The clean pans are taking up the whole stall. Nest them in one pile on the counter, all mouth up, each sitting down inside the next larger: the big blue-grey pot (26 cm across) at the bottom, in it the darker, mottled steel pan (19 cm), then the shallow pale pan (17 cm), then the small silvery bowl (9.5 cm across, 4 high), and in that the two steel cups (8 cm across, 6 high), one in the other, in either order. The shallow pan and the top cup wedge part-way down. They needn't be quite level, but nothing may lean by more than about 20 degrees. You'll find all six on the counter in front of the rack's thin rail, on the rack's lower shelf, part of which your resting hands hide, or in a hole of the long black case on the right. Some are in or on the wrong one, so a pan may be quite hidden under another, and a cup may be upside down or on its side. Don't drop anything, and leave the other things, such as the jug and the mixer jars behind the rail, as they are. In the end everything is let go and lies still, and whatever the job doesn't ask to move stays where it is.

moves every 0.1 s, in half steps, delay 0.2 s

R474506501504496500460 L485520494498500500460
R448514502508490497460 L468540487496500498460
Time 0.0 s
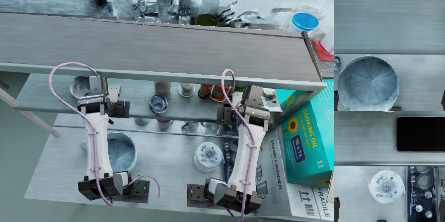C560 R569679344503589546600500494090 L447680352502589545600500495090

R430514502510486497462 L455560479494502499470
R432502503515488494481 L451558479498504498489
R443496510517494494490 L458552482502508498495
R445496514517496494500 L460550486504510498500
R445496516516496496500 L460552486502510498500
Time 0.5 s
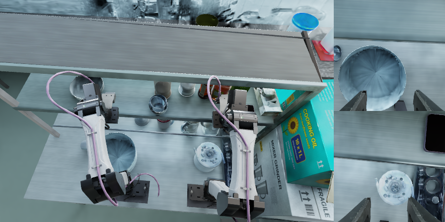C560 R555683343498588548600499507032 L437693348502593538600499499040

R447494516516496496500 L461554488502512498500
R446492518516496496500 L459554488502512500500
R444490518518496496500 L457558489502512498500
R442488520518496496500 L457560489500510498500
R438488521518496496500 L455564489498510496500
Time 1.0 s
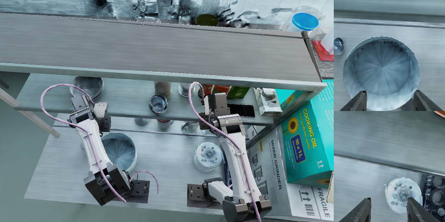C560 R541685345495585552599496516032 L427705343502594535600498498040

R434488523518496496500 L457566491498510496500
R432492525516496496500 L455566489500510496500
R429496528515496494500 L457566489500510498500
R425494530517494494500 L455564489500510498500
R421488531518494496500 L455564491500510498500
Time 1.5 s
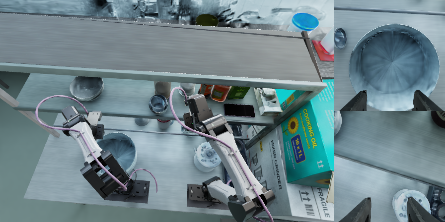C560 R526684346491582557596492525032 L416719339504595530600497498040

R421486533520494496500 L455566489498510496500
R419480535522492498500 L455568489498508496500
R417474535524492499500 L457568489498508496500
R416468537522492500500 L456570487498508496500
R411468536522492500500 L456570487498508496500
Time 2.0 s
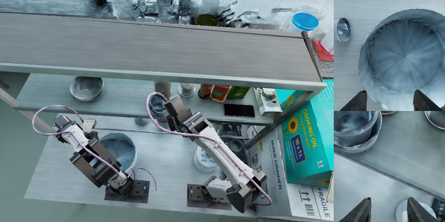C560 R509687349489579560592486536032 L406733335505596526600495496040

R411468536522492498500 L456572485498506496500
R419468529520494498500 L460574486496506496500
R430466526516496496500 L464570488496506498500
R442464522516498496500 L469564489496506498500
R456466517514500497500 L473550491496506498500
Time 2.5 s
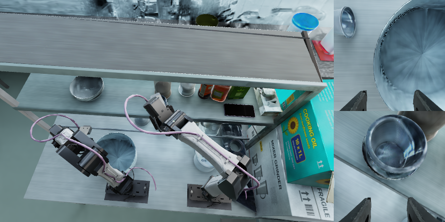C560 R491686353485575564588480543032 L396748333507597523600494495040

R472480517510500495500 L481542494
R482490518508502495500 L486534500
R490496519505502493500 L490526503
R492496517505502493500 L492522503498502500500
R490492517506500495500 L496520500
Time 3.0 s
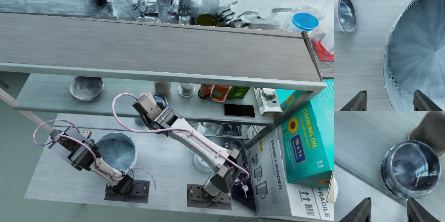C560 R485684355485573566587478544032 L393757332508597521600494493040

R492490517506500495500 L500522500
R492490517506500495500 L502522498497500494500
R492492517506500495500 L504522498495500494500
R494492515506500495500 L506518497495500494500
R497490512506502497500 L506510499
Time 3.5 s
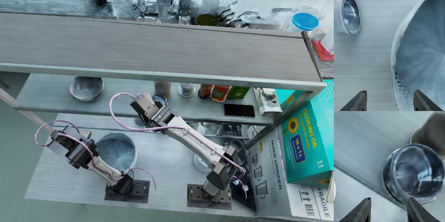C560 R483686357486574566586476545032 L391761332506598521600495493040

R497486512508502497500 L504506498
R499484510508502499500 L506504497
R499486510508502499500 L508504497499500494500
R497486510506502499500 L508504497499500494500
R497486508506502499500 L508504497499500494500
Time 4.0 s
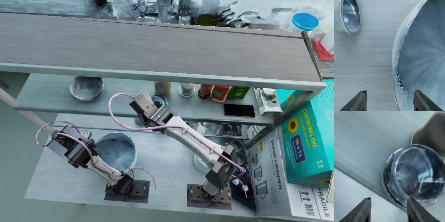C560 R483686357487574566586474545032 L390762332506598520600496493040

R497490506 L508502499
R498496502 L506498501
L504496502
L502496502
L502498502
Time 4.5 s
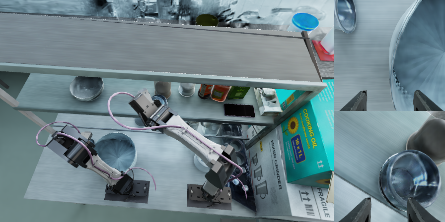C560 R483684358489572568586473543032 L391763332508598519600494493040

hold
hold
hold
hold
hold
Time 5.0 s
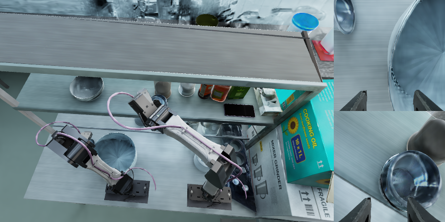C560 R483684358488572568586473543032 L392763332509598519600493493040

R498520514 L502524500
R497534526 L504542500
R497540530 L506552497
R501548532 L510552497
R501544530 L508542501
R501540524 L504536504
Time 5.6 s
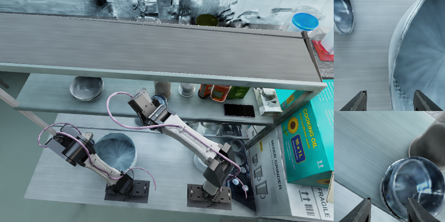C560 R481687362488571569586472543032 L392768332509598519599492493040

R498536520 L504532504
R500534516 L508530503
R501532514 L510528503
R503534512 L512526503
R503534512494498501500 L514526500
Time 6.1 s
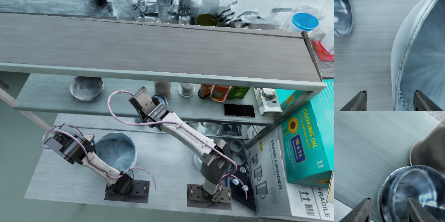C560 R480691366488570570586472543032 L391773333508598520600494493040

R503534512494498501500 L514524499
R505530508494498501500 L514520497
R506526503494498499500 L512514497
R506524499494498499500 L512512497
R506522499494498499500 L514512497
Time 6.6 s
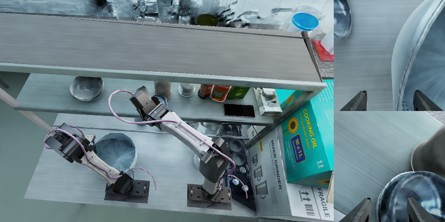C560 R480692368488570570586472543032 L391775333508598520600494493040

R506522499494500501500 L514512497
R506522499494500501500 L512510495
R506520497 L506506497
R504512498
R500504500
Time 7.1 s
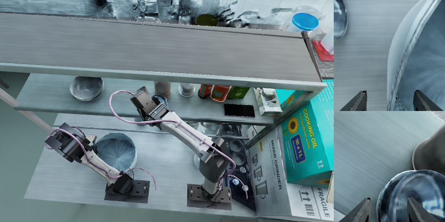C560 R480694368488571569586473544032 L393776333508598520600493493040

R500500500
hold
hold
R502500500500500500468 L502500498498500500460
R502500500500500500468 L502500498498500500460
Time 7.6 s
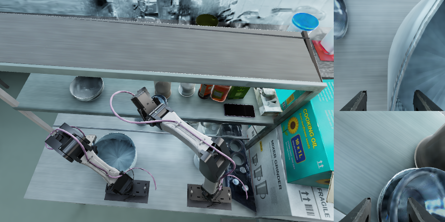C560 R480695368487572568586473544032 L393776333508598520600493493040

R502500498498500498488 L500500498498500500484
R502502496498500498489 L498500498500500500490
R502502496498500498489 L498500500500500500490
R502502496 L498500500500500500490
R502486496 L498470500
R502468496 L498442500
R502446496 L506416499
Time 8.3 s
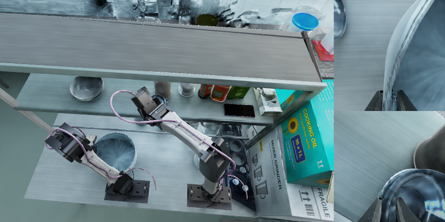C560 R480695368487572569586473544012 L393776333509598520599493493012

R498426502 L516392500
R498430498506500501490 L549402503504500496490
R499446494510500501490 L582424499503500490490
R503470494508502499490 L584456493502498486490
R508474495512500499490 L595474488500498482490
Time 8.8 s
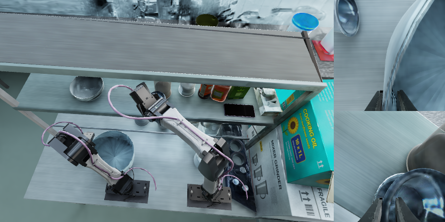C560 R481687367487573567585473545011 L394764334501598520600500492012

R510472495516500498490 L593478490502496486490
R512470495520498498490 L598472497505496489490
R508456497520498502490 L573470506507496493490
R510440499525498505490 L567474509509494493490
R516432498527498505490 L569480509510492495490
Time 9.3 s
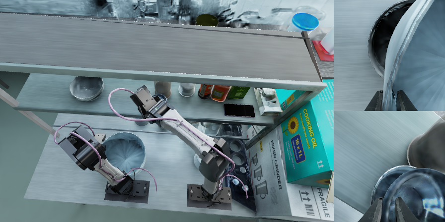C560 R483691365490574566583470546011 L413764329508599515599494489012

R522432496529498505490 L587482507510492495490
R516436498527500505490 L573482506507494491490
R521438494525500505490 L571486506507492491490
R529442485523500504490 L572488510509490491490
R536444478523500504490 L581488509509492493490
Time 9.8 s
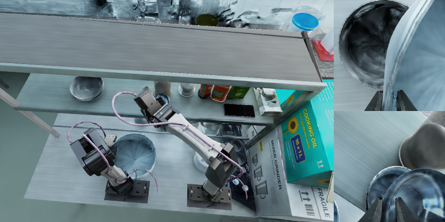C560 R486687364489570571583467546011 L426764328507599515599494489012

R545444473521500506490 L592490510509492491490
R549448471519502508490 L592496510509490491490
R540452480517502508490 L570494515509488491490
R539460490511502509490 L566502517509486491490
R540470500507504511490 L569510521511486493490
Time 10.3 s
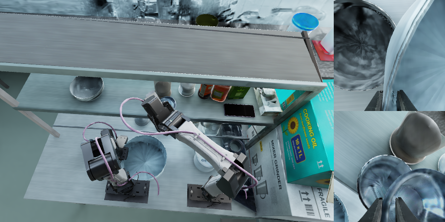C560 R494684357488568573582465546011 L443766326507599514599494487012

R534478502505504510490 L555506524513488493490
R539486506501502514490 L557518522511488491490
R543490509496500519490 L557528524511486491490
R554494516492502521490 L562540530513490493490
R549490523492500521490 L560540534515490490490
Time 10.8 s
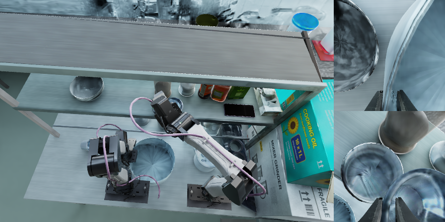C560 R503686357488570570585470544011 L452772324505599512599496489012

R533492523492496521490 L548542539517488492490
R522496522492494519490 L543540546521488492490
R506492515498492514490 L532522555523490489490
R495502511499492510490 L528518555523490487490
R489512509501492508490 L524518554523492487490
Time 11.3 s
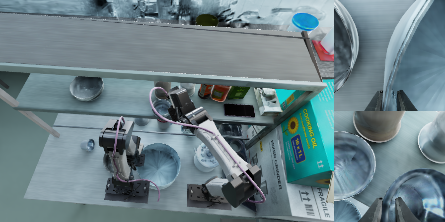C560 R513688362484575565589483542011 L459782321503600508599498490012

R491518511501494508490 L525524548519496488490
R496508515505496506490 L525512542517498488490
R492498517509496505490 L523506544517500488490
R490494517513496505490 L523504546519498488490
R492496515513498505490 L523508542517498488490
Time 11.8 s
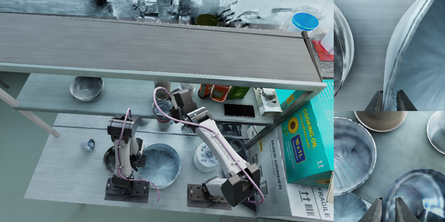C560 R513693361481578560589487544011 L460788322502599511600499493012

R494496515511498505490 L520510536515500488490
R493498513511498505490 L520508534513500489490
R495502509508498503490 L517510530511500491490
R496506504506498503490 L515508529511500491490
R498506500 L511504523509500493490
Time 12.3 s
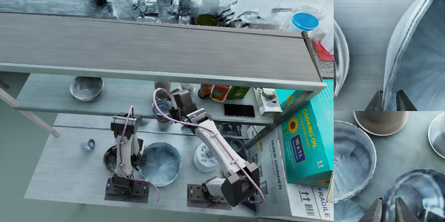C560 R513694363480575563588486545011 L461792325504599515600497493012

R500506498 L508498521508500495490
R500506496 L506496519508500495490
R500506496 L506494519508500497490
R500506496 L506494519508500497490
R500506496 L506494517506500497490
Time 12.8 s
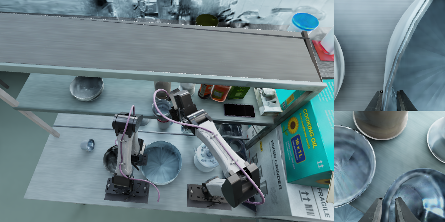C560 R512694364479574564588486545011 L462793326506599516600496493012

R500506496 L506494517506500497490
R500506496 L506496515506500497490
R500506496 L505496512
R500506496 L505496512
R500506496 L505496510
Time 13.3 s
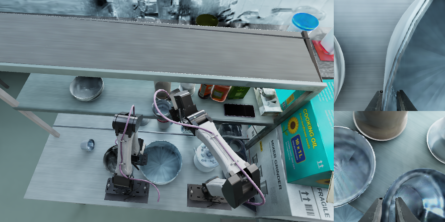C560 R512694364479573565588486545011 L462793327505598517600496493012

R500506496 L507496507
R500506496 L507496505
R500506496 L507496505
R500506496 L505496506
R500506496 L504498504
R500506496
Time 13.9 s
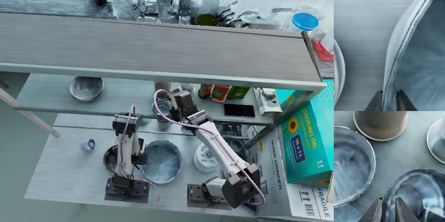C560 R512694364478573565588486545011 L462793328505598519600496493012

R500506498
R500506498
R500506498
R500506498496500500530 L502500498500500498530
R500506498496500500530 L502500498500500498530
R500500500500502498522 L498500496498500500521
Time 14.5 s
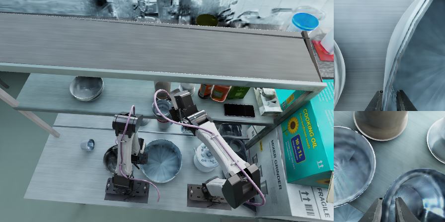C560 R512695363478574564588487546018 L463792329507598520600494493018

R501480512508504499500 L484506486495500509500
R502472516512504501500 L478508480493498511500
R500472516512504501500 L478508482493498513500
R501454512512502501500 L480488480493500511500
R503438508512502501500 L484466482493500509500
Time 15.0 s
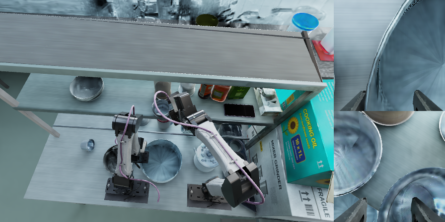C560 R512699361478578559588489547040 L465791330511597522599490493040

R502426500510500497500 L487446487
R501426488507498491500 L487440493498500502500
R494444479502494484500 L474448485494500501500
R485464473500492480500 L461454472488502501500
R475484471495490472500 L447466472488504499500
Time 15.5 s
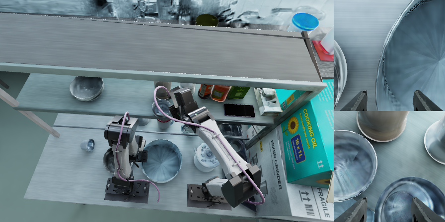C560 R512687362479575563588486546040 L463781330509597524600492494040

R469498475492488467500 L443476472488508497500
R464504480492488463500 L437492473487510495500
R464504482492488461500 L440498480489514495500
R464506486492488461500 L435500495495516494500
R464506488492488461500 L432502503500516496500
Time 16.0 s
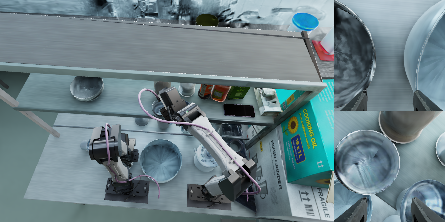C560 R503686357486580558580475554040 L448776327508598519600492500040

R469508489492488463500 L428508502500516496500
R473506489492488463500 L428510500499518494500
R487504489493490471500 L448508500499518494500
R489502491495492472500 L446508504501516494500
R491504491495492474500 L444510502501516494500
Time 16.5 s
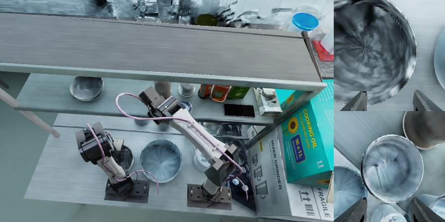C560 R493687356497585553569464562040 L431777328507598519600492500040

R483504494495490474500 L436512501501512492500
R485504490495490474500 L428514502501510492500
R489502487495490476500 L430518504501512492500
R492498483497490476500 L432520503501512492500
R499496486498492482500 L460516500501510492500
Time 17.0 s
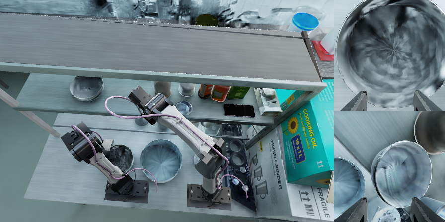C560 R488688355504587550562459567040 L415779328508598519600492497040

R500496484500490482500 L470518501501510492500
R502494484500490482500 L476520503501508490500
R500494482500490482500 L470524505501506490500
R499494486500490484500 L470520505501504492500
R503502492502492486500 L486522503501504492500
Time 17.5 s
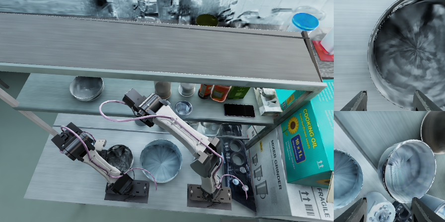C560 R486688352508587549556456570040 L405783329510598518599491495040

R506506497502492486500 L500524504501504492500
R506510501503492488500 L506526503501504492500
R504512502503492488500 L505526506503502492500
R504510502503492490500 L497522510504502496500
R502506504505494491500 L493522513506502497500
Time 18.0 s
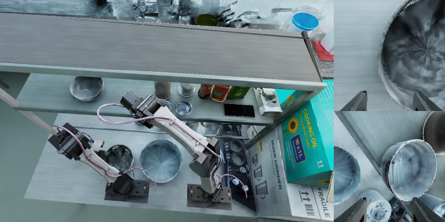C560 R487689352510587549552453572040 L403787328512598517599489494040

R502506504505494491500 L493522513506502497500
R502502502505494493500 L497518512506502495500
R502498500504494496500 L497512510506502495500
R504494500504496496500 L499506510506500495500
R504492498504496496500 L501504508
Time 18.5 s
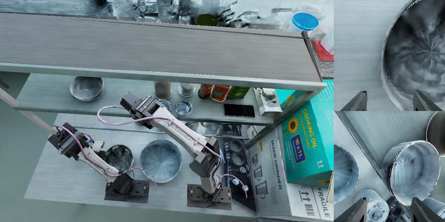C560 R486691352511586550550452572040 L402790329512598517599489493040

R504492498504496496500 L501504508
R504492498 L501504508
R504494498 L501504506
R504494498 L504504502
R504494498 L504502500
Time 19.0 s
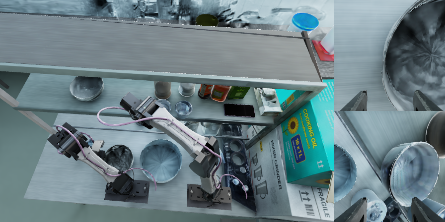C560 R486691352512586551548451573040 L402790330513597519599488493040

R504494498
R502494498
hold
hold
hold
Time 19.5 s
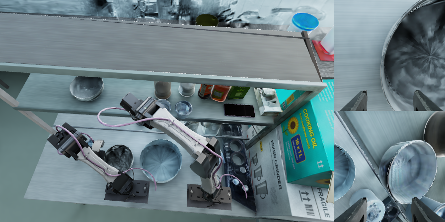C560 R487690352512585551547450572040 L402790330514597520599487493040

hold
R501520512 L496522502
R504536522 L494540505
R505546528 L491550507
R503540530 L493542511
R501528530503502506500 L490532515503500506500
R499520526503500508500 L490524515503500508500
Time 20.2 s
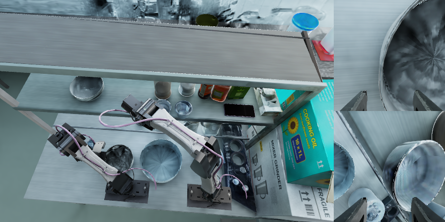C560 R488696354514585550545449573040 L403797330517597518599484493040

R498516522503500506500 L491520513503500506500
R498514518501500506500 L495518513
R500512516501502506500 L497518512
R500516516 L500518514
R502518516 L499518512
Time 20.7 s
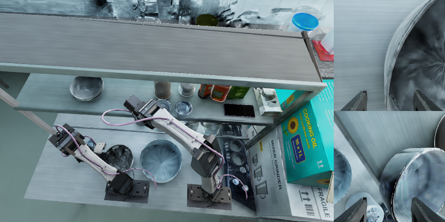C560 R488699357513585552546449573040 L402802331515597519599486493040

R501516514 L499512512
R501512510 L497506510
R501510508 L497500508
R501508506 L499500508
R500508504 L499500506
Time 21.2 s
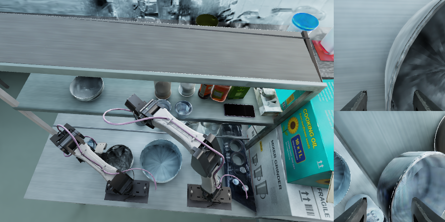C560 R488701358513584552546448572040 L402804331515597519599486493040

R500508504 L499500506
R500508504 L500500504
R498506502
R498504500
R498504500
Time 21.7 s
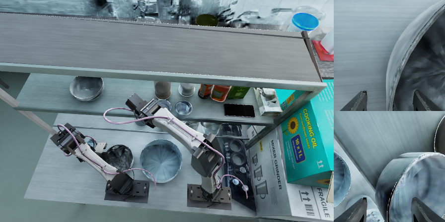C560 R488701359512585552547449572040 L402804332514597519599487493040

hold
hold
hold
R500502500500500500460 L500500498498500500460
R500502500500500500460 L500500498498500500460
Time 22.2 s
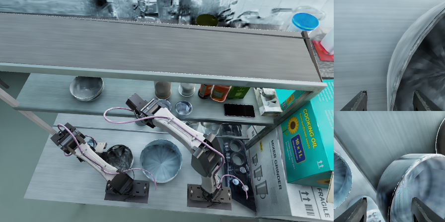C560 R488701359511585551548450572040 L402804333514597520599487493040

R500502500500500500484 L502500498498500500484
R500500500500500500493 L498500498498500502490
R500498500500500500493 L498500498498500502490
R500498500500500500493 L498500498498500502490
R496476496 L498470498
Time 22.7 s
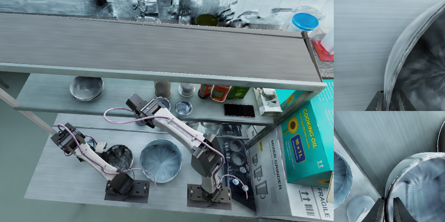C560 R488702359511585551547450573008 L402804333514597519599487493011

R489452491 L498438498
R486446481498498502493 L504410498498500498490
R487458473496498502493 L509388505501500492490
R490482459492496501493 L517382510505500487490
R492492465492498501493 L527414507504500483490
R496496462494498505493 L546420499502500480490
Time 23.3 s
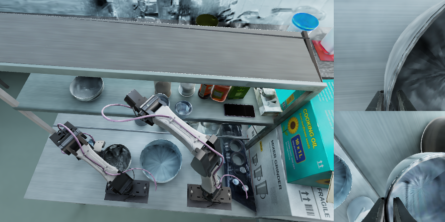C560 R487694357509585551547451573008 L399792332508598517600493493011

R501500456497500506493 L562418495501500476490
R504504445497498508494 L570402494501498476490
R499496458499500508494 L555416502504498479490
R504494459499500512494 L559420506506496481490
R512498459499502512494 L573424504506496481490
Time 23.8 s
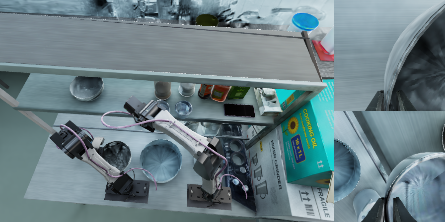C560 R488697349509588547546454576008 L404779331511598515599490492011

R521504448499500510494 L589418501506496479490
R524498445499500512494 L600426499506496481490
R526498447499500512494 L605438501506494483490
R533500448497502512493 L613450500506494483490
R522498461497502510493 L589462501506494483490
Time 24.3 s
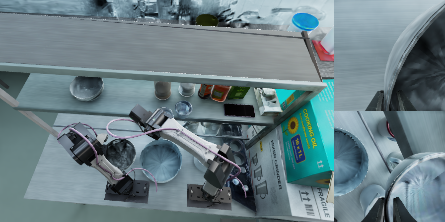C560 R494699340506589545547457577008 L415768331511598516599491491011

R528504463497502510493 L585466503506492485490
R538510462495502511493 L585470507507490489490
R552518456493502509493 L594468510509492491490
R558518464491502509493 L594470510509492491490
R564524475491502511493 L585474509507490493490
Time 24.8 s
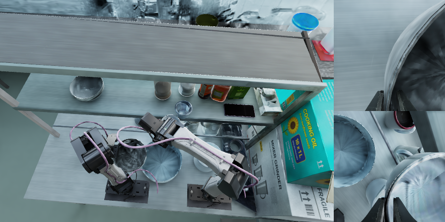C560 R502702332503591542549462578008 L432765329512598514599490489011

R560528479491500509493 L574478510507488493490
R559534484491496509493 L568480513509488493490
R555536488491494509493 L564482513510486495490
R553538492491494509493 L560482516510488495490
R554538494491492509494 L566482519512488495490
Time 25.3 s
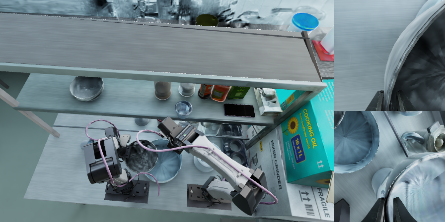C560 R518708328501593536554469578008 L446763327509599514599492489011

R552540494491490509494 L568482519511488493490
R538530496493490509493 L558482520511488493490
R538530498493488509493 L561484522511486493490
R540532500493488509494 L567486521511486493490
R530526499493490507493 L557486524511490491490
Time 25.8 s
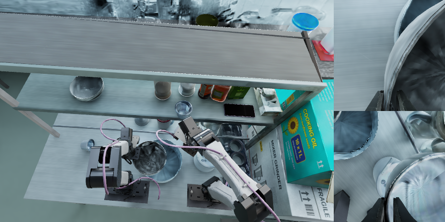C560 R531716327498595530556476579008 L457763326506599513599496489011

R526524499495488507493 L557488524511488491490
R520520502495488509494 L553492526511486491490
R528524501495492509494 L559494528513490493490
R516516500497490506493 L549494529511490489490
R508512501499488506493 L538498532513490489490
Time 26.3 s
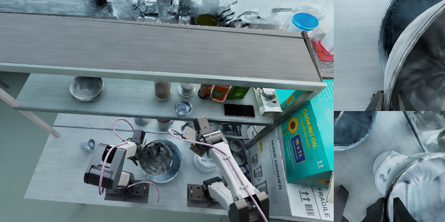C560 R541722327496597525558482579008 L466764324502599513599499489011

R506510501499490506493 L532500537513490489490
R508512501497492506493 L532502537515494488490
R506512499496494504493 L532502535515496488490
R504512500496494504493 L532500535515496488490
R506514499494494505493 L532500535513498489490
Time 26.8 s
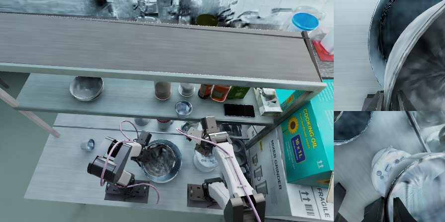C560 R545724327494597525556483581008 L468767324500599513600501492011

R508514499494494505493 L532500533513498487490
R504514498494494505493 L530498533513498487490
R498510496496494504493 L530494533515498486490
R492508497496494504493 L528490533513498487490
R492506497496496504493 L526488531513498487490
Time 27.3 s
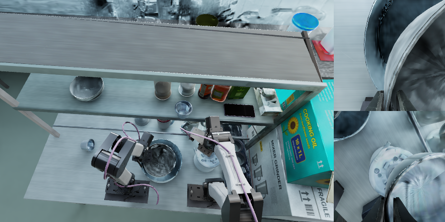C560 R547726328494597523556484581008 L469770324499599513600502492011

R492504497496496504493 L525488529511498487490
R492504497496498504493 L525488529511498487490
R491504495496498504493 L525488529511498487490
R494504497 L523488528511500489490
R496504496 L521490524509500489490
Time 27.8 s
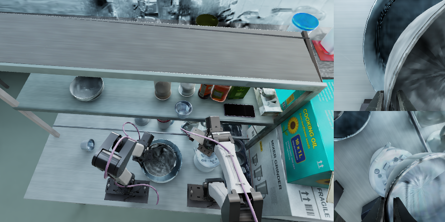C560 R547726328493597523555485582008 L470769325500599515600501493011

R498502496 L518490518507500491490
L514492515505500493490
L509492513504500496490
L507494511
L505494510
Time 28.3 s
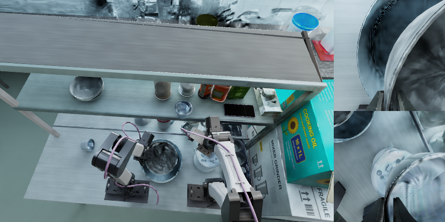C560 R546726328492597522555486583008 L472769327504598517600498493011

L502496504
hold
hold
L498502496
L498502496
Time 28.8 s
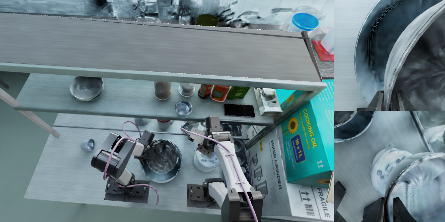C560 R546726327492597522555486583008 L473768328505598519600497493011

L498502496
L498502496
L498502496
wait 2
L500510502
L501518506
L501546506
L503570506
L503584508
L503586512508500497490
L506556515510500495490
L506548517512500495490
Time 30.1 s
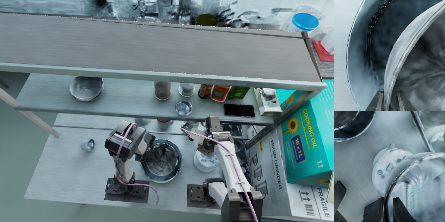C560 R546727327492597522555486583008 L472782327502599513600499494011

L508544519512502495490
L505550513510500497490
L500536502
L498530498
L498526496
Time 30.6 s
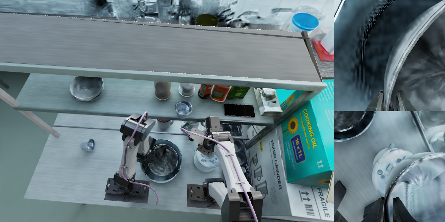C560 R546727327492597522555486583008 L473791329504598517600497494011

L495530494
L493526489
L493524487
L490522485
L490522485
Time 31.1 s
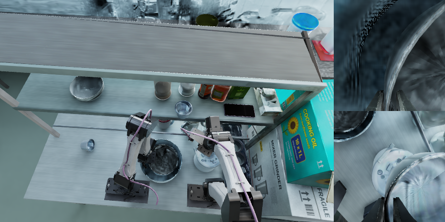C560 R546727327492597522555486583008 L474796331505598519600496493011

L490522483
L490516483
L490510483
L490506481
L490506481
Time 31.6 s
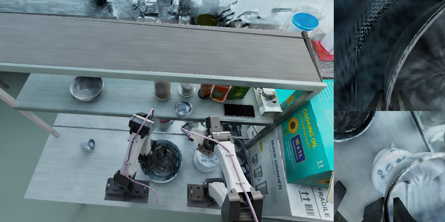C560 R546726327492597522555486583008 L474799331505598520600496493011

L488506479
L488506479
L490504485
L493502487
L493502489
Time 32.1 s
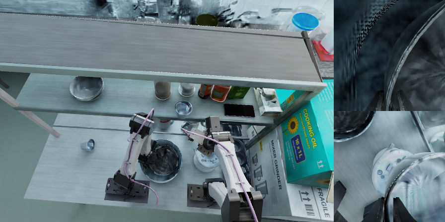C560 R546726327492597522555486583008 L474799331505598520600496493011

L493502491
L495500494
L496500496
hold
hold
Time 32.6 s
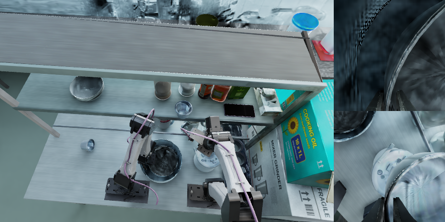C560 R546726327492597522555486583008 L474799329505598519600496493011

hold
L498500500500500500514
L498500500500502500508
L500500498498502500506
L495502494
L495502492
L495502492
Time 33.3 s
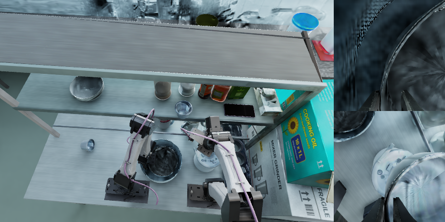C560 R546726327492597522555486583008 L474799330506598521600495493019

L495502492
L496478496
L498452498
L496430500502496502500
L494424499504494500500
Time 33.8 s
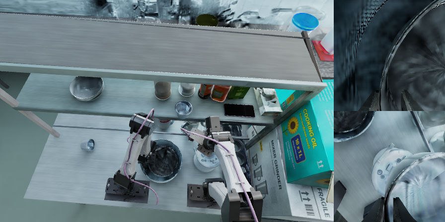C560 R546726327492597522555486583008 L474796330506598519600495492019

L485430490502486500500
L476436484500480498500
L466440488500474496500
L463442494500474496500
L459444496502476496500
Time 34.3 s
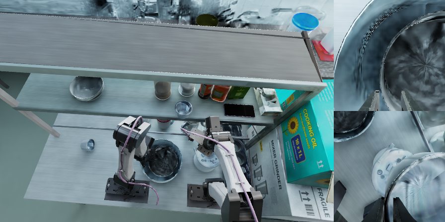C560 R546726327492597522555486583008 L473780332509596526600491498019

L459446492500478496500
L453446489500478496500
L451446489498478496500
L443442492499478494500
L439438493497478494500
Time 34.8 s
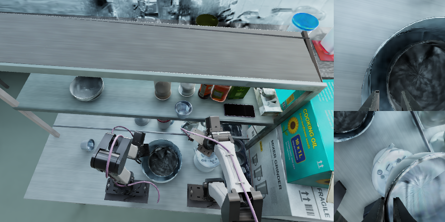C560 R546726327492597522555486583008 L465765336510593536598484514019

L432430501501478492500
L431420511503480490500
L425414516505478487500
L425410516507480487500
L426404518508478485500
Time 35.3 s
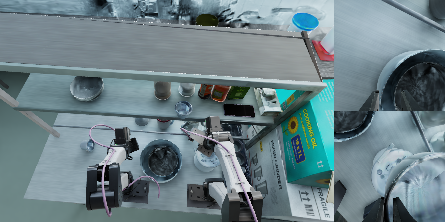C560 R546726327492597522555486583008 L449750339507590544591476534019

L424400524510478485500
L423394530512478485500
L423394532514478484500
L421398535514476482500
L421400535514474480500
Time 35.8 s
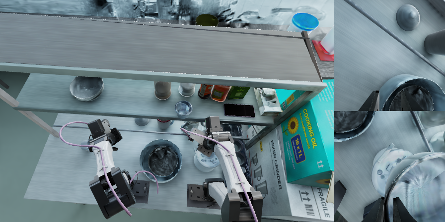C560 R546726327492597522555486583008 L430729345504584553580465549019

L418400541514472480500
L416398545516470480500
L415400551518468480500
L413402554518466480500
L410406560518464480500
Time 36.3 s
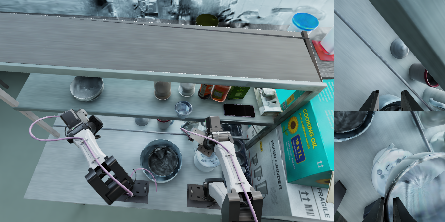C560 R546726327492597522555486583008 L412709353500578562565453559019

L406406564518462480500
L420426561518464480500
L437446551516468482500
L452464541512474485500
L456468537511478489500
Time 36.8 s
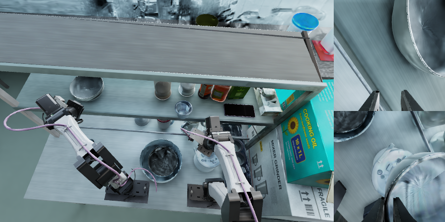C560 R546726327492597522555486583008 L396694363494572569548442566019

L459470533512482495500
L467478530510484497500
L471486531510486499500
L469490533510486501500
L467490534510486503500
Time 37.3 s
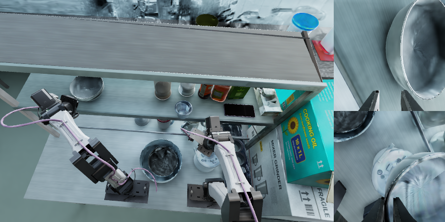C560 R546726327492597522555486583008 L392691367492571570535436568019

L469490533508486503500
L471492533508488503500
L473494533508488503500
L475490527507490505500
L478488522507492507500
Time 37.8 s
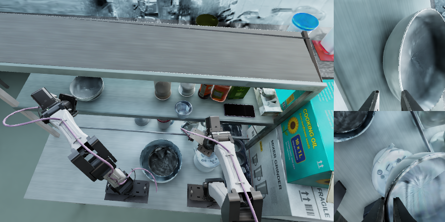C560 R546726327492597522555486583008 L389692371490569572528433569019

L480490520505494508500
L482490518505496508500
L484492516503496506500
L484492516503496506500
L485492514503498506500
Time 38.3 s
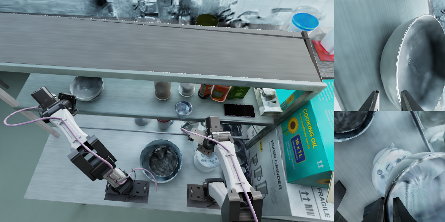C560 R546726327492597522555486583008 L388691372488568572527432568019

L489490511505498506500
L493490507
L496494502
hold
hold
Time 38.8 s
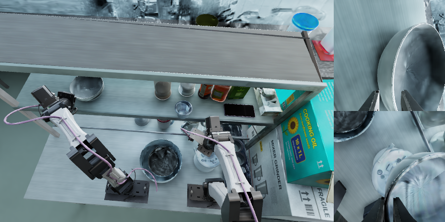C560 R546726327492597522555486583008 L386690374485567573528432568019

hold
L507508509500500500527
L512518519500500500526
L517528526500500500514
L515540527
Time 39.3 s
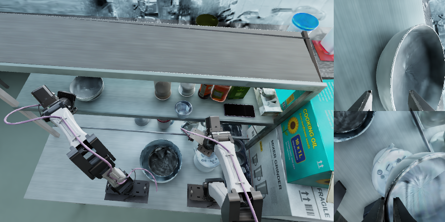C560 R546726327492597522555486583008 L386690374485566573528432567038

L510544515496498496500
L501544512493498495500
L499540510496498496500
L499538510
L499536510
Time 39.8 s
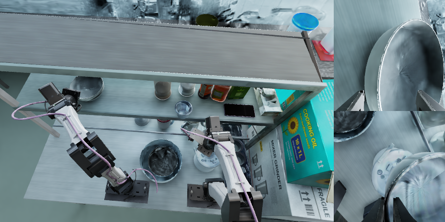C560 R546726327492597522555486583008 L388693380485565574529431567045

L499536510
L501540508493500495500
L503540508493500495500
L502532504496500496500
L502522502
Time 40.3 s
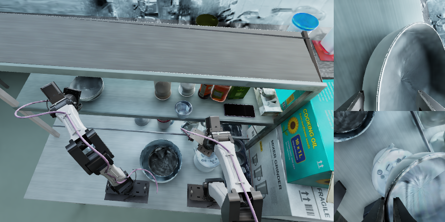C560 R546726327492597522555486583008 L388696383485566574529432567045

L502518498
L504520496
L504522496
L506522495496498496500
L505522493496498496500
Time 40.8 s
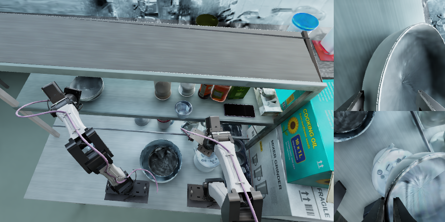C560 R546726327492597522555486583008 L387696383485565574530431566045

L504516496
L502508498
hold
hold
L500500500500502500460
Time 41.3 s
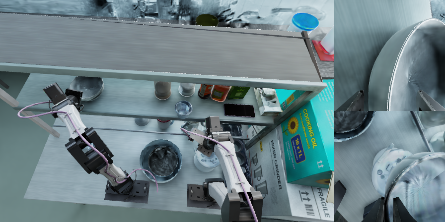C560 R546726327492597522555486583008 L388699383485567573528432568045

L500502500500502500460
L502498502500502500477
L504494504504502498487
L503488506504502500490
L503488506506502499490
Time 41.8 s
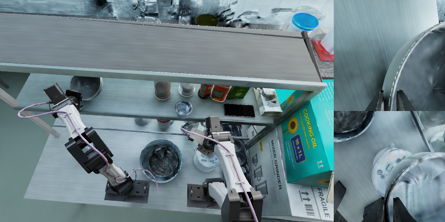C560 R546726327492597522555486583008 L387700382484568571528434570011

L503488506506502499490
L503472492504506500490
L504454479504508502490
L513442454505522506490
L525430435505534510490
L537430418507538513490
L549428412512540517490
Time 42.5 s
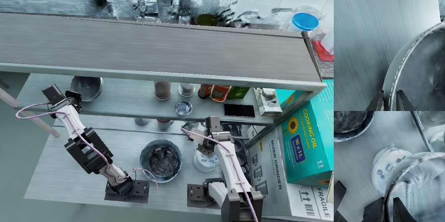C560 R546726327492597522555486583008 L388700378490570571532435569011

L551430434516538516490
L560430441522542518490
L562438443522542518490
L557442452524538514490
L559446447522536514490
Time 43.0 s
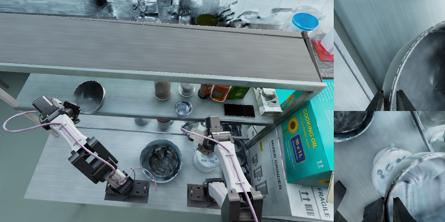C560 R546726327492597522555486583008 L394699361499573569546439565011

L563448447524538514490
L556452460523534510490
L562458457523534508490
L566462457523536508490
L575474448521538508490
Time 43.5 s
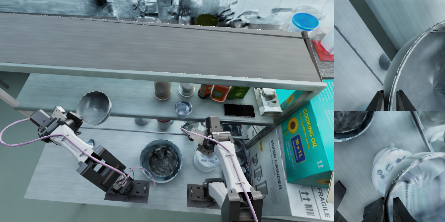C560 R546726327492597522555486583008 L400699349505572569559442557011

L581476445521538506490
L585482451521540506490
L587488452520540502490
L592496456518540502490
L594504458518540500490
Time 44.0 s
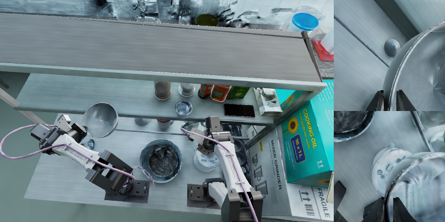C560 R546726327492597522555486583008 L408703337511573568572447545011

L599512465518538500490
L601518469518538498490
L596516478518534496490
L593520486515530494490
L592526494513528495490
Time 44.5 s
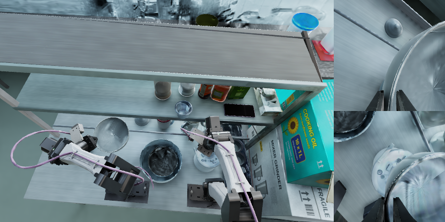C560 R546726327492597522555486583008 L420712328519575564585454527011

L592536498512528495490
L575520502509520493490
L569524507507518493490
L566532511504516496490
L568540511501516494490
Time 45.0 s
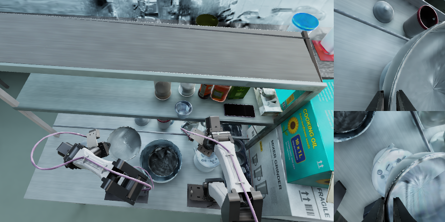C560 R546726327492597522555486583008 L431722327526575561590459512011

L570548511497514492490
L562550513497512494490
L548532513499506494490
L546534515498504496490
L544538519498506498491
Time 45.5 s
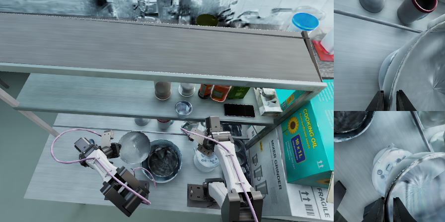C560 R546726327492597522555486583008 L443734329532578555593463499011

L555550522498512500491
L552556519496510498490
L548554519494508501491
L541550526496508504491
L537544528501508506491
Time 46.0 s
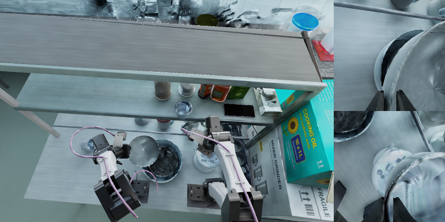C560 R546726327492597522555486583008 L454747331534582546594467489011

L535544528503508506491
L535542528503506506491
L535542528505508506491
L535538530505508506491
L535538530507508505491
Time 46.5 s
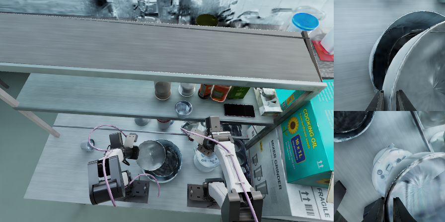C560 R546726327492597522555486583008 L462759332534587537594472480011

L539536530509508505491
L541538530511506505491
L541540528511506505491
L539540528511506505491
L526520531512502503491
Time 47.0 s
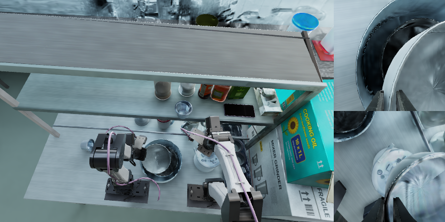C560 R546726327492597522555486583008 L471771332532590530593477470011

L524516534514502502491
L522514538514502500491
L526520533512504501491
L519512526510502499491
L513508523510500501491
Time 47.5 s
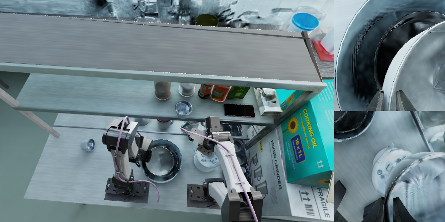C560 R546726327492597522555486583008 L475779332530591530592481465011

L511508523510500499491
L510510521508502499491
L510512517506502499491
L510510515506502499491
L509510513506504501491
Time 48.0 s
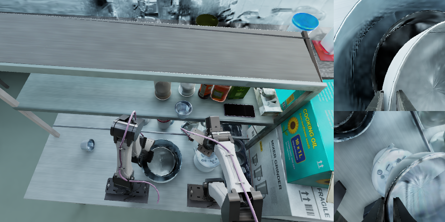C560 R546726327492597522555486583008 L477782334529591531591484463011

L509508511506504501491
L507504511506502499491
L505498512506500497491
L503496512
L503494510
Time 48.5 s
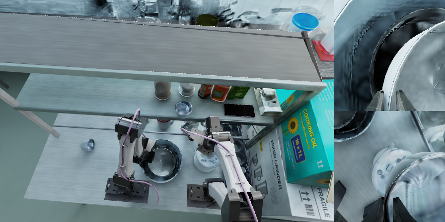C560 R546726327492597522555486583008 L478785334528591531591485460011

L503496508
L501496506
L500498504
hold
hold
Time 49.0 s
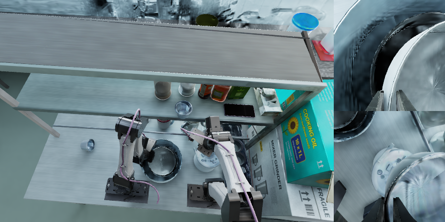C560 R546726327492597522555486583008 L478784335529590533591485460011

hold
hold
hold
L507512507492500485491
L510522515487500473491
L512520517489502473491
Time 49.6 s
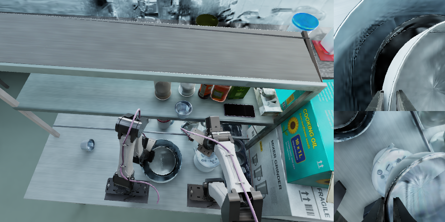C560 R546726327492597522555486583008 L478785335530590533591484461011

L515518508494506481491
L519516492495510487491
L520520482493510491491
L514520480493508493491
L513516491497506492491
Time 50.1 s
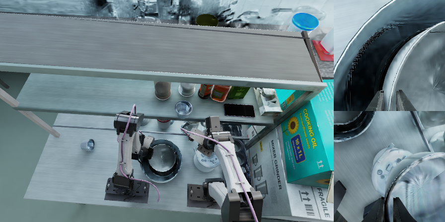C560 R546726327492597522555486583008 L478790339537588530590475464011

L514512499501506492491
L514512500501506492491
L514508499501506494491
L514504499501506494491
L510500497500504496491
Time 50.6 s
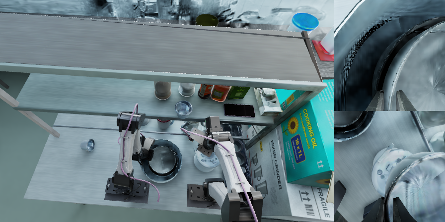C560 R546726327492597522555486583008 L478793339537588529589474464011

L510498497500504496491
L510498497500504496491
L510498497500504496491
L510498497500504496491
L510498497500504496491
L510498497
L508498495
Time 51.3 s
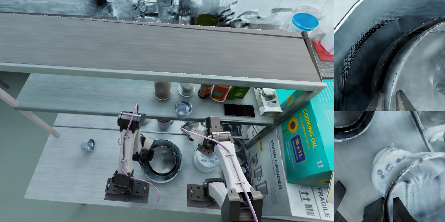C560 R546726327492597522555486583008 L479794339538588530589474463011

L506500495
L502500496
hold
hold
hold
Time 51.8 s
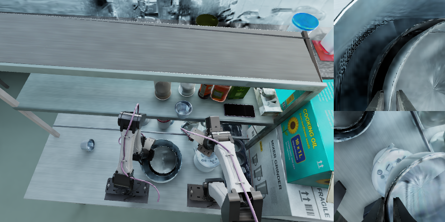C560 R546726327492597522555486583008 L480794339540587529588472462011

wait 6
L500500496498500500517
L500500498498500500517
L498500498500500500513
L488506501501496508500
L488506501501498508500
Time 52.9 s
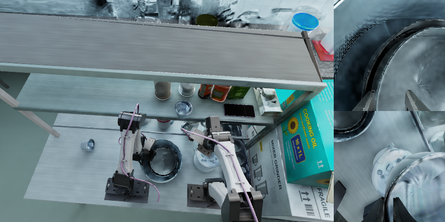C560 R546726327492597522555486583008 L481793338544586528586469461026

L488506501501498508500
R488512497500496500494 L484484498499498508500
R477522496500494500494 L481460494499498508500
R463538492500490500494 L480446498500502514500
R455548489498490500494 L476446505498506518500
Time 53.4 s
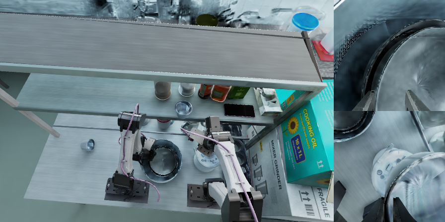C560 R546727327491597522554486583008 L481791338544586528587469461026

R449554489500490500494 L472460503494508523500
R445558494500492500494 L465470496489508527500
R443562494500492500494 L454474499489508531500
R441562496502492500494 L447472508491508533500
R443558498504492502494 L425478510494510541500
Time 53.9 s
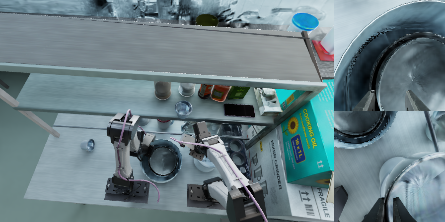C560 R534737324489598519543488590007 L479778341538588529587477456026

R446554500504494502494 L410484508495510547500
R462540506 L421494498494510541500
R466534506504498502494 L417504493496510541500
R468534503504498502494 L411510492498512540500
R466540498504494500494 L401512497503512542500
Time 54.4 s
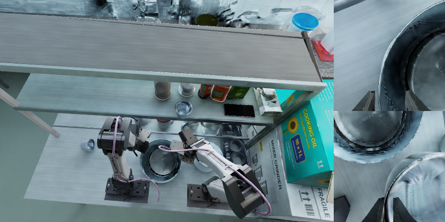C560 R524746323487597518536488592008 L467774344522593528588493453026

R465544494502494498494 L395512499505512544500
R463542494502494500494 L395514499505514546500
R463540496502496500494 L397516499505514546500
R465540496502496500494 L396518501505514546500
R465540496502496500494 L396516505505514546500
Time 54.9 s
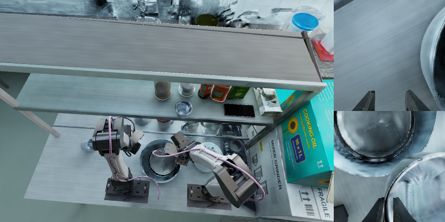C560 R517753321486597517529487595007 L449776344503595531586514450026

R465540496502496500494 L396514509505514546500
R465542496502494500494 L395512513505514546500
R465542496502494500494 L395512513507514548500
R467538495504494502494 L399508515507512544500
R464538498504494502494 L399506519507512546500
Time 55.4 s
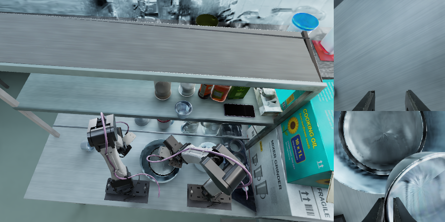C560 R510760320485598516524488596007 L433780344486593534578531447026

R460540498504494502494 L396504521509512545500
R468538497502494500494 L408502522508510539500
R462536502504494502494 L404502524508510541500
R456534507506494503494 L401500529509512543500
R460532504504494504494 L412500524508510539500
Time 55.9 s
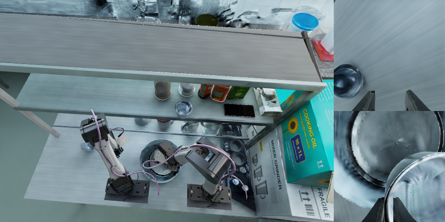C560 R504768317485598514517488598007 L416784345469586540566549444026

R462534502504494504494 L408500522508508541500
R464536502504494502494 L404500522509508543500
R466536500504494502494 L408502522506508540500
R470538501502494502494 L406502522506508542500
R476536503502496502494 L412500524508508541500
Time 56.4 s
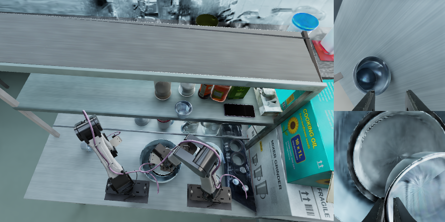C560 R497775317483598514512488599007 L400787348455577545552564443026

R480536502502496502494 L418504523506508538500
R482532498 L431502517506506534500
R488528497502494500494 L444498520505506530500
R490526499 L456500519505504526500
R494524499 L465504516504504520500
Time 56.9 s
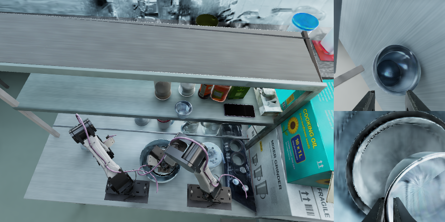C560 R494781317482597514509487599007 L387790351443565550537574444026

R496522496 L471504511504502516500
R498520496502496500494 L473504509503500514500
R498520496 L475506509501500514500
R500520496500494498494 L477508507501500514500
R502520496 L476508505501500512500
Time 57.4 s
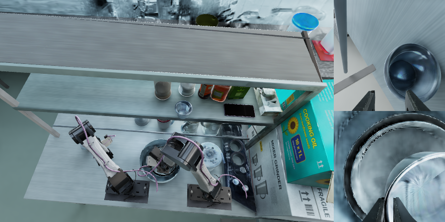C560 R493783317481597515509487599007 L382791354440560553529578445026

R502516496 L480506500501498510500
R502514496 L486502500501498508500
R504512496 L490500499501498506500
R504512496 L492502499
R503512494 L492502497
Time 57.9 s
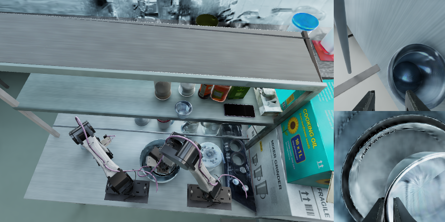C560 R492785317481597515508486599007 L380792355438557554525580445026

R503512494 L494502497
R504508496 L494502497
R502504498 L494502497
L494500497
L496498496
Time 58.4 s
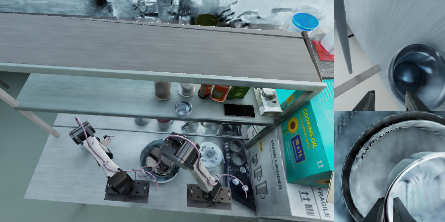C560 R493786317482597514507487599007 L380792355438556555525580445026

hold
hold
hold
hold
R495508494 L481516506500492500506
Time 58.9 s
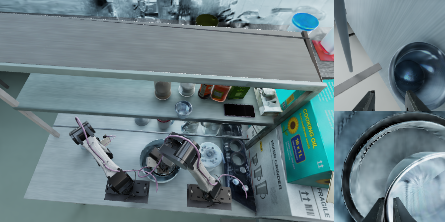C560 R493786317482597514506487599007 L379792355437556554524580446026

R487516491 L459530514500484500506
R489536491 L448540524500486498500
R494546497 L456544521498490496500
R498548502502506502494 L469544513495494492500
R499528506502506504494 L486538501495496490500
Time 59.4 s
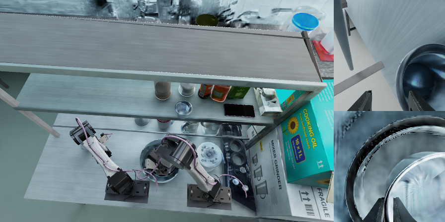C560 R492791315483598513504488599007 L371795360432552552524582449032

R491520509505504506494 L500528496495498490500
R489516511505504506494 L505518493497498492500
R493520509502504504494 L506514495497498494500
R500520504 L506512497
R500518504 L506512497
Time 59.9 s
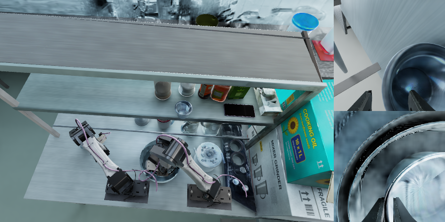C560 R491797315482597514504487599007 L369798361432554550526581448032

R500516504 L504510498
R500516504 L502506500
R500514502
R502508502
R506508499
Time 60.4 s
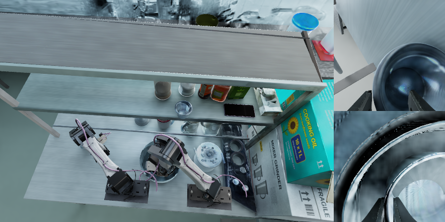C560 R491801316481597515504486599008 L370800360433556549528580447032

R510506497
R510506495
R510506495
R510506495
R510506495
R510506495
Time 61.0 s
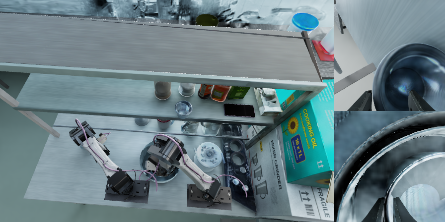C560 R490801316481597516505485599008 L370800360433556549528580447032

R510506495
R512506495
R512506495
R512506495
R512506495
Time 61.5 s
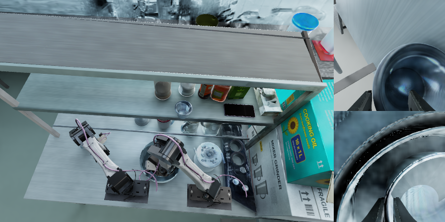C560 R490801316480597516506485599008 L370800360433556549528580447032

R512506495498500496524 L500500500500502500469
R512506495498500496524 L500500500500502500469
R510504495498500496517 L504506498498502498488
R498494502 L507510493496500496491
R492492505 L507508493496500496491
R490490505 L507508493496500496491
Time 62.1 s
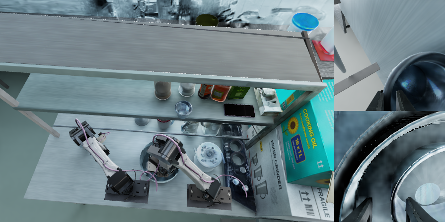C560 R492803315484598514506487599030 L369798361432554550527581449010

R492466503 L509486493495502492491
R496440502 L511464493493504489491
R516416496506504503500 L525442493492506481491
R533408492508506501500 L530424499493508477491
R557422486506506497500 L539416506498508478491
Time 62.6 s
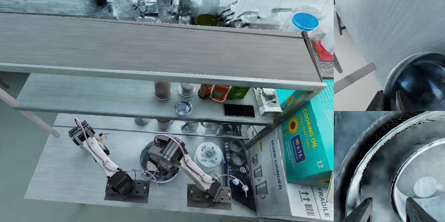C560 R493798314483598514506487599030 L372798358435560548530577444010

R567434485506508495500 L549418509500508478491
R557448490506506495500 L549438507500508480491
R550450499506506497500 L563450503500508478491
R541450506506506499500 L569452503499508476491
R537452506506506499500 L567450503500508478491
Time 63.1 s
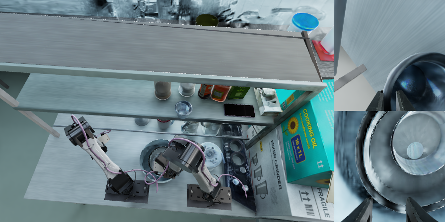C560 R503782311484597517509484598030 L383787353449574543541565436010

R531448509508504497500 L567446507502508480491
R527446511506504495500 L569446505502508478491
R525452511506504495500 L565454503502506480491
R524448514505504493500 L566456501500506478491
R522446516505504491500 L572458498499506476491
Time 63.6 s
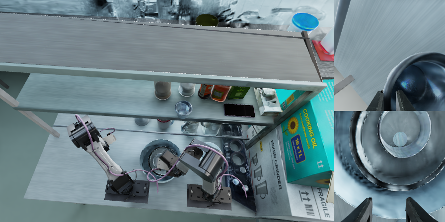C560 R507771313482596523515480597030 L398780349463584541547554431010

R518450516503502492500 L566462499500506478491
R509438525506504495500 L572460496500506478491
R509432527508504495500 L578462494497506476491
R507436525508504495500 L572464494498504478491
R509430527510506495500 L574464494497504476491
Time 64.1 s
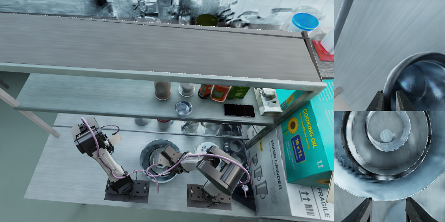C560 R509762316484595525518478596030 L410775346475589538551545427010

R513426529508506495500 L576466492497504476491
R515426527510508495500 L575468490497504476491
R513418529510508497500 L577468490497504476491
R515416527510508497500 L577468488495502474491
R519412528512508497500 L583468487495504472491
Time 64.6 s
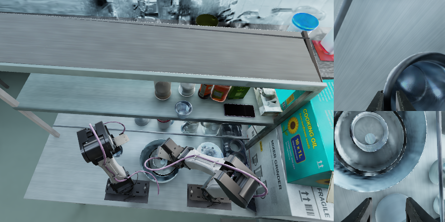C560 R509748321485594531522473594030 L424770343488593534553535423010

R517408530514508497500 L587468485495504470491
R517406530512508497500 L592470480495504470491
R516406533512510497500 L596472478493504469491
R515432525510508497500 L571478484495502476491
R514432523510506497500 L569482487495500474491
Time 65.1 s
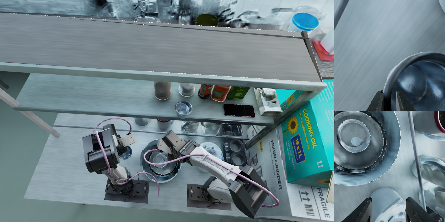C560 R511730327487591538529467590030 L440765339504596528553522418010

R515426525512508497500 L575486486495500474491
R510406535514510499500 L591484486495504470491
R505422530514506500500 L571484490497502476491
R511424529514508500500 L570490493497500474491
R515424527512510499500 L576496492497500472491
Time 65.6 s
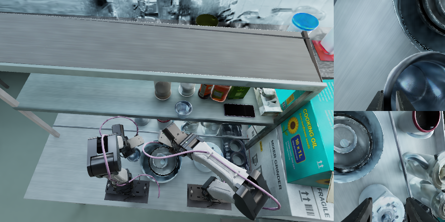C560 R511716332488589544533462586030 L454764335516596522552510415010

R512404537516510500500 L591500488497504468491
R507422531514508500500 L572498494499502474491
R511432531512510499500 L566504499499500476491
R513436531510510497500 L565510505501500476491
R512418539514512499500 L575518502499502472491
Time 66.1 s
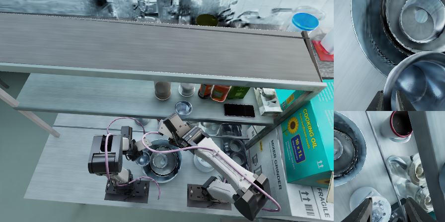C560 R512703337489586550537457582030 L465766330528595516551499414010

R509434531514510499500 L557508508502500478491
R511442529514510499500 L550506515506500477491
R511452529510510497500 L547504521508500479491
R510446535512510499500 L546510517506502479491
R508446533512510501500 L544508515504502479491
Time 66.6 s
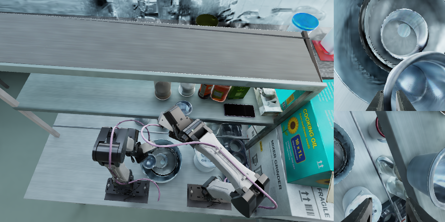C560 R513693341492584554541453578030 L473771328536593511550492414010

R509458525512508501500 L536500516506502481491
R507472525510508501500 L532500519506502481491
R505482528510508501500 L530500519506502483491
R503486532512508501500 L530502517504502483491
R502484534512508503500 L530502519506504483491
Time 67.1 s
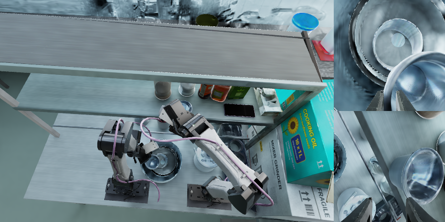C560 R514688345495582557544450575030 L478775327542590510549487414010

R500482536514508502500 L530500521506504483491
R498484538514508502500 L531500525508504483491
R496484535514508502500 L529496527508504485491
R497482528515506504500 L525492527509504487491
R499480524513506505500 L521488526509502487491
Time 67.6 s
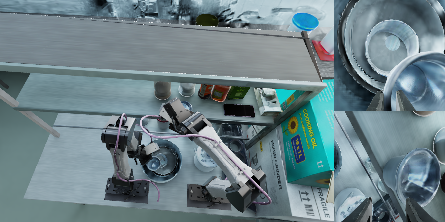C560 R515688348497581559545449573030 L480778326545589507548483414010

R500482520511504505500 L518486522507502489491
R500484518510504503500 L518486518507502489491
R500484518510504503500 L518488516505502489491
R498486514508502503500 L516488514505502491491
R499488510506502501500 L511492513503502494491
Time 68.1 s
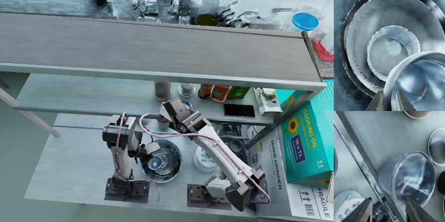C560 R514687350497579561546447571030 L481778328548588509547483413010

R501492506 L507494505
R500494502 L502496504
R500496500
hold
hold
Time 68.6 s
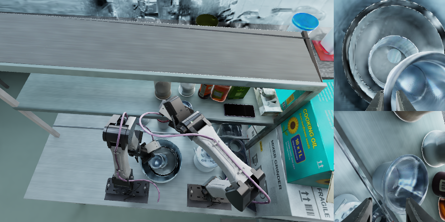C560 R514686351498578563547445569030 L482777330550586510546483413010

hold
hold
hold
hold
hold
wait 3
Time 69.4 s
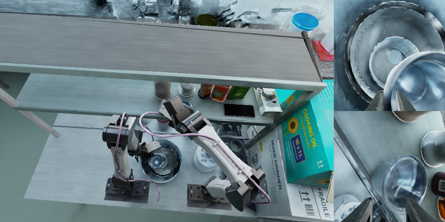C560 R514686351497577563548445569030 L483777330550586510546484413010

R502512496500500500512 L515504508491500513491
R505524491500500502512 L532506519483500526491
R506532499500500500507 L537520526486498524491
R505536506 L525538523490492515491
R500532516 L498560502489488511491
R500532520 L487570489489488511491
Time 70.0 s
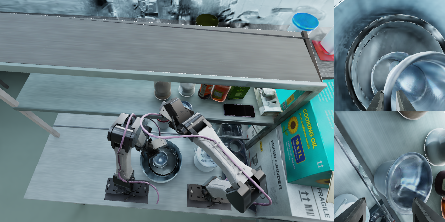C560 R515689351498577563548445569042 L491777336546589507542485411010

R500532518 L489556495495492509491
R498534516 L495542509503494506491
R495536513496496498500 L495536513504496504491
R495536511494496499500 L495534509
R495534509494496499500 L492532501
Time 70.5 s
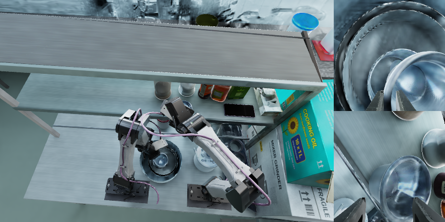C560 R515691354498576565549444566042 L490786335543590504546481413010

R495534507494496499500 L490530499
R497534506494496499500 L490530499
R496536504494496499500 L490532497
R496532504494496499500 L490528497
R496530500494494499500 L489522495
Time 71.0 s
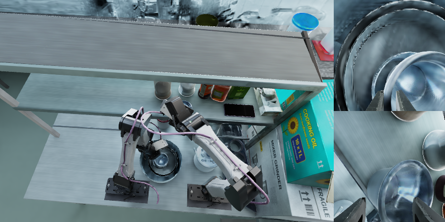C560 R515692356498576565550444566042 L490790335543590504546482413010

R496528500494494499500 L489516495
R498528498494496499500 L489514495
R498526498494496499500 L489514493496498504491
R498526496494496499500 L489514493
R498522498494496499500 L493508495
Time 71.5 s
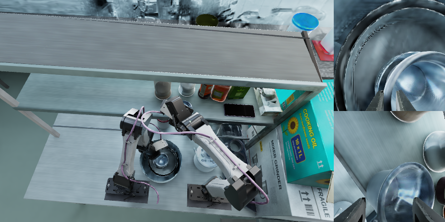C560 R515693357497576565549444567042 L490791335543590504546482413010

R498514498 L494504497
R498506500 L496502498
hold
hold
hold
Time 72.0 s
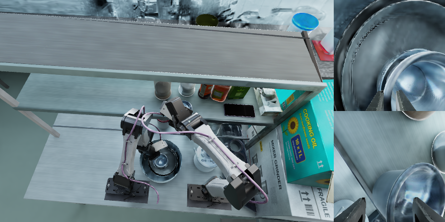C560 R515696356496577563548446569042 L489792335542591504547482414010

hold
R502500500500500498460 L500500498500500500519
R502500500500500500460 L500500498500500500519
R502500500500502500481 L500500498500500500515
R502500500500502500490
R502498500500502500491
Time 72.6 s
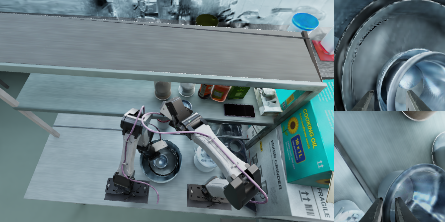C560 R515696356496577563548446569011 L489793335542591504547482414028

R502498500500502500491
R500474496498502500491 L498478496
R499448494 L494456497
R491444471492502501491 L495440507505502493500
R483448450492502503491 L498434522508504485500
R476482424488502501491 L501448532510506479500
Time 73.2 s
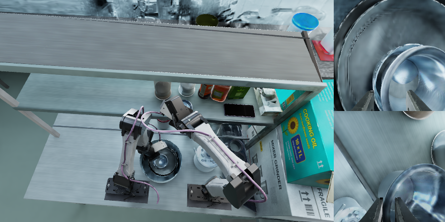C560 R515692356497578562548447570011 L488789334541591504548482414028

R474508412486504500491 L506460534507508475500
R480512412488506501491 L512464541509510475500
R487522419490510503491 L516464559515512472500
R490536425490510503491 L515466567517512472500
R489546431490510503491 L511470569515510472500
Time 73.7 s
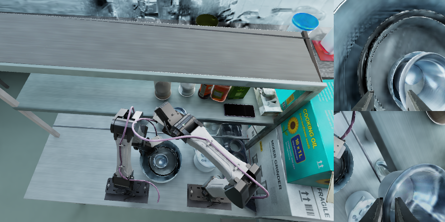C560 R507694341495584554547455576011 L486783342551586509546482413028

R493530454496510502491 L511480543510510479500
R491534469496510504491 L505484524504508481500
R489542477498508504491 L497482512504508481500
R481560476496506504491 L490480519504506481500
R482544482499504506491 L492482519504506485500
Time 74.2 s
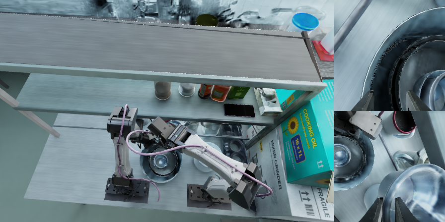C560 R504704331497588547549461578011 L485780352560579514542484411028

R475548491499504508491 L487480509504508485500
R469556493497502508491 L479478496503508488500
R464576488493500507491 L469476491503506488500
R469558489493500507491 L477476494503506490500
R467556491495500511491 L475476495503508492500
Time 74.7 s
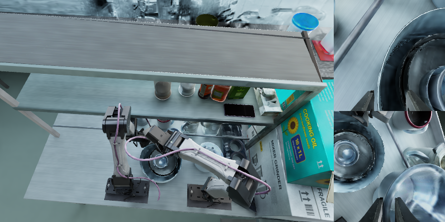C560 R502718328498590543550464579011 L479778353563576515542483411028

R463558492495500511491 L469476493505508493500
R462574488493500509491 L461476492503506494500
R469558489493500507491 L469476493504506496500
R467558490493500509491 L469478489502506500500
R465560492493500511491 L460482484500506504500
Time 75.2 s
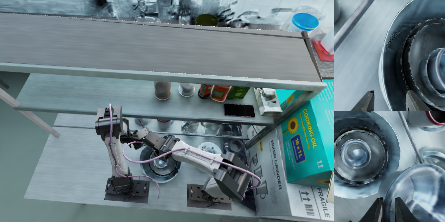C560 R498732326497593537551469580011 L470778351564576515543481412028

R462578488491498511491 L448484481499506508500
R471562489493498509491 L455486489499504508500
R467558490493498509491 L454482483497506512500
R461560492495498511491 L449478473496506517500
R461576488491498509491 L438476466494504519500
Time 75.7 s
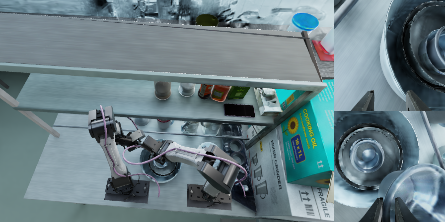C560 R495745324495595532552475582011 L462778347562578513543480412028

R472562487493498507491 L449480471496502515500
R471560489493498509491 L452484463492504515500
R469558491493498511491 L455484459490506515500
R469566489493498509491 L453482457490506515500
R474562487493498507491 L456482461491504513500
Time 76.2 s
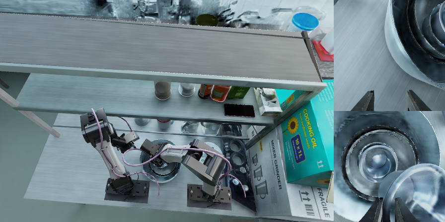C560 R490759323492596527552481583010 L451776342553584510546482413028

R477550490493498507491 L464484464491504511500
R479538492495498507491 L474484469493504509500
R483532494495500507491 L481484472493504507500
R487526493496500504491 L486484477495504507500
R489522495 L488484481494504505500
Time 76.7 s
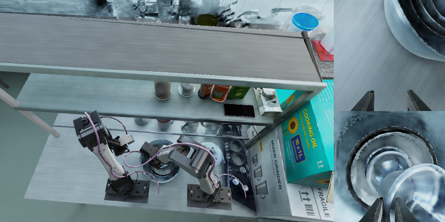C560 R488770322491597523553485584010 L443776338546589508548483414028

R493522495496498502491 L490484483494504505500
R495522492 L490484483496504502500
R495522492494498503491 L488484485496502502500
R497520492 L489484487
R499514492 L495484490
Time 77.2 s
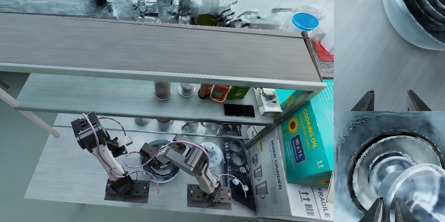C560 R486773322489597522553487584010 L440776335543590506548482414028

R499508492 L499482494
R501506494 L502482496
R503506494 L502482498
R503506494 L502484498
R505504493 L502486498
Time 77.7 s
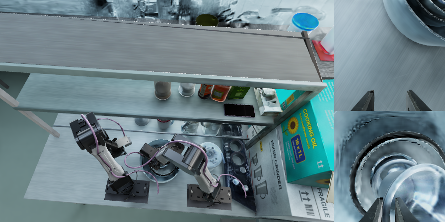C560 R486774322487597521553488584010 L439775334543590505548482414028

R503504494 L502492498
R504502496 L500496498
R504502496
hold
L496500504
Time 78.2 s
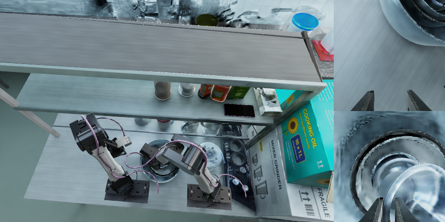C560 R486775321488597520553489584010 L440774334543590504547481414028

L496500504
L496500504
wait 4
R500510500506492499491
R500518500512482499491
R498524502518472502491
R493524507523466508491
R487518509530466515491
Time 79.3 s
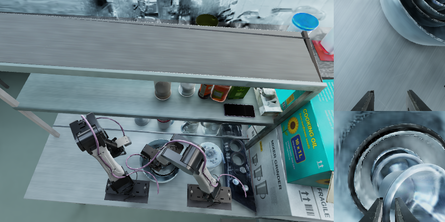C560 R489778319489597520547487587010 L439774334543590504547481414028

R485512510532470521491
R483506508531474523491
R475498513528480521491
R469498515526486521491
R471500513526488519491
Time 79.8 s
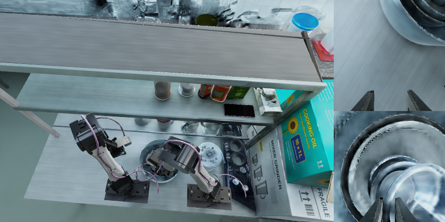C560 R492783317479593529532479592010 L439774334543590504547481414028

R473502509524490520491
R477500507520492516491
R475496509514494515491
R477494509509496511491
R477492507505498510491
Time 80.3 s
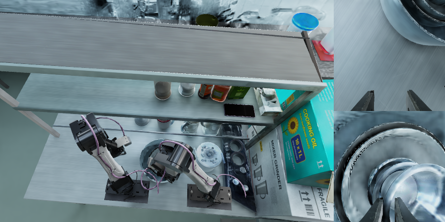C560 R492785317472588538528469591010 L439774334543590504547482414028

R479492506505498510491
R478492504503498510491
R478492504503498510491
R482492504503498508491
R484492504503498506491
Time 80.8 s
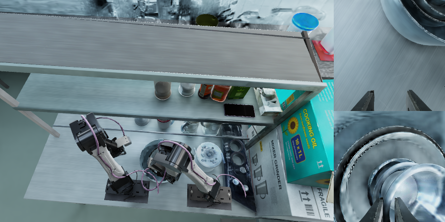C560 R491785318471587539528469591010 L439774334543590504547482414028

R488494503
R492496503
R494496503
R496498502
R496498502
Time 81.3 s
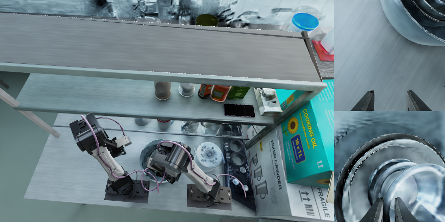C560 R489785318468586539528469591010 L439774334543590504547482414028

R496498502
hold
hold
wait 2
R502500500500500500523
R502500500500500500523
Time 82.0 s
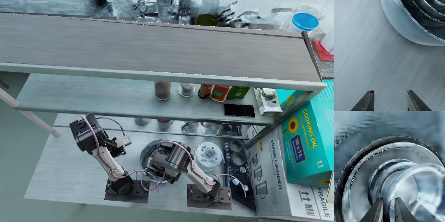C560 R488784318468586540528469591010 L439774334543590504547482414028

R502500500500500500518
R504502500
R506502499
R506502499
R506480497
R508458495
R513436495
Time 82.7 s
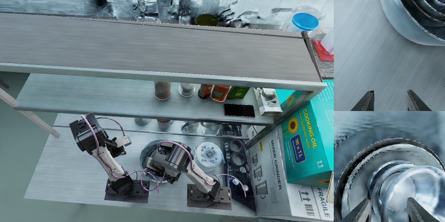C560 R488784318467586540528469591032 L439774334543590504547482414028

R515428494496500498500
R531436489493500495500
R544448481491498491500
R556456474491500489500
R557460470493500487500
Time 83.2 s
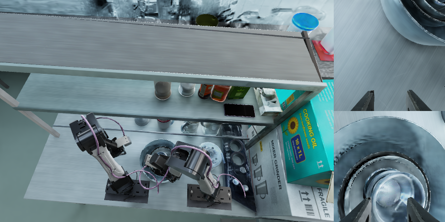C560 R488768319463583541529468590032 L439774334543590504547482414028

R553460466493502489500
R550460462495502488500
R552464458495502488500
R556468456495504487500
R551488470497506486500
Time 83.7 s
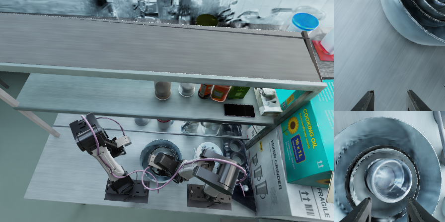C560 R493757315462583541528469591032 L439774334543590504547482414028

R542504481497508486500
R537518490495508487500
R528516495497506488500
R520510498497506492500
R518508498499506494500
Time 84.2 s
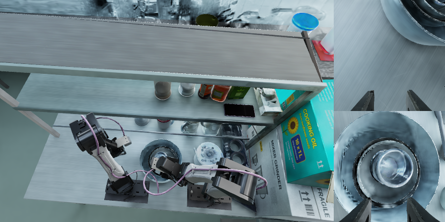C560 R497753310464585539527469591032 L439774334543590504547482414028

R514506499500504496500
R510504499
hold
hold
R498498502
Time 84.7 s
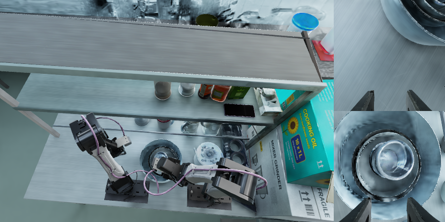C560 R499755310468586540528469591032 L439774334543590504547482414028

R498498502
R498498502
R496496502
R496496502
R496496500
R496498500
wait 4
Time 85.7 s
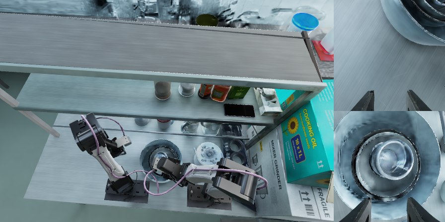C560 R499754310468586540528469591032 L439774334543590504547482414028

hold
hold
hold
hold
hold
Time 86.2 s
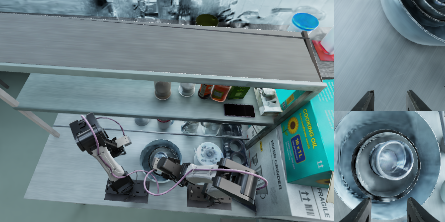C560 R499754310467586540528469591032 L439774334543590504547482414028

hold
hold
hold
hold
hold
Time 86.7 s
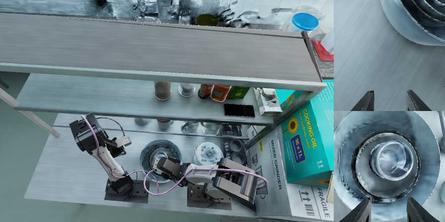C560 R499754310467586540528468591032 L439774334543590504547482414028

done
